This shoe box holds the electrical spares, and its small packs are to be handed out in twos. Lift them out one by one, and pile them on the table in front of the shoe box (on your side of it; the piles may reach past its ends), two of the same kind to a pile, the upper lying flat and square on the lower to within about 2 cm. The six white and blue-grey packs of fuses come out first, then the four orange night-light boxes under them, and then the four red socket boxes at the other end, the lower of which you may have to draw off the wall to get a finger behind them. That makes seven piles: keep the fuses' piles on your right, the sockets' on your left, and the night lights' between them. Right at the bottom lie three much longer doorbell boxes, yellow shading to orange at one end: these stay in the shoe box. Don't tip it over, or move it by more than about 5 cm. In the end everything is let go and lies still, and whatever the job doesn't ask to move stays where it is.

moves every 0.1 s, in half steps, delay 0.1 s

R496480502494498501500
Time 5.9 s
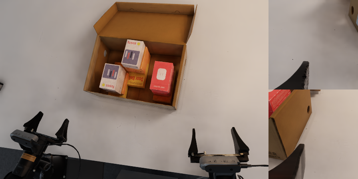C571 R516661254496534594600507502100 L383664268522536590596507474100

R493460507490498501500
R483416526478494504493
R475384543468490506493
R458376571459490511493
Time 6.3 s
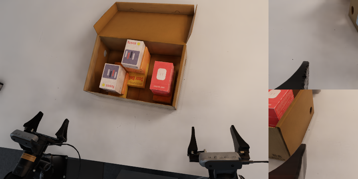C571 R515655255495540591600508502097 L383664268522536590596507474100

R446384589451488516500
R432414608449498516494
R425436619451502512500
R413462623457510507500
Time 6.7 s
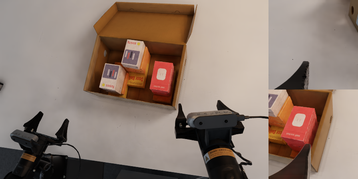C571 R504633271484563576598518505087 L383664268522536590596507474100

R405480624462514502500
R393500617470518497500
R388516613475522493500
R383530600483524492500
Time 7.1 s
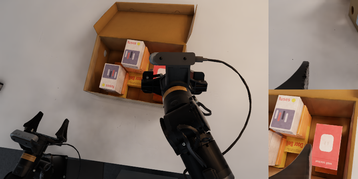C571 R487631292488579560598520494086 L383664268522536590596507474100

R380542594487524489500
R389554581491522489500
R397562570492522487500
R427554549495518489500
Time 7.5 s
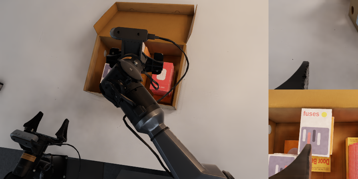C571 R466639308499584554597513481086 L383664268522536590596507474100

R452542534497512490500
R478520519499508494500
R493504511
R502496504
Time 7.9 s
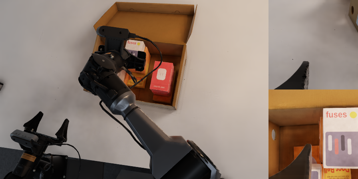C571 R457647313506586551596509475086 L383664268522536590596507474100

R504494504
R504496504
R502496502
hold
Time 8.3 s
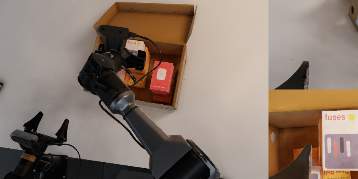C571 R458646314507585552596508474086 L383664268522536590596507474100

hold
hold
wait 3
R499510508494498503500
R498520516489498505500
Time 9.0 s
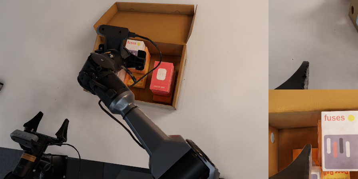C571 R457646314507585552596508474086 L383664268522536590596507474100

R499544524481498506500
R503564528475498507500
R506560521480498504500
R506548513488498501500
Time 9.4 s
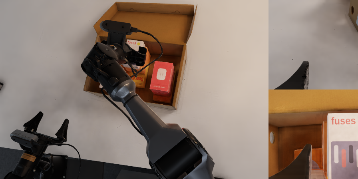C571 R457653317505590544596508473086 L383664268522536590596507474100

R503526506
R500510504
R500506502
R500506502
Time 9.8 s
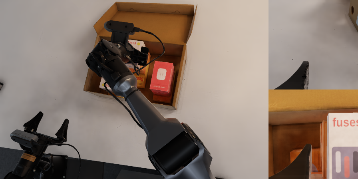C571 R457657318505591541596507474086 L383664268522536590596507474100

R500506502
R502506502
R502506502
R500504500
hold
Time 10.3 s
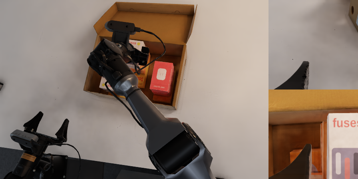C571 R457658319504591541596507474086 L383664268522536590596507474100

hold
hold
R500498500500500500460
R500498500500500500460
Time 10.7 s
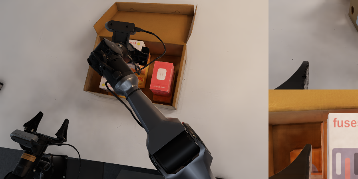C571 R457658319504591541596507474079 L383664268522536590596507474100

R500498500500500500460
R500498500500500500460
R500498500500500500460
R500498500500500500460
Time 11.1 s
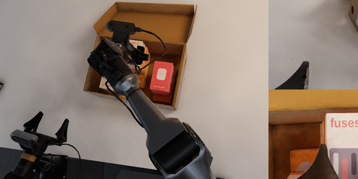C571 R457658319504591541596507474057 L383664268522536590596507474100

R504484496502500502490
R507470491504500504490
R535470456502500502490
R562470424500500500490
R583474402
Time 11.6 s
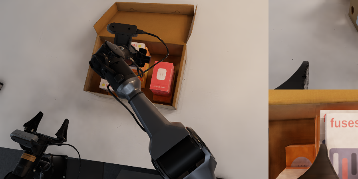C571 R461657314504592540596506474057 L383664268522536590596507474100

R592476393
R596480390
R598480390506500503490
R598482390506498503490
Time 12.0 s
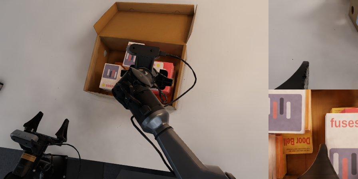C571 R476654294504592538596506474057 L383664268522536590596507474100

R598484388506498501490
R596486386
R596488386
R597492384
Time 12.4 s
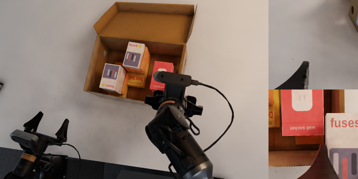C571 R493651275503591541597508475057 L383664268522536590596507474100

R599498380
R586536393500498500490
R574572407
R542612443
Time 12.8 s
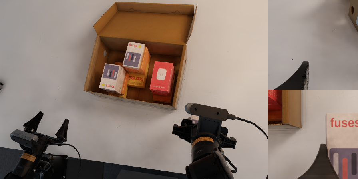C571 R509654256503591541596509475057 L383664268522536590596507474100

R515632476
R500632500506496503490
R497626508506498503490
R499596512506498501490
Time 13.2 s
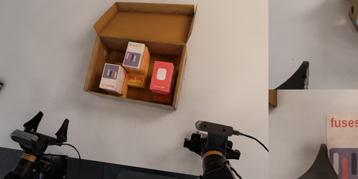C571 R513673249501592540597509476057 L383664268522536590596507474100

R499568512
R499538510
R499522508
R498512504
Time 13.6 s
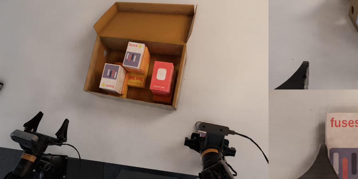C571 R513687250501591542597510477057 L383664268522536590596507474100

R500506502
hold
hold
hold
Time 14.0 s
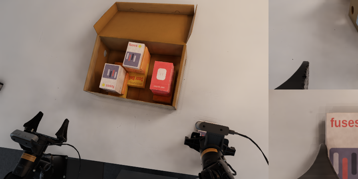C571 R513688251501590543597510476057 L383664268522536590596507474100

hold
R500502500500498498517
R500502500500500498517
R500502500500500500514
hold
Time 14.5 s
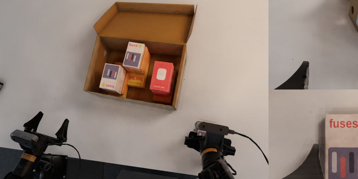C571 R513688251501590543597509477071 L383664268522536590596507474100

hold
hold
hold
R500486498
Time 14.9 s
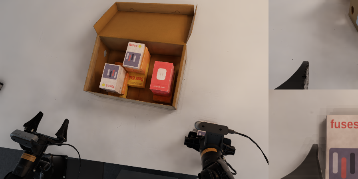C571 R513688251501590543597509478073 L383664268522536590596507474100

R500468498
R500424500
R496384504
R476362517504502500500
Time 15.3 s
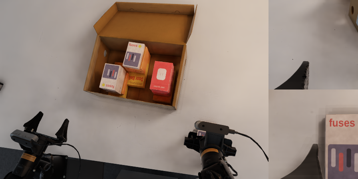C571 R513682251501591542597509477073 L383664268522536590596507474100

R455356525506502499500
R421380547510504499513
R403404563514506496513
R384436578513508494506
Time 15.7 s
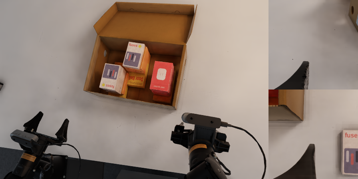C571 R503660257500589545597510479082 L383664268522536590596507474100

R377452587517508494500
R371460589518506496500
R369464589520506496500
R369462589520506496500
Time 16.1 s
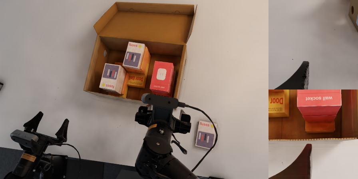C571 R480654271504586551597509478085 L383664268522536590596507474100

R369462589520506496500
R371460589518504496500
R371460589518504496500
R381468582516504498500
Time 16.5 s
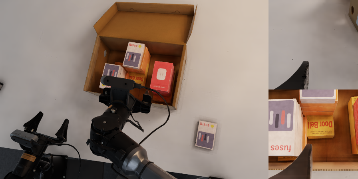C571 R456650286506581558597509477085 L383664268522536590596507474100

R388478575516504498500
R426498553510502497500
R457514531505502493500
R488510516503502494500
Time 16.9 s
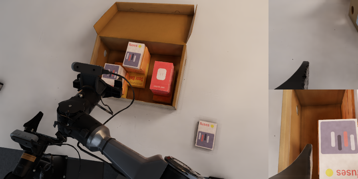C571 R438651297507578562597510477085 L383664268522536590596507474100

R499496508
R502484504
R502480504
R502480504
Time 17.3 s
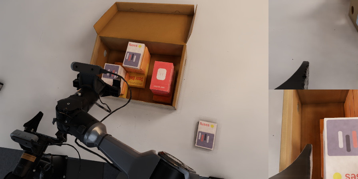C571 R437654298509578562597508476085 L383664268522536590596507474100

R504482502
R504486502
R502490502
R500492500
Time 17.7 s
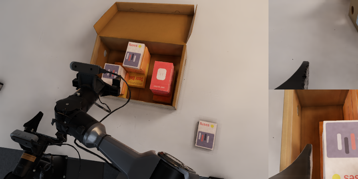C571 R437653299510577563597507476085 L383664268522536590596507474100

R500494500
R500496500
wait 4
R500506502492500503500
R500516504486500504500
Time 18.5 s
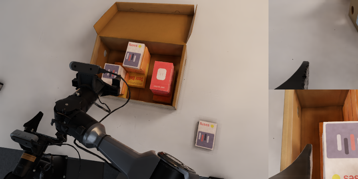C571 R437652299510577563597507476085 L383664268522536590596507474100

R499534506477498507500
R503554512468500506500
R503562512474500503500
R503562510484500500500
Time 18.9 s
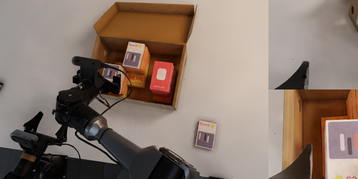C571 R437655300506583555596509475085 L383664268522536590596507474100

R500544504492500499500
R500530502
R500524502
R500524500
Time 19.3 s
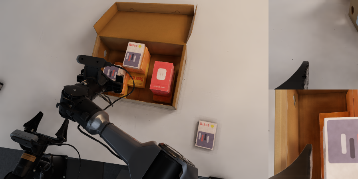C571 R438659301507585552596508475085 L383664268522536590596507474100

R500524500
R500522502
R500518502
R500512500
R500506500
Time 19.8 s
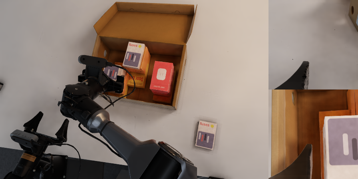C571 R438661301507586551596507474085 L383664268522536590596507474100

hold
hold
hold
R500500500500498500460
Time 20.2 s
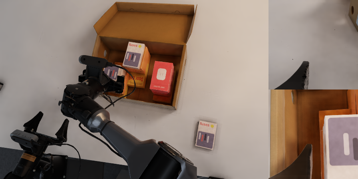C571 R438661301507586550596507474085 L383664268522536590596507474100

R500500500500498500460
R500500500500500500460
R500498500500500500460
R500498500500500500460
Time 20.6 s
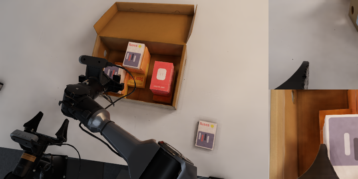C571 R438662301507586550597507475057 L383664268522536590596507474100

R500498500500500500460
R502480498502500504490
R502460500505500506490
R524428483507500509490
R549396468512500513490
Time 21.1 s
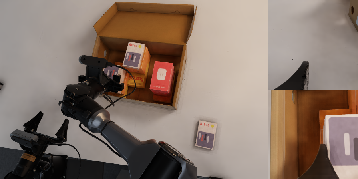C571 R438661301507586550597507475057 L383664268522536590596507474100

R586408446505500506490
R611436431500500498490
R626474421495500493490
R631494415495500493490
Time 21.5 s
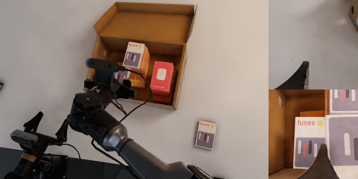C571 R452648291505586552596510475057 L383664268522536590596507474100

R631500415
R627500417
R626500419504498504490
R626502419504498504490
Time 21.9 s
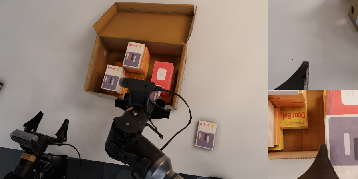C571 R473649278508587549597505475057 L383664268522536590596507474100

R626504419504496504490
R626506419
R618526422
R612546425
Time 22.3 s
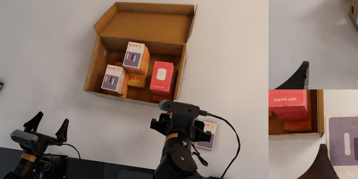C571 R498650262506586550597507475057 L383664268522536590596507474100

R586586442
R560614459
R526628483504496504490
R506628497504496504490
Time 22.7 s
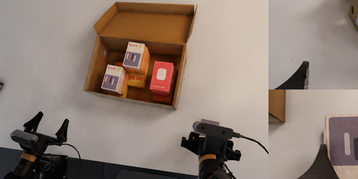C571 R513666251506587549597507475057 L383664268522536590596507474100

R495594507507496505490
R493566511506498503490
R493534511506498503490
R493518511
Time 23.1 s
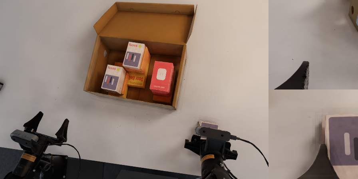C571 R514682250505587550597508476057 L383664268522536590596507474100

R495506507
R496502504
hold
hold
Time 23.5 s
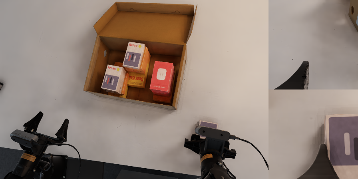C571 R513684251504586551597510476057 L383664268522536590596507474100

hold
hold
hold
hold
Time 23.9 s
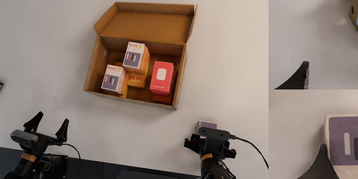C571 R513684251504586552597510476057 L383664268522536590596507474100

hold
hold
R500500500500500500517
R500500500500500500517
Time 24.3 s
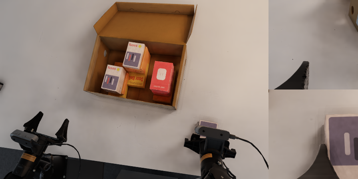C571 R513684251504586552597510477058 L383664268522536590596507474100

R500500500500500500514
hold
hold
hold
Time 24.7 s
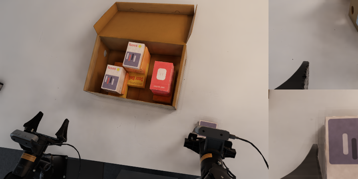C571 R513684252504585552597510477073 L383664268522536590596507474100

hold
R500488500
R500474500
R500430502
R498390502
R484366516
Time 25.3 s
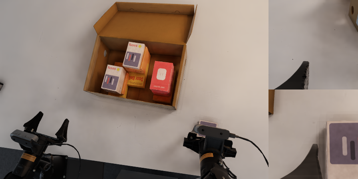C571 R513678252504585552597510478073 L383664268522536590596507474100

R471362527
R443386561496500502513
R421418584494500501513
R407452601494502501506
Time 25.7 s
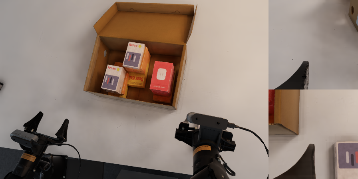C571 R507656260504585552597510477082 L383664268522536590596507474100

R400472608494504503500
R400480614
R399484618
R399480620500502502500
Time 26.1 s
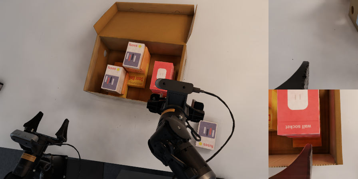C571 R492653276505588547597508475085 L383664268522536590596507474100

R399480618
R401482616498502500500
R402484612
R411490599496502500500
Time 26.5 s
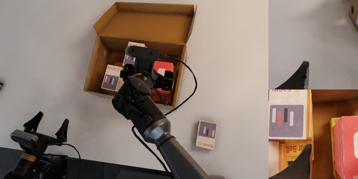C571 R472651300505588548596508474085 L383664268522536590596507474100

R419496586
R442508557
R460516535
R480510514
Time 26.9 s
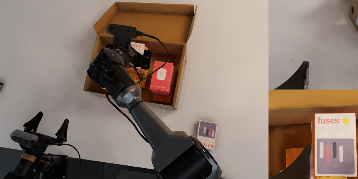C571 R460653315506588547596507473085 L383664268522536590596507474100

R490500503
R496492496
R495490494
R496490496
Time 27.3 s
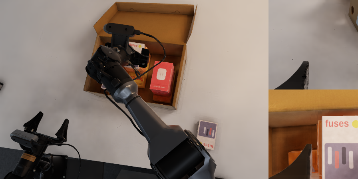C571 R459655317507588546596507473085 L383664268522536590596507474100

R498490496
R498492496
R498494496
R500494498
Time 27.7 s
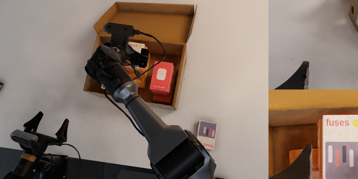C571 R458654317506589546596507474085 L383664268522536590596507474100

R500496500
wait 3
R499518506494502503500
R495538511489502505500
R495550513488502503500
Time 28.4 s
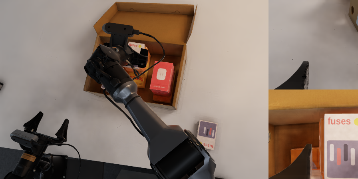C571 R457654316505589545596508474085 L383664268522536590596507474100

R504558516492502501500
R508542513
R505526509
R505518507
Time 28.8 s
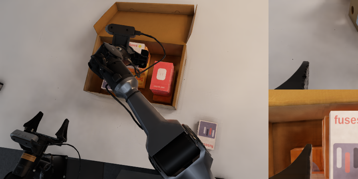C571 R457660317504591541596508473085 L383664268522536590596507474100

R507516505
R507514505
R507514505
R506512503
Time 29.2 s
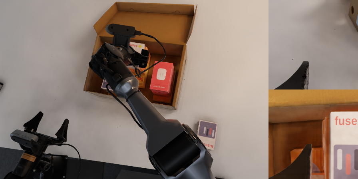C571 R457661318503591542596508473085 L383664268522536590596507474100

R504510502
R502506500
hold
hold
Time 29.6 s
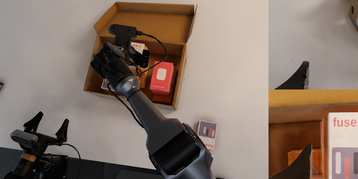C571 R457662318504591541596508473085 L383664268522536590596507474100

hold
hold
R500498500500500500460
R500498500500500500460
R500498500500500500460
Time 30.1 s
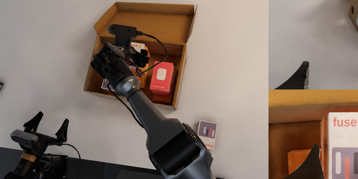C571 R457662318504591541596508473064 L383664268522536590596507474100

R498498500500500500460
R498498500500500500460
R498500500500500500460
R502480496
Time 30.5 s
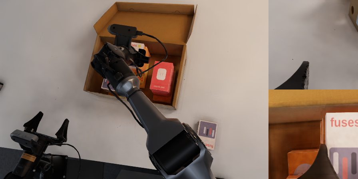C571 R458662318504591541596508473057 L383664268522536590596507474100

R505460489
R528448448
R550436408
R564436376
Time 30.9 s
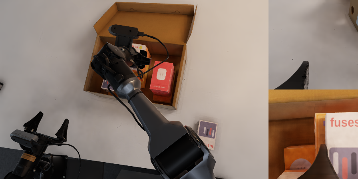C571 R461659314505592539596506472057 L383664268522536590596507474100

R567442365
R569448361506496501490
R573452363506494501490
R575454363508494503490
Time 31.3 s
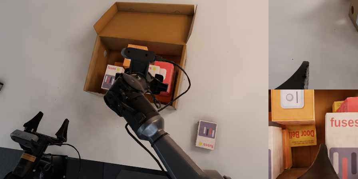C571 R473650290505592539596507472057 L383664268522536590596507474100

R577456362511496505490
R579476360513498507490
R581496362513498511490
R566554392504498500490
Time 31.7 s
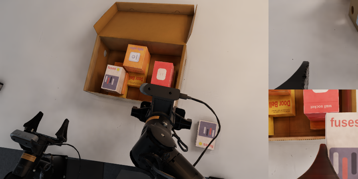C571 R485644267499590544596513475057 L383664268522536590596507474100

R551602422495498489490
R529638458495498489490
R510650485499496494490
R498648502
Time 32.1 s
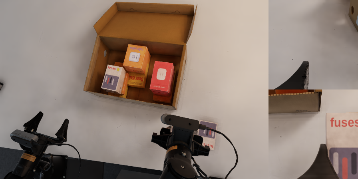C571 R494661253503591541596508475057 L383664268522536590596507474100

R493646507504496502490
R493612507504496504490
R493580505504496504490
R494544505
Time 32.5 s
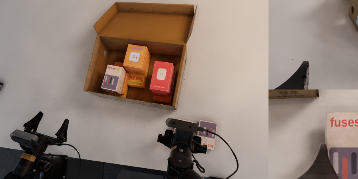C571 R494684253503591541597508476057 L383664268522536590596507474100

R498524502
R500512502
R502506500
R504504500
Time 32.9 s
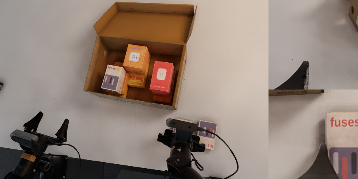C571 R493688253501590543596511476057 L383664268522536590596507474100

R504504498
R504504498
R504502500
R502502500
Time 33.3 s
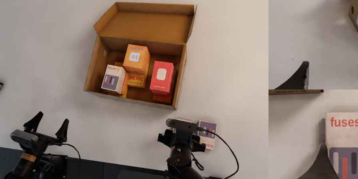C571 R493688253501590543597510477057 L383664268522536590596507474100

hold
hold
hold
hold
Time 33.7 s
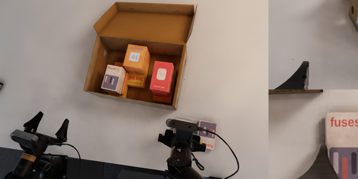C571 R493688253502590543597509477057 L383664268522536590596507474100

R500500500500500500517
R500500500500500500517
R500500500500500500514
hold
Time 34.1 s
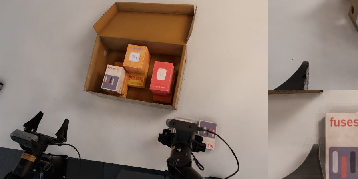C571 R493688253501590543597509477072 L383664268522536590596507474100

hold
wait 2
R502486500
R500472500
R500426500
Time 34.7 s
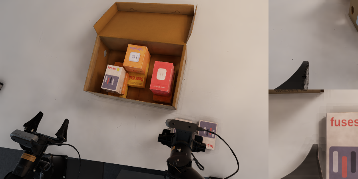C571 R493688253502590543597509478073 L383664268522536590596507474100

R496384502
R478360515
R461354525500500500500
R431376550502500500513
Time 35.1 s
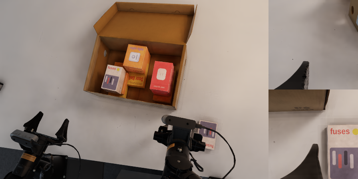C571 R492674255503590544597509476073 L383664268522536590596507474100

R409400567504500500513
R391432583504500498506
R379454590
R376460595504498500500
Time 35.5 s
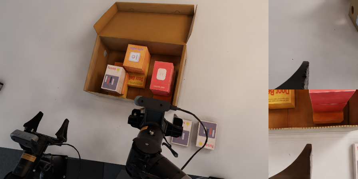C571 R476655268504589546597509476085 L383664268522536590596507474100

R376462597506500499500
R378466596508500501500
R378468596513500505500
R389492589510498503500
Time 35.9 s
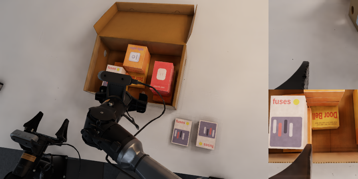C571 R454650286504587549596510475085 L383664268522536590596507474100

R399514582508498499500
R435532552502498496500
R467538526497498492500
R489520509
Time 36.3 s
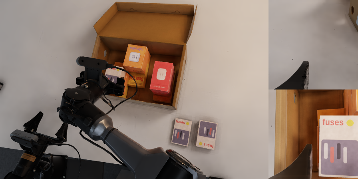C571 R439655298504586551597510476085 L383664268522536590596507474100

R494500505
R496488502
R498486502
R498488502
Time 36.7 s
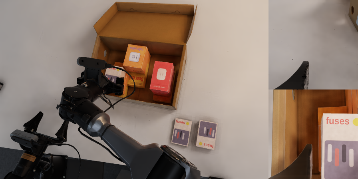C571 R438658298506586550597507476085 L383664268522536590596507474100

R498488502
R498490502
R500494500
hold
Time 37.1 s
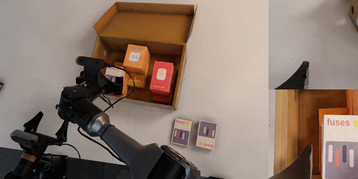C571 R438657298506586550597507477085 L383664268522536590596507474100

hold
R498506502496502502500
R498516504490504503500
R497534508485506506500
R499552512480508504500
R501552512484506504500
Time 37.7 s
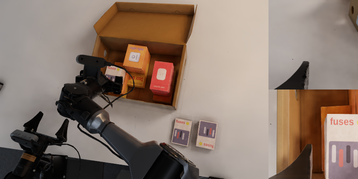C571 R437659299504588547596508475085 L383664268522536590596507474100

R503544508490504501500
R500526504
R500518502
R500514500
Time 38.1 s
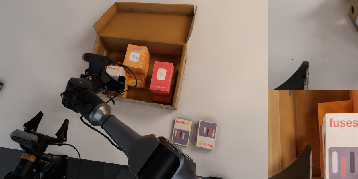C571 R438664300506590542596507472085 L383664268522536590596507474100

R500512500
R500512500
R500512500
R500510500
R500508500
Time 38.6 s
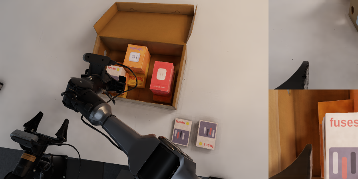C571 R438665300506591542596507472085 L383664268522536590596507474100

R500504500
hold
hold
hold
R500500500500500500460
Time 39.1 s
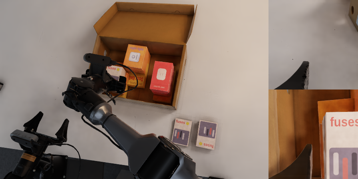C571 R438666300506591541596507472085 L383664268522536590596507474100

R500500500500500500460
R500500500500500500460
R500500500500500500460
R500500500500500500460
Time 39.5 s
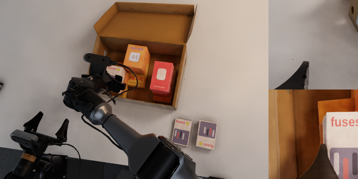C571 R438666300505591541596507472057 L383664268522536590596507474100

R500500500500500500460
R500482500504500504490
R500462502507500507490
R509424493514500517490
R517386486521498524490
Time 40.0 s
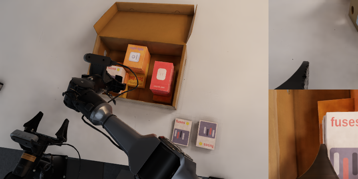C571 R438665300505591542596508472057 L383664268522536590596507474100

R553398456512498513490
R585430430500498498490
R610464409493498489490
R619482400490496485490
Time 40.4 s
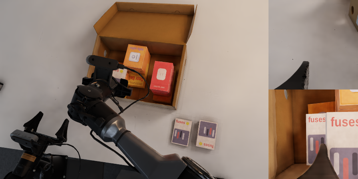C571 R447652292499589545595514473057 L383664268522536590596507474100

R621486396495496491490
R617486396497494494490
R617488398
R613488400502494502490
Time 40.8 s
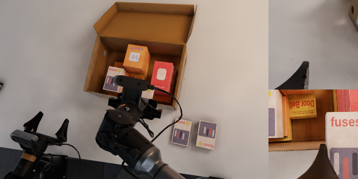C571 R469651275505591540596506472057 L383664268522536590596507474100

R608510403504494502490
R602532406504494502490
R578576429502494502490
R555606453504494504490
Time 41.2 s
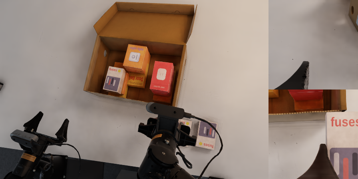C571 R488655258505592540596506474057 L383664268522536590596507474100

R524622481506494503490
R504624498507496505490
R493598507507496505490
R489578509506496503490
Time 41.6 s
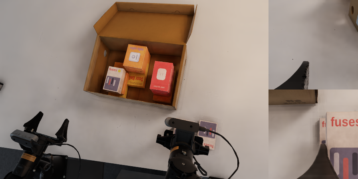C571 R494675252503591540597507476057 L383664268522536590596507474100

R493546509
R493526507
R494510505
R496504504
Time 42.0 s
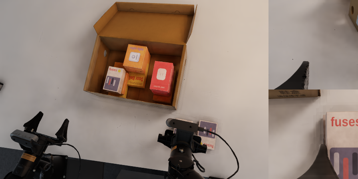C571 R494684253502591542597509476057 L383664268522536590596507474100

R498500502
hold
hold
hold
hold
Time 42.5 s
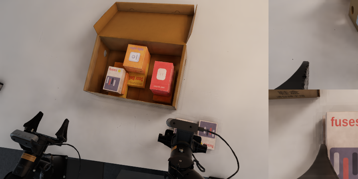C571 R494684253502591542597509476057 L383664268522536590596507474100

hold
hold
hold
hold
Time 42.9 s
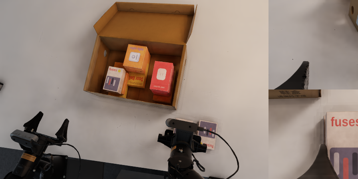C571 R494684253502590543597509477057 L383664268522536590596507474100

R500500500500500500517
R500500502500500500517
R498500502500500500514
hold
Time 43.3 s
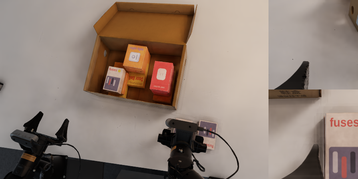C571 R494684253502590543597508477072 L383664268522536590596507474100

hold
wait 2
R500482500
R500464500
R494420503
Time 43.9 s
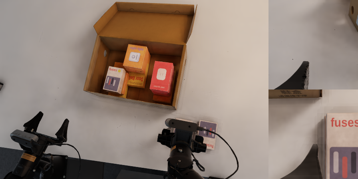C571 R493683253502590543597508478073 L383664268522536590596507474100

R494386505
R472372519
R453374532
R424404555498500500513
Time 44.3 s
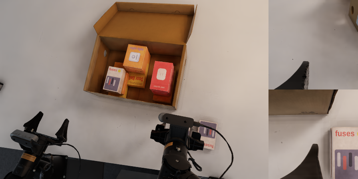C571 R490665257502590544597509477073 L383664268522536590596507474100

R405436571498500498513
R390464581498500498506
R385482586
R383482588
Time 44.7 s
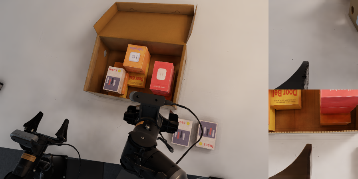C571 R473655271502589545597509477085 L383664268522536590596507474100

R385484588498502500500
R385484590500502504500
R385486590505502506500
R398508578
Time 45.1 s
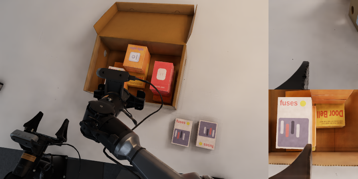C571 R452653287502589546597510477085 L383664268522536590596507474100

R413530566498500500500
R446544540496500496500
R474546517493500495500
R494526503494500497500
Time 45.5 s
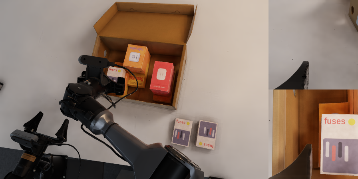C571 R438658298502589546597510477085 L383664268522536590596507474100

R498506498
R500494498
R502492498
R502492498
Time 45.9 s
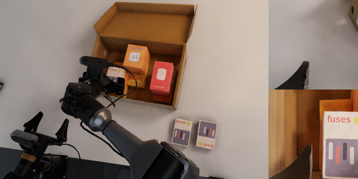C571 R437662298504589545597507477085 L383664268522536590596507474100

R502492498
R502492500
R502494500
R502496500
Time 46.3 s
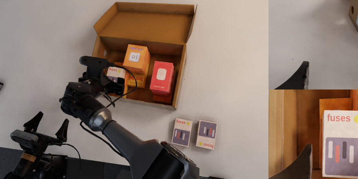C571 R437662298504590544597507477085 L383664268522536590596507474100

R500496500
R500496500
R500496500
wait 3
R498506504498502502500
R499516508492504503500
R498534514488506503500
R498554516486506502500
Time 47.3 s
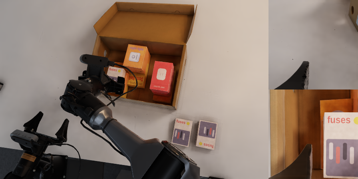C571 R437661299502591542596509475085 L383664268522536590596507474100

R501558512488504499500
R501552506494500497500
R498534502
R496524500
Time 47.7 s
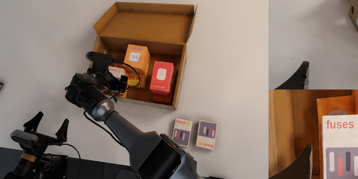C571 R438667300503593537596508472085 L383664268522536590596507474100

R498522500
R498522500
R498522500
R498520500
R500518500
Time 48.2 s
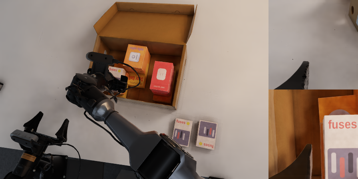C571 R438668300503593537596508472085 L383664268522536590596507474100

R500510500
R500504500
hold
hold
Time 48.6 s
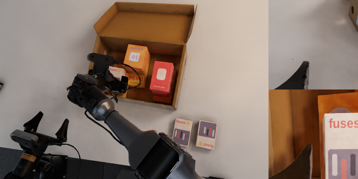C571 R438670300504593537596507472085 L383664268522536590596507474100

hold
R500500500500500500460
R500500500500500500460
R500500500500500500460
R500500500500500500460
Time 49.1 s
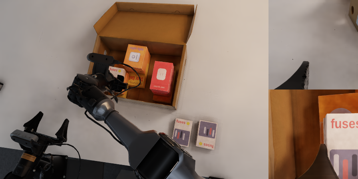C571 R438670300504593537596507473057 L383664268522536590596507474100

R502500500500500500460
R502500500500500500460
R500482500502500504490
R500464500505500507490
R500422498514500519490
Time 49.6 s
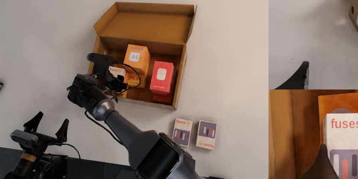C571 R438670300504593537596507473057 L383664268522536590596507474100

R500380498523500528490
R516356480526500531490
R532352460523500528490
R560396427509500511490
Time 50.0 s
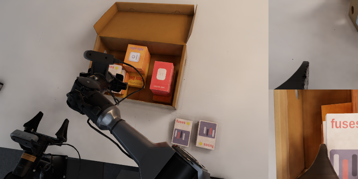C571 R440654298493589545594520474057 L383664268522536590596507474100

R577436401498498498490
R592476385491498489490
R597498380486498487490
R595514382489498489490
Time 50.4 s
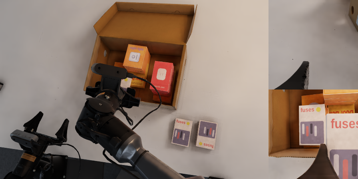C571 R451645285493589545595520475057 L383664268522536590596507474100

R593524385491498491490
R581556400491498489490
R571584415493500489490
R544612447495500493490
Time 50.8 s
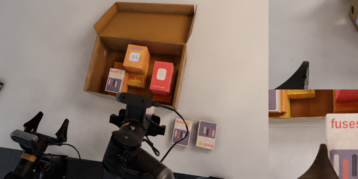C571 R469652264501593538597509476057 L383664268522536590596507474100

R519628472
R499628492503498506490
R492630501505498507490
R488606503503498506490
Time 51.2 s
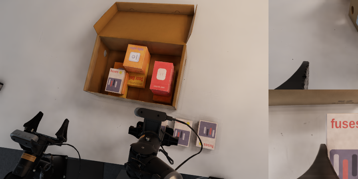C571 R475674258504593537597505476057 L383664268522536590596507474100

R490582503
R490550503
R494530503
R496514502
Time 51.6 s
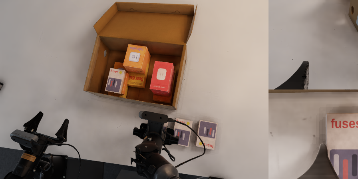C571 R474687258501593537597508478057 L383664268522536590596507474100

R498506502
hold
hold
hold
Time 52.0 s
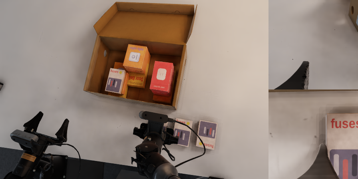C571 R473688258501593538597508478057 L383664268522536590596507474100

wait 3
R498500500500500500517
R500500500500500500517
R498498500500500500514
hold
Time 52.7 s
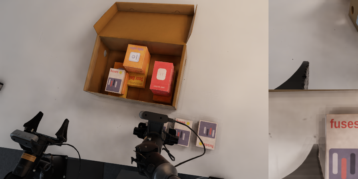C571 R473688258501593538597508477072 L383664268522536590596507474100

hold
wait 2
R500478500
R500458500
R498412504
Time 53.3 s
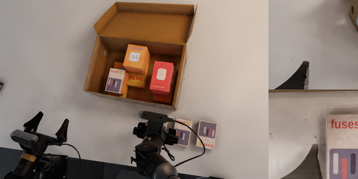C571 R473687258501593538597508477073 L383664268522536590596507474100

R497374506
R481356524
R466356540
R444384571498500500513
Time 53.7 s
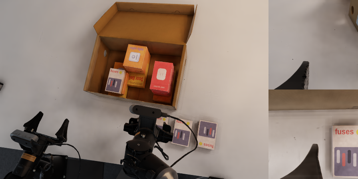C571 R470671261501592539597509477073 L383664268522536590596507474100

R430410591498500498513
R417442604500500500506
R410456611503500506500
R407476615507500511500
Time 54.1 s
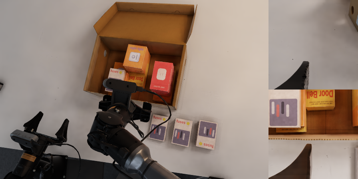C571 R458653276500592539597510477085 L383664268522536590596507474100

R405490620512500515500
R426538593500500504500
R444576571491498491500
R470580538486498487500
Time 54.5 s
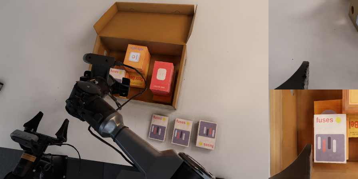C571 R441655296496590543596515477085 L383664268522536590596507474100

R490568515486500487500
R500534502491500493500
R502508502
R502496500
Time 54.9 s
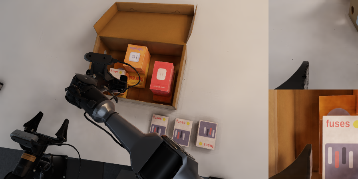C571 R438666300502593537597507477085 L383664268522536590596507474100

R502494500
R502494500
R502494500
R502494500
R502496500
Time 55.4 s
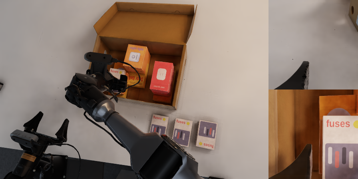C571 R438666300502593537597507477085 L383664268522536590596507474100

hold
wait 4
R499518506502502502500
R496540515502504502500
R498550516
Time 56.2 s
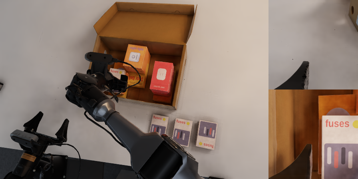C571 R438667300502593536597507477085 L383664268522536590596507474100

R498556518
R501546512
R503532508
R501518506
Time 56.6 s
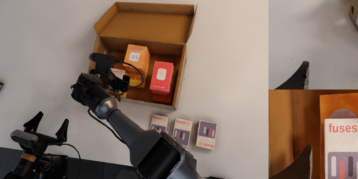C571 R438672301501593536597508475085 L383664268522536590596507474100

R501514506
R501514506
R501514506
R500512504
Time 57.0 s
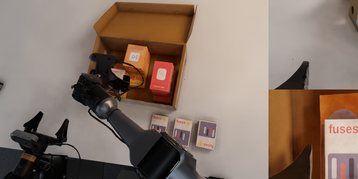C571 R438673301501593536597508475085 L383664268522536590596507474100

R502508502
R502504500
hold
hold
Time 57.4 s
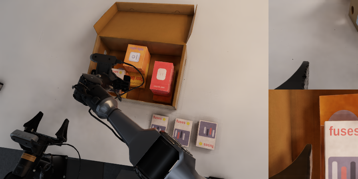C571 R438674302502593537597508475085 L383664268522536590596507474100

hold
R500500500498500500460
R500500500498502500460
R500500500500500500460
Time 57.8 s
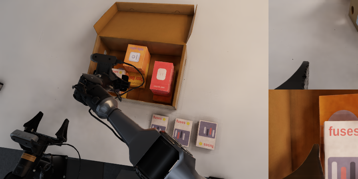C571 R438674302502593537597508475064 L383664268522536590596507474100

R500498498500502500460
R500500498500500498460
R500500498500500500460
R498476500502500502490
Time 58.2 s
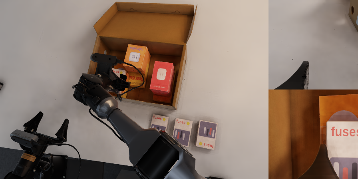C571 R438674302502593537596508475057 L383664268522536590596507474100

R498456500505500506490
R500404498514500515490
R498356498523500526490
R517334474525500527490
R537336452523498526490
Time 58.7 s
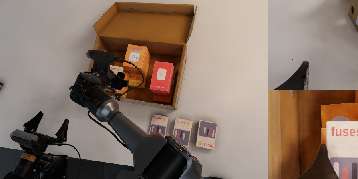C571 R439665302498591541596513475057 L383664268522536590596507474100

R567392416507496509490
R586440390496496496490
R598484370488496487490
R603506363486496483490
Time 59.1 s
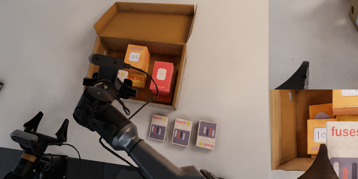C571 R451644289492589546595521475057 L383664268522536590596507474100

R600530370486496485490
R599548378488496485490
R578588405493496489490
R556618429497498494490
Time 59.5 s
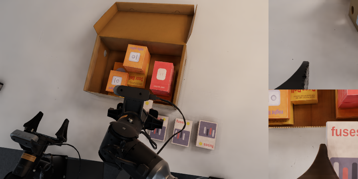C571 R468651267501593537597509475057 L383664268522536590596507474100

R526638463
R504644485505496506490
R492618499505496507490
R488596501503496506490
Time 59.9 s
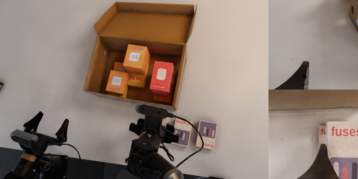C571 R475673260504593536597506475057 L383664268522536590596507474100

R488558503502496504490
R492534501
R496516500
R498508498
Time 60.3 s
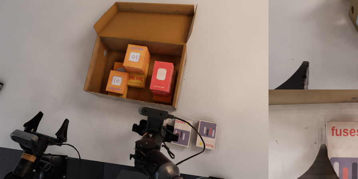C571 R474683260501593538597508476057 L383664268522536590596507474100

R498504498
R500504496
R500504496
R500504498
hold
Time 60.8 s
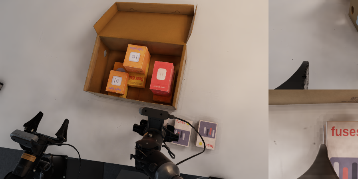C571 R474684260502593538597508476057 L383664268522536590596507474100

hold
hold
hold
hold
R500500498500500500517 L500482502496500500500
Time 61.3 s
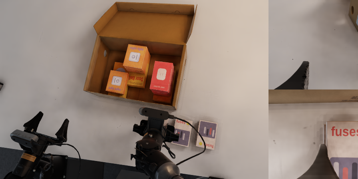C571 R474684260502593538597508477057 L383664268522536590596507474100

R500500498500500500517 L500464504490500503500
R500478500500500500514 L508426519478500503500
R502456500 L516400534468502504500
R532420500 L537388556462504502500
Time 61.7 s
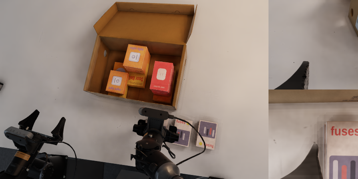C571 R474683260501593538597508477073 L383656270521543588596506474100

R564392501 L555392572458508499500
R611400503504504496500 L578414584455508497500
R641420502505506491500 L589432592458506499500
R657442500509508489527 L605458593460502503500
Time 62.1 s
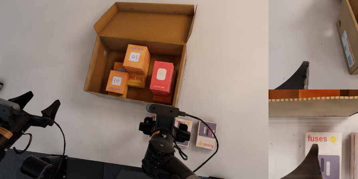C571 R485668262502592540597508477073 L393637283526561575595498468100

R663456497509508487527 L613474590462502504500
R648464495509508487514 L622496583464500506500
R631468497507504489500 L627512576469498508500
R608472498507502493500 L634530565471496509500
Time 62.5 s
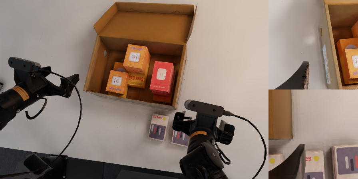C571 R509661262510589544596503472099 L411632297527574561594493467100

R593474501507500495500 L634540559475494511500
R581474503510500497500 L632558549478494515500
R575474505510500497500 L630568542478494517500
R569472508510498497500 L614578531482492516500
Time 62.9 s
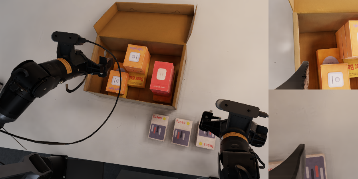C571 R529658261516588544595499468099 L437640309521585548595494470100

R568468510510498497500 L599582525484492516500
R552470514510498499500 L568566516487494514500
R538476514508498499500 L546550511491496513500
R519484510506498501500 L521526504495496509500
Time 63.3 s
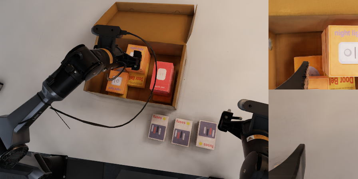C571 R540655261517587547595499469099 L453653314513590541596498473100

R509488509 L508510499
R501488508
R499490508
R499490506
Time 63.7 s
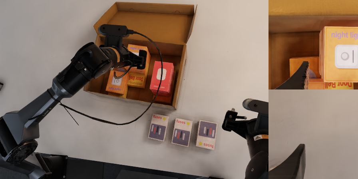C571 R542654262516586548595499469099 L455655315511591540597500475100

R499490506
R498492504
R500496504
R500498502
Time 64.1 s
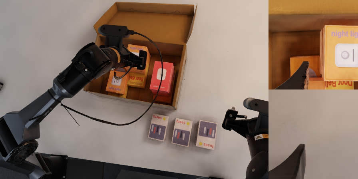C571 R541653263516585549595500469099 L455655314510591540597501475100

hold
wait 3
L503514508498502500500
L510526515494502501500
L513552523492502503500
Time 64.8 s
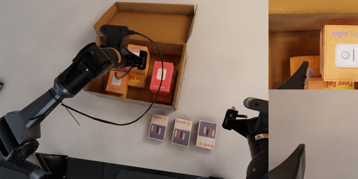C571 R541653263516585550595500469099 L456656315509591540597501475100

L511570527490502501500
L506564521492502501500
L506548519
L504522514
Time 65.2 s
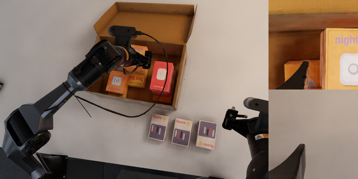C571 R541653263516585550595500469099 L457666317507594535597503475100

L503508508
L501504506
L501504506
L500504504
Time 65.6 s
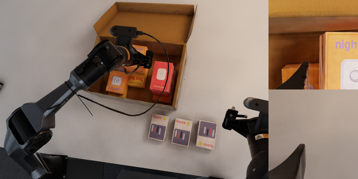C571 R541653263516585550595500469099 L457668318507593535597502474100

L500504504
L500504504
hold
hold
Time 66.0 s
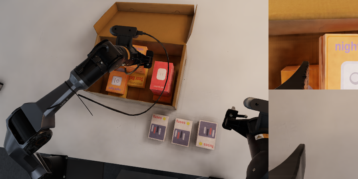C571 R541653263516585550595500469099 L458668319508593535596501474100

hold
hold
hold
L500500500500500500460
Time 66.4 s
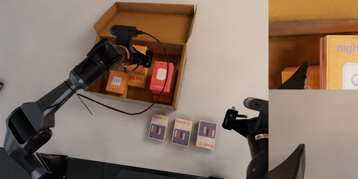C571 R541653263516585550595500469099 L457668319508593535597501474100

L500500500500500500460
L500500498500500500460
L498500500500500500460
L498500500500500500460
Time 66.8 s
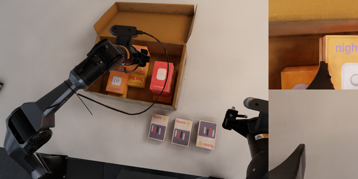C571 R541653263516585550595500469099 L457668319509593535596501474064

L498500498500500500460
L498500500500500500460
L498500500500500500460
L500480496
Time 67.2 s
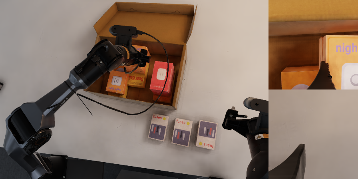C571 R541653263516585550595500469099 L457668319509593535596501474063

L497462494
L493440455
L490420417502500498490
L490418376504498496490
L490426356506498495490
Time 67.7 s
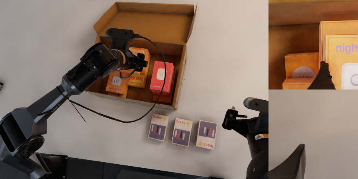C571 R541653263516585550595500469099 L456661311509594534596501473063

L485438351505496493490
L481444351507494491490
L479448351506494485490
L479452351506494483490
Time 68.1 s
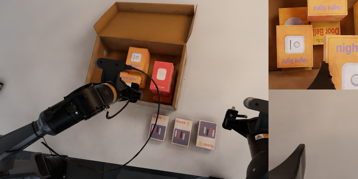C571 R541653263516585550595500469099 L454652285512592536596498473063

L482504375502494496490
L485554401497492508490
L488606445498492514490
L495632476499494512490
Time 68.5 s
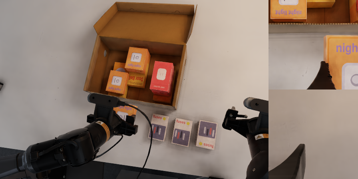C571 R541653263516585550595500469099 L450655265511593536597498476063

L506642495
L510640501
L512610503
L512584503
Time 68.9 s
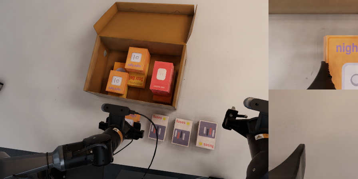C571 R541653263516585550595500469099 L449679262505593535597503477063

L511550505
L509530505
L507512505
L505504506
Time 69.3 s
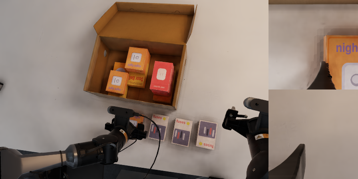C571 R541653263516585550595500469099 L449688262507593536597502477063

L505500506
L503500506
L503500506
L503498506
L502498504
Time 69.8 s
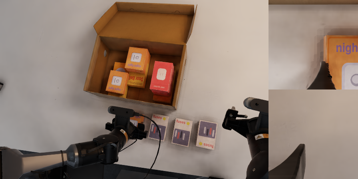C571 R541653263516585550595500469099 L450689262507593536597502477063

L502498504
L502498502
hold
hold
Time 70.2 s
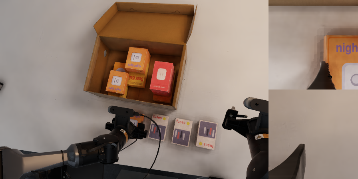C571 R541653263516585550595500469099 L450689263507593537597502478063

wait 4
L502500500500500500522
L502500500500500500522
L500500500500500500517
hold
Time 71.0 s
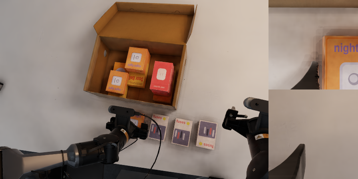C571 R541653263516585550595500469099 L450689263507593537597501478081

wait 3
L498482498
L498462498
L500412498
L498370498
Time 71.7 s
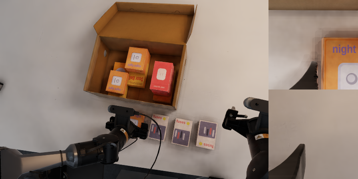C571 R541653263516585550595500469099 L451685263508593537597501478083

L499346508
L496340517496502500500
L499372561496504498510
L499402601498504496510
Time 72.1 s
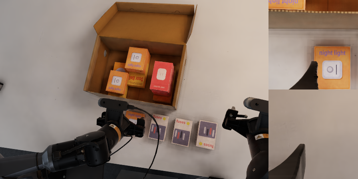C571 R541653263516585550595500469099 L453662266509592537598499478086

L503454633496504500505
L509492646494506505500
L511522650494506505500
L513532649496508502500
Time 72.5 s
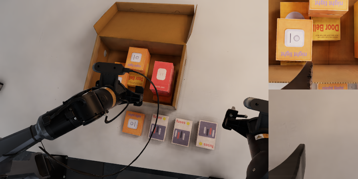C571 R541653263516585550595500469099 L454653286511592537598497478093

L513542635496506502500
L518548623494506503500
L515550579493506505500
L507548540491506507500
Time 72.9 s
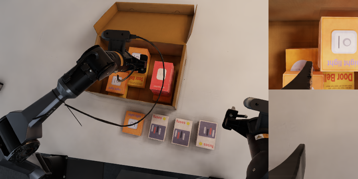C571 R541653263516585550595500469099 L456661313508593535597500477093

L503528510493504505500
L502510498
L502498496
L502496498
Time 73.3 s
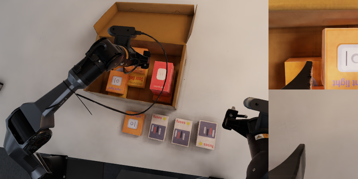C571 R541653263516585550595500469099 L456667317506595532597502476093

L502496498
L502496496
L500496496
hold
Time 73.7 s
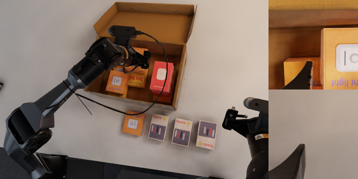C571 R541653263516585550595500469099 L456666316506595531597502475093

hold
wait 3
L499518506
L498538514500498498500
L500550516
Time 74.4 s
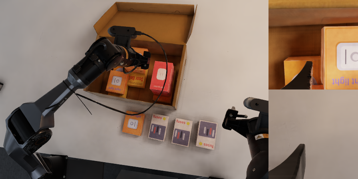C571 R541653263516585550595500469099 L456667316506595530597502475093

L504556516
L505544509
L505530506
L504516504
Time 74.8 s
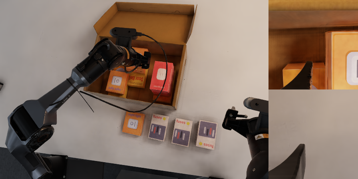C571 R541653263516585550595500469099 L455673318507595530597501475093

L504514502
L502514502
L504512502
L502512502
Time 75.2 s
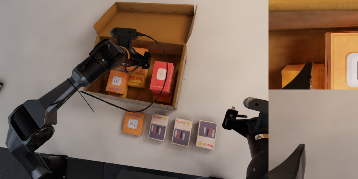C571 R541653263516585550595500469099 L456674319507595531597501475093

L500508500
L500504500
hold
hold
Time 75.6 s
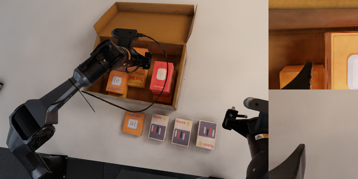C571 R541653263516585550595500469099 L456675319507595530597501475093

hold
L500500500500500500460
L500500500500500500460
L500500500500500500460
L498500500500500502460
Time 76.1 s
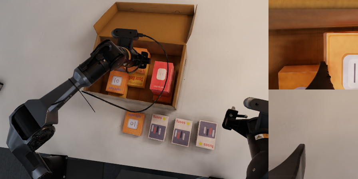C571 R541653263516585550595500469099 L456675319507595530597500475063

L498500500500500502460
L500500500500500502460
L498500500500500502460
L500480498
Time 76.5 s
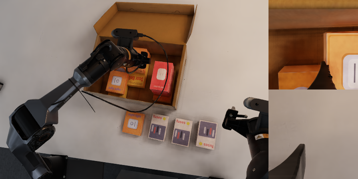C571 R541653263516585550595500469099 L456675319507595530597500475062

L500462498
L497428472504500498490
L496400444509500493490
L495396402509502491490
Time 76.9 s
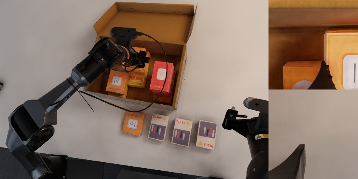C571 R541653263516585550595500469099 L455670317506595530597501477062

L494404374507502491490
L490426356503500492490
L487442349503500494490
L485448349503498490490
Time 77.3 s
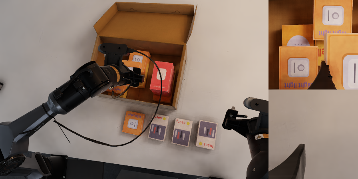C571 R541653263516585550595500469099 L454656297510594533597498476062

L483448349505498487490
L482478357501498492490
L482510363498498500490
L486570409495498511490
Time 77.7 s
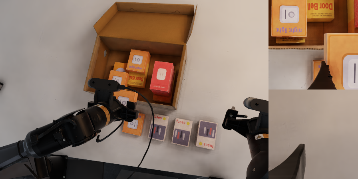C571 R541653263516585550595500469099 L452651272514593534597494476062

L488612451494498519490
L494632485495498513490
L502638496
L506612499
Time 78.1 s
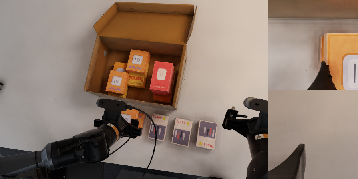C571 R541653263516585550595500469099 L449669263505595531598502478062

L508586501
L508550503
L506530503
L504512504
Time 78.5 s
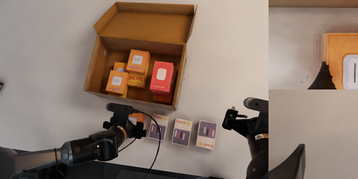C571 R541653263516585550595500469099 L450683262505595531598502478062

L502506502
hold
hold
hold
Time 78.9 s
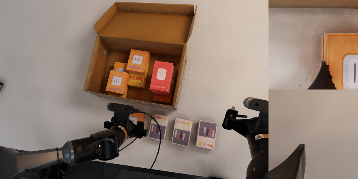C571 R541653263516585550595500469099 L450684263506595531598501478062

hold
L498500502502502500522
L500500500502500500522
L500500500500500500517
hold
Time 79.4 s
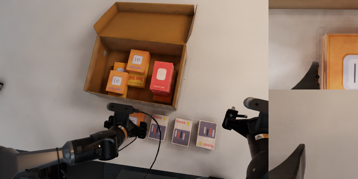C571 R541653263516585550595500469099 L450684263506595532598501478082

hold
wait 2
L500480498
L500460498
L502410500
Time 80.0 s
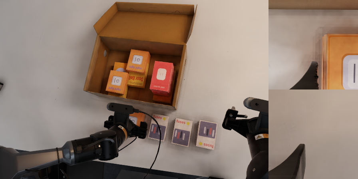C571 R541653263516585550595500469099 L450684263506595532597501478083

L500370502
L499350522504502498500
L497348543506502495500
L500390589506502495508
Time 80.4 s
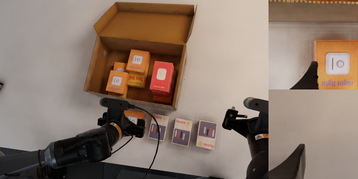C571 R541653263516585550595500469099 L452664265509594533597498477083

L502428625506502497508
L503476647504502504500
L510508654501504508500
L510530654499504510500
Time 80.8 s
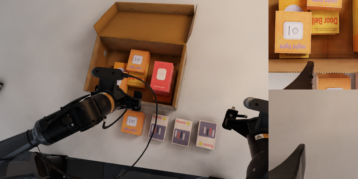C571 R541653263516585550595500469099 L454653286511593536597497477090

L511540652499506508500
L508562624499506506500
L507582600
L509576557
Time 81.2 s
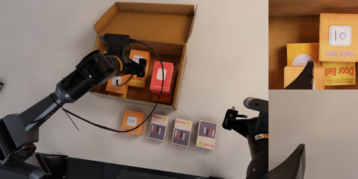C571 R541653263516585550595500469099 L455660309508593536597501476090

L512560531
L510528513
L507510505
L502502502
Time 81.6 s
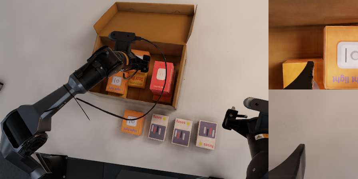C571 R541653263516585550595500469099 L455671316507593535597502475090

hold
hold
hold
hold
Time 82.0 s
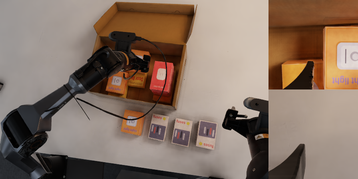C571 R541653263516585550595500469099 L456672316508593535597502474090

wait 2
L503522508
L504542514502502500500
L504554516
L504556514
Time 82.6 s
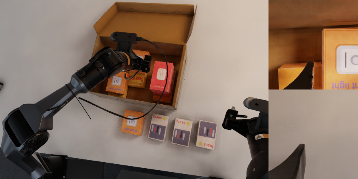C571 R541653263516585550595500469099 L456674317509593535597501474090

L501534510
L499516508
L499504506
L498500504
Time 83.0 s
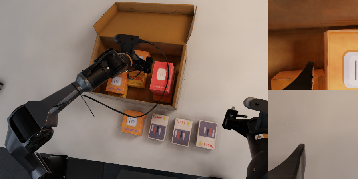C571 R541653263516585550595500469099 L456681318509593535596501473090

hold
hold
hold
hold
hold
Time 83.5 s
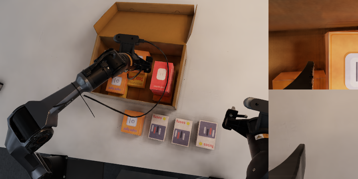C571 R541653263516585550595500469099 L456681318509593535596501474090

hold
hold
L500500500500500500460
L502500500500500500460
L502500500500500500460
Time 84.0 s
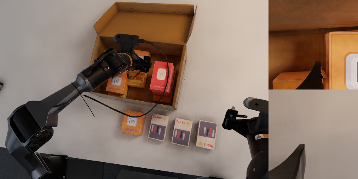C571 R541653263516585550595500469099 L456681319508593535596501474070

L500500500500500500460
L500500500500500500460
L500500500500500500460
L500500500500500500460
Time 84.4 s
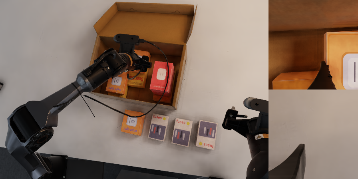C571 R541653263516585550595500469099 L456681319508593536596501474062

L500480500
L500460500
L498414496
L497376490
L482354462502502496490
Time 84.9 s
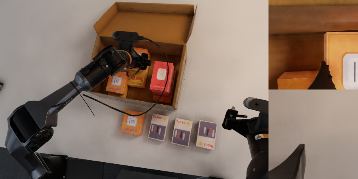C571 R541653263516585550595500469099 L456677319507593536597502474062

L468352431505502491490
L450390395501502494490
L437432370496500500490
L425470358494498503490
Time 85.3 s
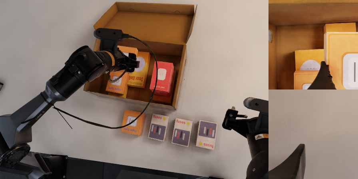C571 R541653263516585550595500469099 L452655312510592538597500474062

L421486356
L419490358500498502490
L424488362
L431516375504498496490
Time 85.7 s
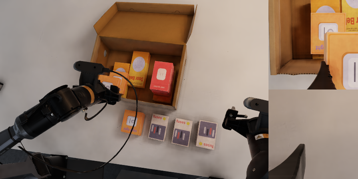C571 R541653263516585550595500469099 L437652284507594535597502475062

L434546385
L457594426502496498490
L482624464
L499636488501498494490
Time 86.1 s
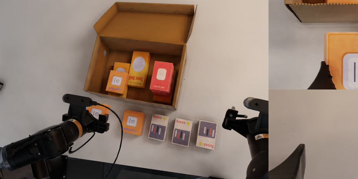C571 R541653263516585550595500469099 L426662267505593535597503477062

L508640497
L508614499
L508588501
L506552501
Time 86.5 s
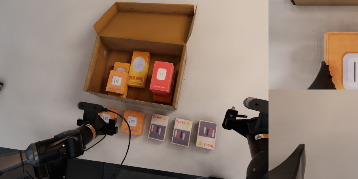C571 R541653263516585550595500469099 L426684266507593536597502477062

L502532502
L498516500
L496508500
L496504500
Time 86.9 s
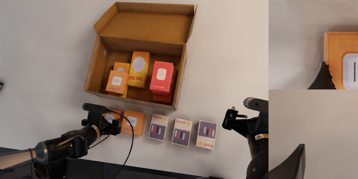C571 R541653263516585550595500469099 L427689266508593536597500477062

L496504500
L496504500
L496504500
L496502500
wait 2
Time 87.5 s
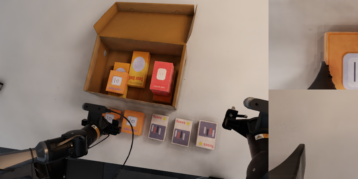C571 R541653263516585550595500469099 L427690266508593536597500477062

hold
L498500498500500502522
L498500498500500502522
L498500500500500502517
hold
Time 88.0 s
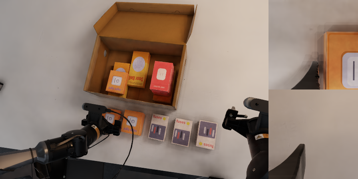C571 R541653263516585550595500469099 L427690266508593536597501477082

hold
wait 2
L500478500
L502458500
L502408502
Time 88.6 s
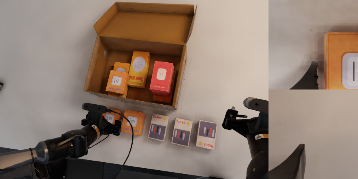C571 R541653263516585550595500469099 L427689266507593536597501477083

L502368502
L506348521494500503500
L510348537491500505500
L519374576489502507511
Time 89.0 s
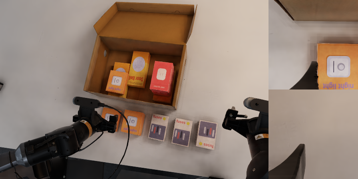C571 R541653263516585550595500469099 L429669270507593536598501478083

L528398605489502505511
L534456625491504505505
L541500630491504505500
L528562589485504510500
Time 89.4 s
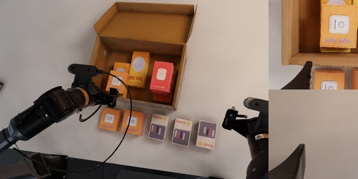C571 R541653263516585550595500469099 L434654288505595532598503478093

L515604547481502514500
L506598513485502512500
L508574503492502503500
L508538501
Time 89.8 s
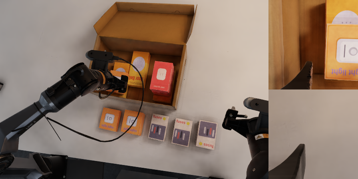C571 R541653263516585550595500469099 L436669297496597523597509477093

L508514499
L506502499
L504500500
hold
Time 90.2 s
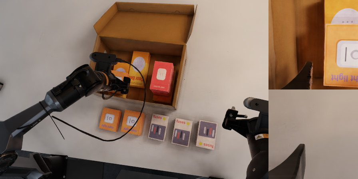C571 R541653263516585550595500469099 L436672297496597523597509476093

L504500500
L504498500
hold
hold
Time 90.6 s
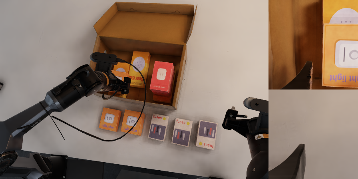C571 R541653263516585550595500469099 L437672297497597523597508476093

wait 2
L501518506
L499538512
L500550514500502500500
L502554514
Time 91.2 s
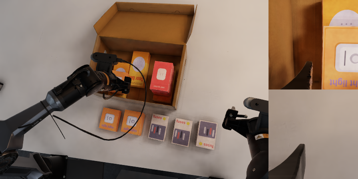C571 R541653263516585550595500469099 L437675298499597523597507476093

L501538508
L500520504
L500510502
L498506502
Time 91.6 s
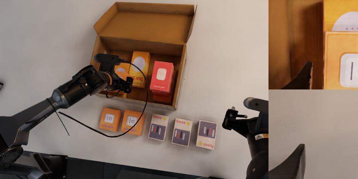C571 R541653263516585550595500469099 L437680299499597523597507476093

L498506502
L498506500
L500506500
hold
hold
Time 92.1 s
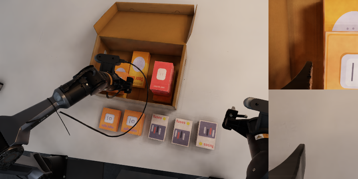C571 R541653263516585550595500469099 L437681299498597522597507476093

hold
hold
hold
L500500500500500500460
L500500500500500500460
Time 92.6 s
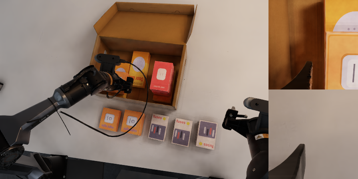C571 R541653263516585550595500469099 L437681299498597522597507476093

L500500500500500500460
L500498500500500500460
L500498500500500500460
L500500500500500500460
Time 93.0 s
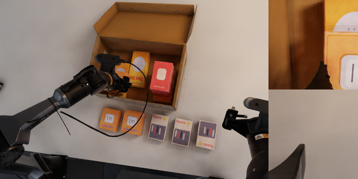C571 R541653263516585550595500469099 L437681299498597522597507476066

L500500500500500500460
L500478500
L500456500
L500404500506500495490
L500360498509500491490
L498332484518500480490
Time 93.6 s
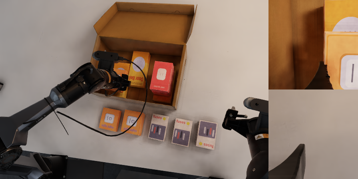C571 R541653263516585550595500469099 L437674301499597524597507476066

L494324468523500471490
L481368418517500476490
L470410377508500481490
L459484350493498495490
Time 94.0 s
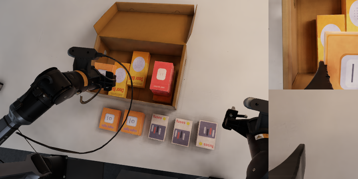C571 R541653263516585550595500469099 L436648294512593535597497475066

L453534350487496506490
L458588380482494520490
L465620407481494528490
L478640448487496524490
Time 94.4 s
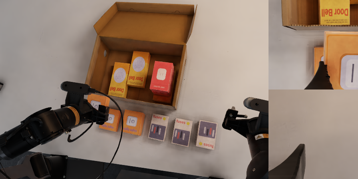C571 R541653263516585550595500469099 L429656271506596528597501476066

L491650477491498513490
L503626494
L508598499
L506558503
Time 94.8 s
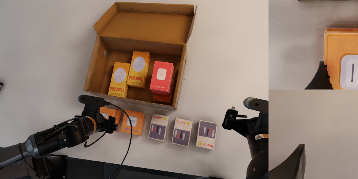C571 R541653263516585550595500469099 L426679265496597522597509477066

L504534504
L502514502
L500506502
hold
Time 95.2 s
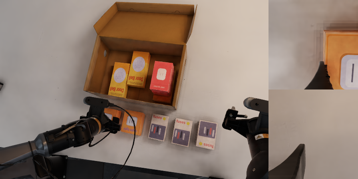C571 R541653263516585550595500469099 L427684266498597523597508477066

hold
hold
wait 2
L498502500500498500519
L498502500500498500519
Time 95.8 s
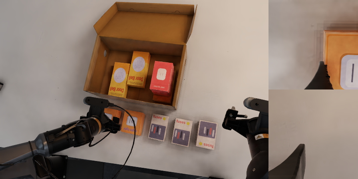C571 R541653263516585550595500469099 L427685266498597523597508477067

L500500500500500500515
hold
hold
hold
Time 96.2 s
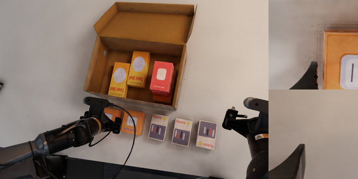C571 R541653263516585550595500469099 L427685266498597523597508478083

hold
L498484498
L500466498
L508424503
L515386508
L541372522506500495500
L562374531509500493500
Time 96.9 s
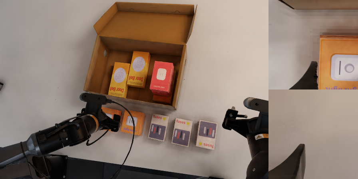C571 R541653263516585550595500469099 L429673268499597525597507478083

L590400544515500488494
L605424554517500488494
L616446563521502488500
L620456567523500487500
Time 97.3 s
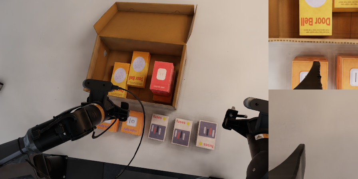C571 R541653263516585550595500469099 L445657277506594533598502478078

L625460568522500485500
L627460568522498483500
L616474561519500486500
L605486554515500490500
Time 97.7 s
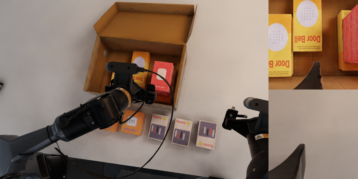C571 R541653263516585550595500469099 L467652289514589544597496478078

L570506534507500495500
L540520518
L517512504
L508500501
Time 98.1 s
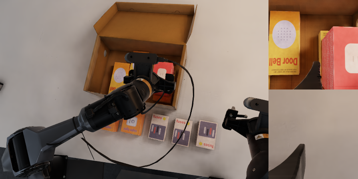C571 R541653263516585550595500469099 L477654296516586548597494478078

L506490499
L504486500
L504486500
L504488500
L504488500
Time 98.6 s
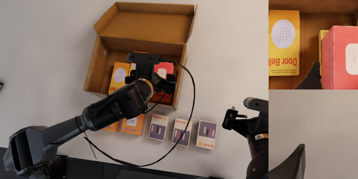C571 R541653263516585550595500469099 L478656296515587548597495478078

L502492498
L502494498
L502496498
L502496498
L500496498
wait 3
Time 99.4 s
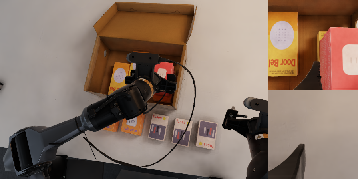C571 R541653263516585550595500469099 L478655296516586548597494478078

hold
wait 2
L503522506
L508542513500502502500
L508554517
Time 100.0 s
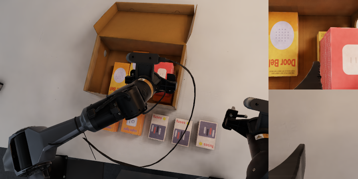C571 R541653263516585550595500469099 L478655296517586548597494477078

L506560519
L502548516
L499532512
L499520508
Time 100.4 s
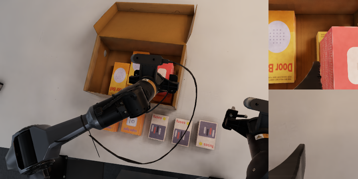C571 R541653263516585550595500469099 L480661297517586548597494476078

L497516508
L497516506
L497514506
L499512506
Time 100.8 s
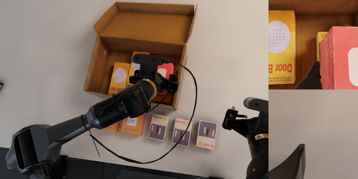C571 R541653263516585550595500469099 L480662297517586548597494476078

L498510504
L500506502
hold
hold
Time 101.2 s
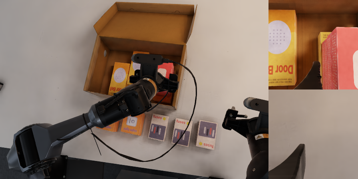C571 R541653263516585550595500469099 L479663298516586548597495477078

hold
L500500500500500500460
L500500500500500500460
L500500500500500500460
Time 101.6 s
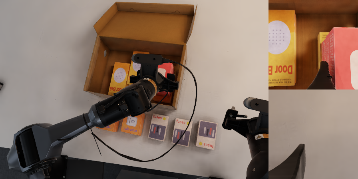C571 R541653263516585550595500469099 L479663298516586548597494477060

L498500500500500500460
L498500500500500500460
L498500500500500500460
L494480497
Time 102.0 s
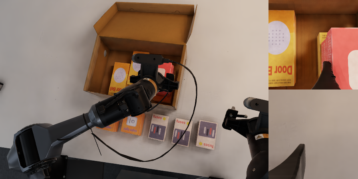C571 R541653263516585550595500469099 L480663298517586548597494477058

L487460495
L443450480
L401442465
L366448453
L358458452
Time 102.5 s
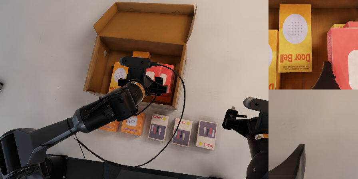C571 R541653263516585550595500469099 L468659294514587547597497477058

L353466450503500494490
L353468450503500494490
L353468450503500494490
L355468450504500496490
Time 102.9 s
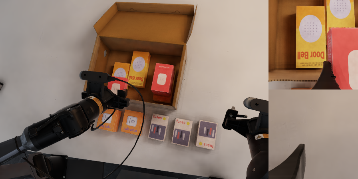C571 R541653263516585550595500469099 L442654285514587547597496478058

L355478448
L353488446
L366534451
L382574455
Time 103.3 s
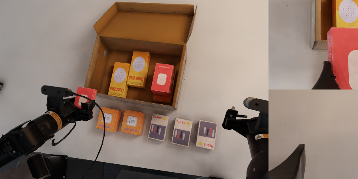C571 R541653263516585550595500469099 L420651278516586549598494479058

L430616470
L472636485501504494490
L500630498503504492490
L511616505505502491490
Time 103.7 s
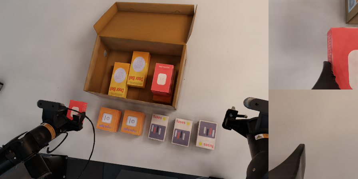C571 R541653263516585550595500469099 L402672271514587548598496479058

L515588504503502494490
L515564504503502494490
L512538503501502494490
L510526503
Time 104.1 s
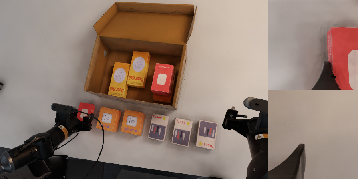C571 R541653263516585550595500469099 L402687271515586549597496478058

L506514501
L504508502
L502504500
hold
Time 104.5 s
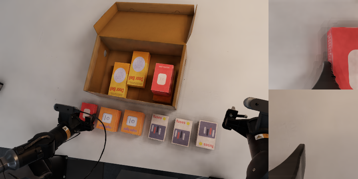C571 R541653263516585550595500469099 L403690272517585549597493478058

hold
hold
hold
hold
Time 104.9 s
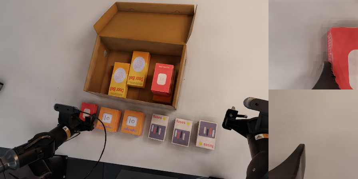C571 R541653263516585550595500469099 L403690272517585549597493478058

L502502500500500500522
L502502500500500500522
L500502500500500500518
hold
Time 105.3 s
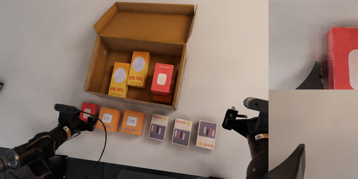C571 R541653263516585550595500469099 L403690272517585549597493478077

hold
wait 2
L500494500
L500490500
L500474500
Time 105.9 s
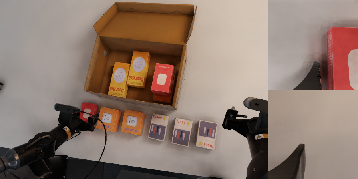C571 R541653263516585550595500469099 L403690272517586549597493478078

L502458504
L503434506
L500418504
L508386503
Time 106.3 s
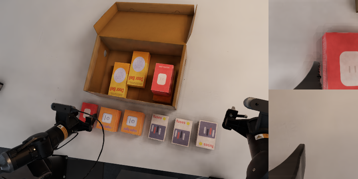C571 R541653263516585550595500469099 L404685272518585549597492477078

L518362502496502500500
L554366512492502499500
L585382518490504497500
L618418529487502495500
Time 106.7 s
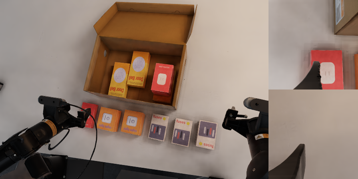C571 R541653263516585550595500469099 L409662275518586549597492479078

L635452535488502497500
L645474538486502498500
L649480539487502495500
L651480539487500493500
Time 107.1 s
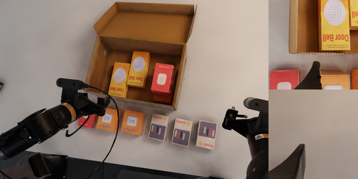C571 R541653263516585550595500469099 L432655282519588543597490477078

L651482539487500493500
L649486537487500493500
L647488538487502495500
L632506531490502497500
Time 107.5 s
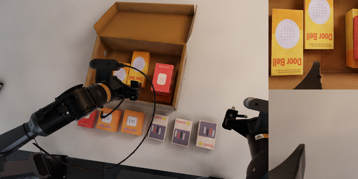C571 R541653263516585550595500469099 L458653291522590537597485479078

L620524527492504497500
L578536513494504499500
L545540503
L520520496
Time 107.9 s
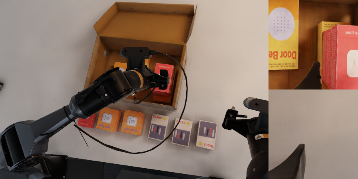C571 R541653263516585550595500469099 L475659296523591533597484480078

L513502494
L511490495
L511490493
L509490493
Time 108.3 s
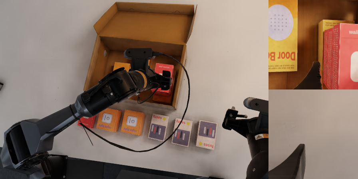C571 R541653263516585550595500469099 L476661296522592533597484480078

L509490493
L507490495
L506492497
L504492498
L502492500
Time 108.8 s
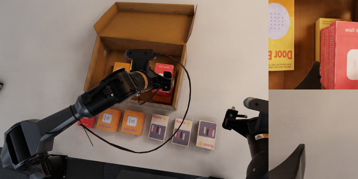C571 R541653263516585550595500469099 L477661296523592532596483479078

L502492500
L500492502
L500494502
L500496502
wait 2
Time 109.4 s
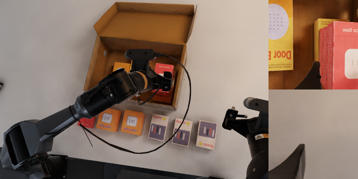C571 R541653263516585550595500469099 L477661296524592533596483478078

hold
L504510504
L511520505
L513538509500502500500
L516558512
L509560511
L501558510496500504500
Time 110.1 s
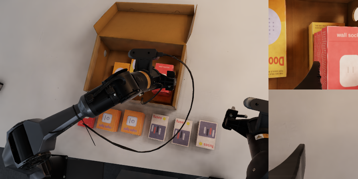C571 R541653263516585550595500469099 L480663297526590533595481477078

L495542507497500506500
L493528505
L492524503
L492522503
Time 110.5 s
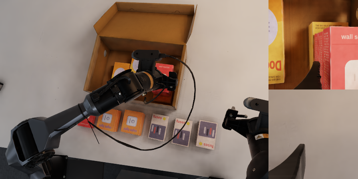C571 R541653263516585550595500469099 L481667297526591533595481476079

L492520503
L492520503
L492518503
L492512503
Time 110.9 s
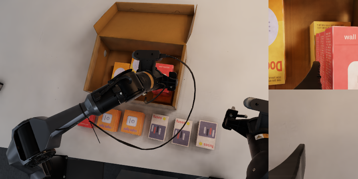C571 R541653263516585550595500469099 L481668297525591532595482476079

L494508501
L498504500
hold
hold
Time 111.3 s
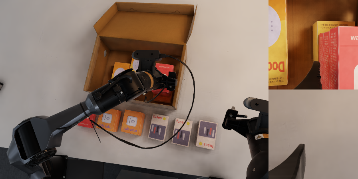C571 R541653263516585550595500469099 L480670298524592532596483477079

hold
hold
L500498498500500500460
L500498498500500500460
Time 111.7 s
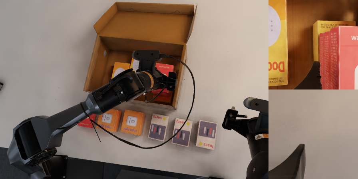C571 R541653263516585550595500469099 L480670298524592532596483477071

L500498500500500500460
L498500498500500500460
L498500498500500500460
L498500498500500500460
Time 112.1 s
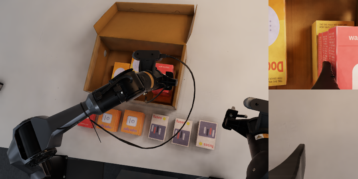C571 R541653263516585550595500469099 L480669298525592532596482477058

L498478498
L496458498
L469420493
L444388488
L403402483503500494490
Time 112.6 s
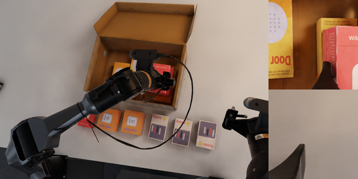C571 R541653263516585550595500469099 L477664296522593531596485477058

L368438475
L348474473
L350486473504500496490
L354484474505500493490
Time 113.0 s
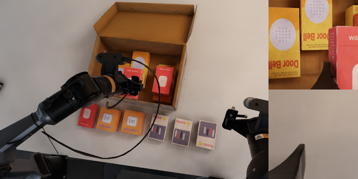C571 R541653263516585550595500469099 L453656291521593530596485478058

L354482474505500491490
L354482474505500491490
L354484474505502491490
L354486474507502493490
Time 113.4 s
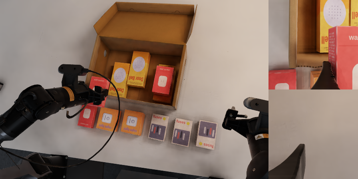C571 R541653263516585550595500469099 L426655285522593530597484479058

L354488472507502493490
L364492473506502495490
L374498472504504498490
L390522474504506498490
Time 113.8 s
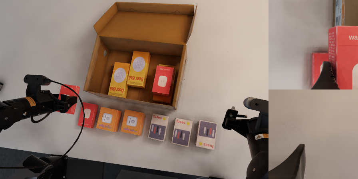C571 R541653263516585550595500469099 L400654281524592531596482480058

L401544477504506498490
L430588484504504498490
L450618490504504498490
L474636503508502499490
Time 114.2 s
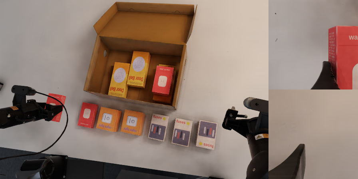C571 R541653263516585550595500469099 L384665275525592530596480479058

L487640514508500501490
L492608517508498501490
L492574517508498501490
L494538517508498501490
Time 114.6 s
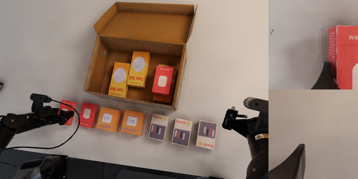C571 R541653263516585550595500469099 L383686274527592529595479478058

L494522515506498503490
L495510511
L495506509
L497502506
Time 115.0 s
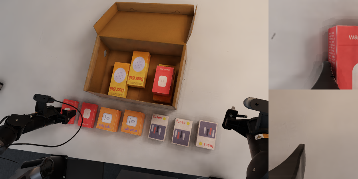C571 R541653263516585550595500469099 L382690276526591532595480478058

L498502504
L498502504
L498502504
hold
hold
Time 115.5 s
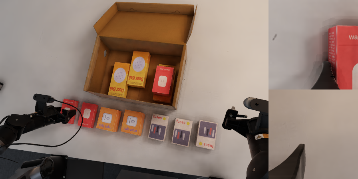C571 R541653263516585550595500469099 L382690276526591533596481478058

hold
hold
hold
L500502500498500500517
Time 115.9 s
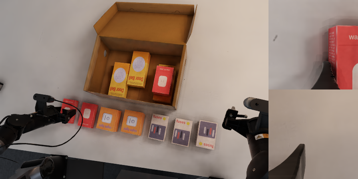C571 R541653263516585550595500469099 L382690276526591533596481478058

L500500500500500500517
L500500500500500500513
L498502496
L498504496
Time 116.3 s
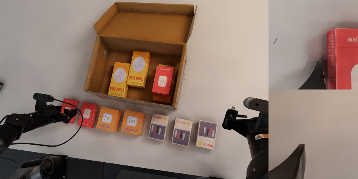C571 R541653263516585550595500469099 L382690277526591533596481477073

L500504496
L500490496
L500478496
L500434496
L502390500
L508356499
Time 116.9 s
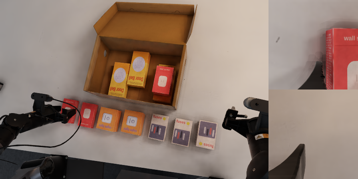C571 R541653263516585550595500469099 L382687277525591533596482478073

L511342495496500498500
L538356498494498499506
L564374499492500499506
L591414504494498501500
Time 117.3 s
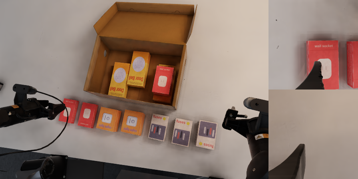C571 R541653263516585550595500469099 L386662278527591531595480477077

L604442508494496501500
L622470514494496501500
L635484521494496501500
L646488528496496500500
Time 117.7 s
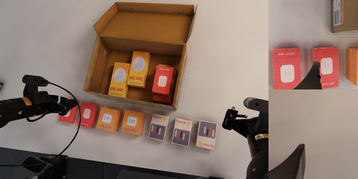C571 R541653263516585550595500469099 L402653280526592527595480476079

L653486533500496498500
L655486535500496496500
L655486533500496496500
L655486533498496496500
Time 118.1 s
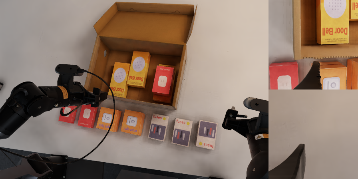C571 R541653263516585550595500469099 L431654285525594522595480477079

L652486529
L650490525498498498500
L648492523
L633508521498498498500
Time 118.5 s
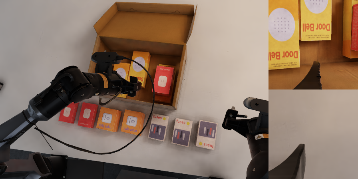C571 R541653263516585550595500469099 L458655290526594521595478478079

L617522519
L574530512498498502500
L539530506
L510510501
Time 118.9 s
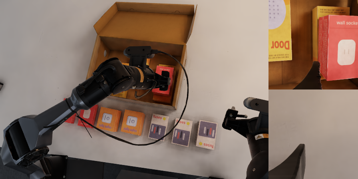C571 R541653263516585550595500469099 L477662293526595519595478478079

L502492502
L502480502
L502480502
L502480502
L502480502
L502480502
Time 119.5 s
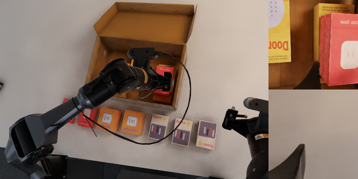C571 R541653263516585550595500469099 L477664293524595518596480479079

L502482502
L500486500
L498490500
L498494498
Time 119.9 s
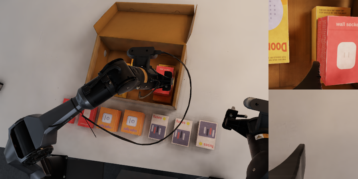C571 R541653263516585550595500469099 L478663294525595520595479479079

hold
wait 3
L502518504496502502500
L509532507494504503500
L512560513494504503500
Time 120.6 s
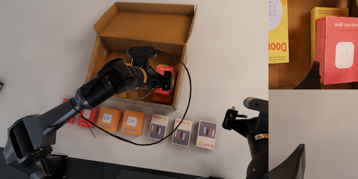C571 R541653263516585550595500469099 L478662294526595520595478479079

L510586519494504503500
L508580521
L508566517
L504540514
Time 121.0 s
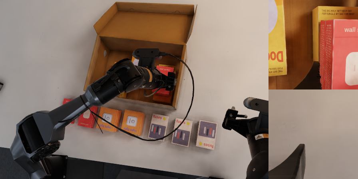C571 R541653263516585550595500469099 L479672296524595517595480477079

L503522510
L503516506
L501516506
L501516506
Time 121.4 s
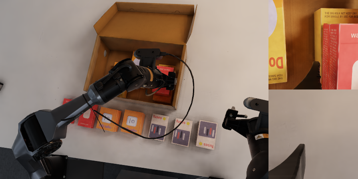C571 R541653263516585550595500469099 L479674296525595518595479477079

L501516506
L500514504
L500510502
L500504500
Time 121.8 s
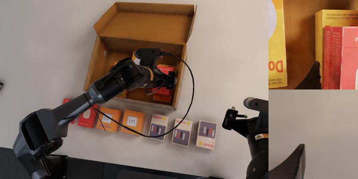C571 R541653263516585550595500469099 L479675297525595517595479477079

hold
hold
hold
L500500500500500500460
L500500500500500500460
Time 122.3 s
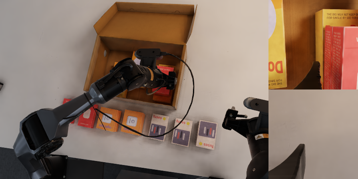C571 R541653263516585550595500469099 L480676297525595517595479477072

L498500500498500500460
L496502500498500502460
L498500500500500502460
L498500498500500502460
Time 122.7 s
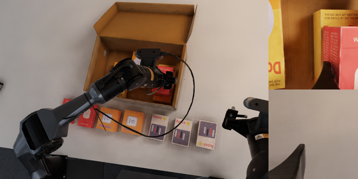C571 R541653263516585550595500469099 L480676297526595517595478477058

L498480498
L496458500
L483412496505500493490
L473372493510500485490
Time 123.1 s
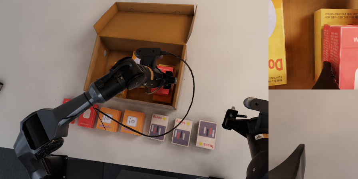C571 R541653263516585550595500469099 L479673296524596516595479477058

L431368480509500487490
L393384466504500496490
L364432451496500504490
L351466447495500509490
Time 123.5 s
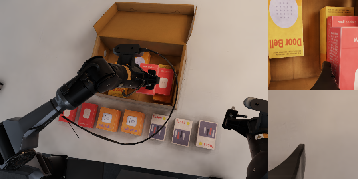C571 R541653263516585550595500469099 L470656294528594519594476477058

L347484443496500504490
L347488445
L351486449
L356484452505500493490
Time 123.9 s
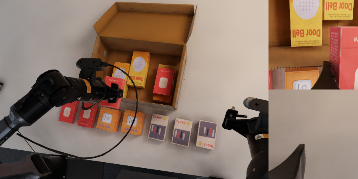C571 R541653263516585550595500469099 L442653284522596515596481479058

L360496452505502493490
L360508452505502493490
L382552457506502495490
L406590467506502495490
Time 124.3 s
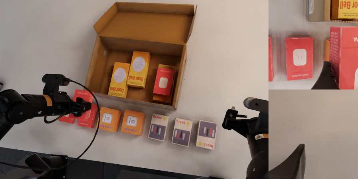C571 R541653263516585550595500469099 L413655274523596515596480480058

L448622484506502495490
L480634498507502493490
L499610508509502495490
L506588513509500495490
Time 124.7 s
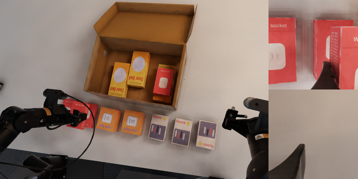C571 R541653263516585550595500469099 L403675269524596513595479479058

L506552513508498497490
L506530513506498497490
L505512509
L505506507
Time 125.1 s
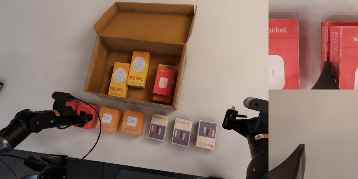C571 R541653263516585550595500469099 L403684270525596515595478478058

L503502506
L503502506
L503502506
L503502506
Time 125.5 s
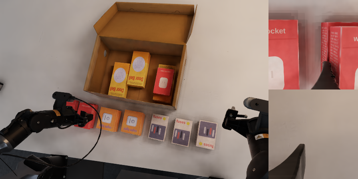C571 R541653263516585550595500469099 L403685270525596515595478478058

L503500506
L503500506
L502500504
hold
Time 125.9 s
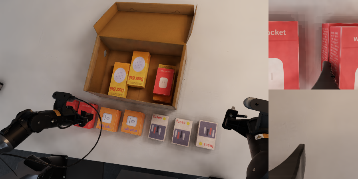C571 R541653263516585550595500469099 L404685270526595516595478479058

hold
hold
hold
L500500498500500500519
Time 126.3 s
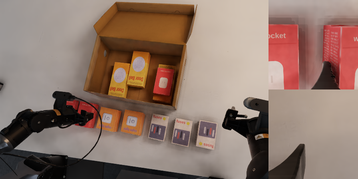C571 R541653263516585550595500469099 L404685271526595517595478479058

L500500498500500500519
L500500498500500500515
hold
hold
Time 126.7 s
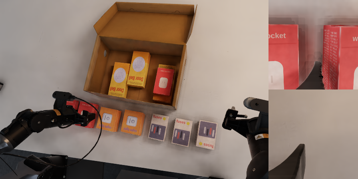C571 R541653263516585550595500469099 L404685271526595517595478479076

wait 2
L500480500
L500460500
L504416502
L508382501
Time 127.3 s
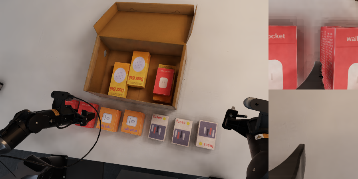C571 R541653263516585550595500469099 L404681271527595518595477479076

L537368508
L562372515496502502500
L596404527
L619436537494498505500
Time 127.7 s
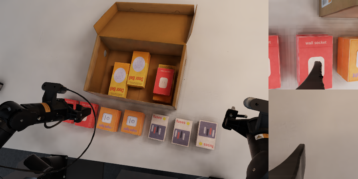C571 R541653263516585550595500469099 L412660274528594518594476477076

L634468541493498507500
L640482544495498507500
L640486544494498505500
L642488546
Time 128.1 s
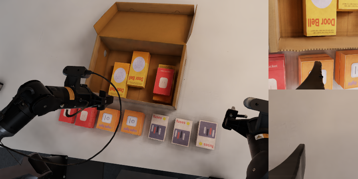C571 R541653263516585550595500469099 L436654281527595515595477477076

L642488546502498498500
L642490546505498493500
L636516545507500491500
L630540544505500491500
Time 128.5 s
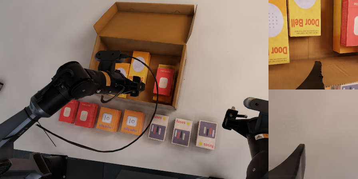C571 R541653263516585550595500469099 L461653289530594516594474478076

L594578533496500504500
L565602525492498515500
L532590514492498515500
L509568505493500513500
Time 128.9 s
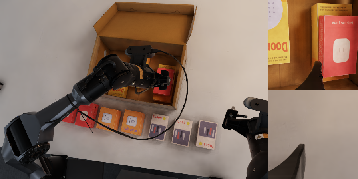C571 R541653263516585550595500469099 L476664294529595514594474478076

L500532504499500506500
L500508504
L500498504
L500498504
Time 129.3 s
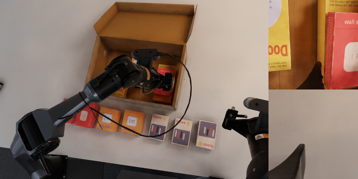C571 R541653263516585550595500469099 L477673294524597510595479479076

L500498504
L500498504
L500498504
hold
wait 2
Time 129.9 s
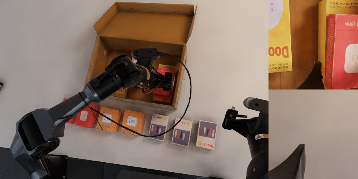C571 R541653263516585550595500469099 L477673294524596511595479479076

hold
L506508503
L511518505
L515538510500502500500
L516552512
L512546513
L505534511
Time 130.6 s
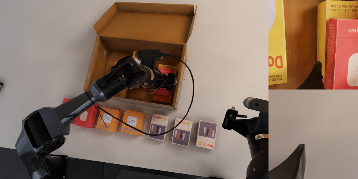C571 R541653263516585550595500469099 L479678296524596512595479479076

L501520508
L499512506
L496510504
L496510502
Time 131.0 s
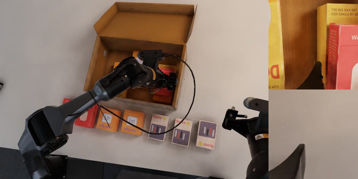C571 R541653263516585550595500469099 L480680296524596512595479478076

L496510502
L496510502
L496508502
L496506502
L496502500
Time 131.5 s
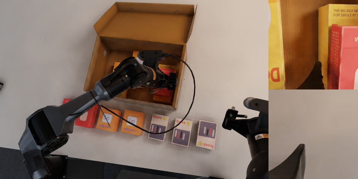C571 R541653263516585550595500469099 L480681297524596512595479478076

hold
hold
hold
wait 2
L500498500500500500460
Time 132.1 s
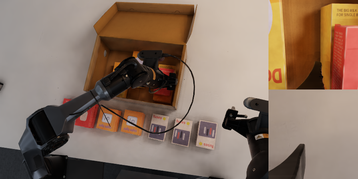C571 R541653263516585550595500469099 L479682297523597512595479478076

L502498500500500500460
L500498498500500500460
L500498498500500500460
L500498498500500500460
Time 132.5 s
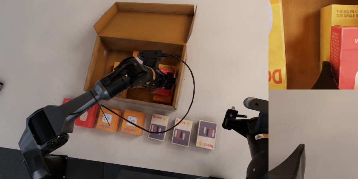C571 R541653263516585550595500469099 L480682297524596512595479478059

L500498500500500500460
L500478500
L500458498
L494412499505500491490
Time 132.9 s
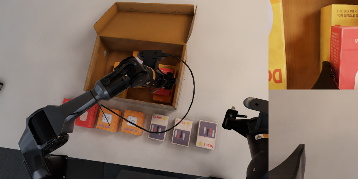C571 R541653263516585550595500469099 L480682297524596512595479478059

L490372499512500483490
L455360493512500483490
L420370485511500487490
L380416475500500502490
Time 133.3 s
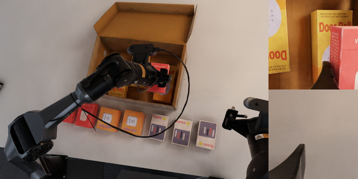C571 R541653263516585550595500469099 L476663296530594516594474477059

L358454472491500511490
L345482467489500513490
L343494464489500511490
L345496463495502507490
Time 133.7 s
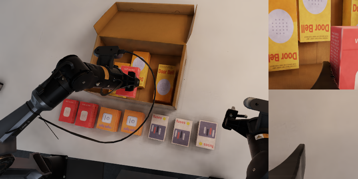C571 R541653263516585550595500469099 L452655291526596513595478478059

L347496465
L347496465
L349494469
L352494471504500496490
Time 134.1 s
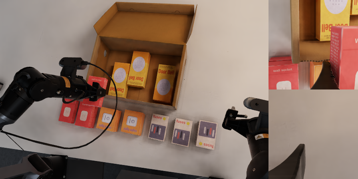C571 R541653263516585550595500469099 L425654285523597511595480478059

L351496469506500495490
L353508464510502497490
L355518464512504499490
L378556468502504500490
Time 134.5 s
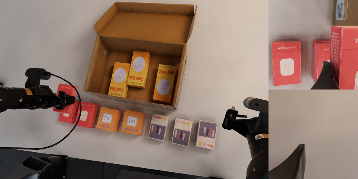C571 R541653263516585550595500469099 L401654281525596515595478480059

L400590473490506501490
L442620483490504499490
L469634495
L491616505
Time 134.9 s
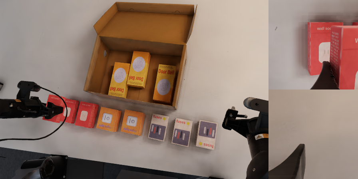C571 R541653263516585550595500469099 L383666275525596512595478479059

L497592508
L497558510
L499536508
L499520506
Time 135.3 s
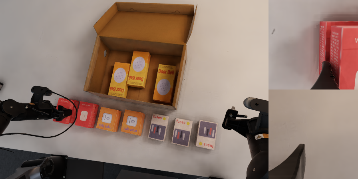C571 R541653263516585550595500469099 L382683275525596512595478478059

L500510504
L500508502
L500506502
L500506502
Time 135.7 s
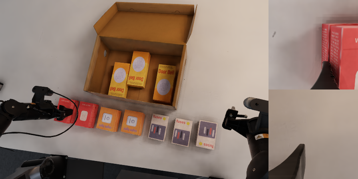C571 R541653263516585550595500469099 L382684275525596512595478478059

L500506502
L500504500
hold
hold
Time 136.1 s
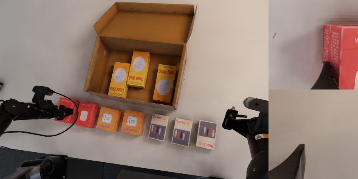C571 R541653263516585550595500469099 L382685276526596512595478478059

hold
L500502498498500500516
L500500498498500500516
L500500500498500500513
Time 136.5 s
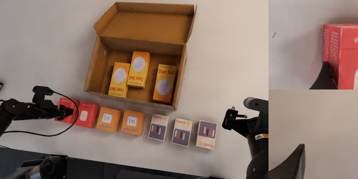C571 R541653263516585550595500469099 L382685276526596512595477478066

hold
hold
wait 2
L500478502
L498458502
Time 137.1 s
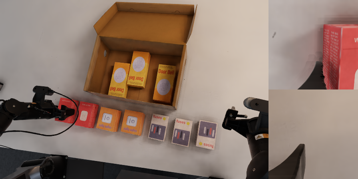C571 R541653263516585550595500469099 L382685276526596512595477479073

L492426501513494505500
L486402500525486509500
L474410499538478516500
L462426500546470519500
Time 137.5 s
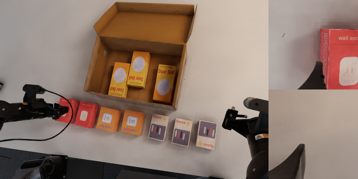C571 R541653263516585550595500469099 L381676277523595519596481480073

L452444501546470519500
L446454504548470519500
L453464507538478516500
L458472507529482511500
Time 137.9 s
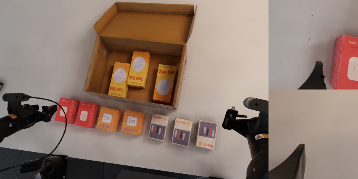C571 R541653263516585550595500469099 L374665277508589544600494493073

L474482505517490506500
L486490504511496505500
L496494502506500503500
L498496502
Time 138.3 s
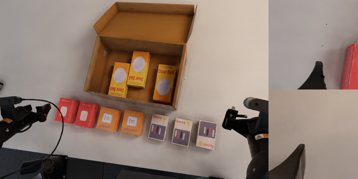C571 R541653263516585550595500469099 L369662277501584554600499501073

L498496502
L498496502
L498496502
hold
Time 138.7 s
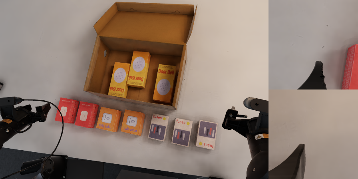C571 R541653263516585550595500469099 L369662277500584555600499501073

hold
hold
hold
hold
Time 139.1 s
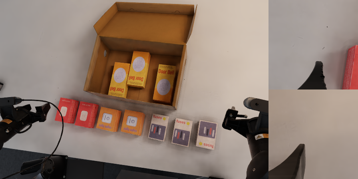C571 R541653263516585550595500469099 L369661277500583556600500500073

hold
hold
hold
hold
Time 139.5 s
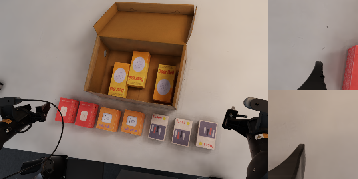C571 R541653263516585550595500469099 L369661277500583556600500500073

hold
hold
hold
hold
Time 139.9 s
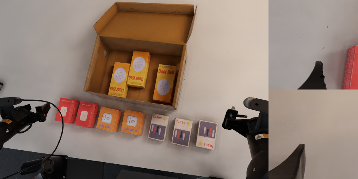C571 R541653263516585550595500469099 L369661277500583556600500500073

hold
hold
hold
hold
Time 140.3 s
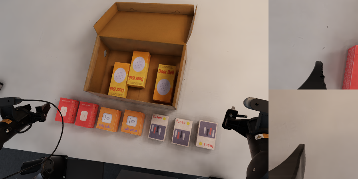C571 R541653263516585550595500469099 L369661277500583556600500500073

done
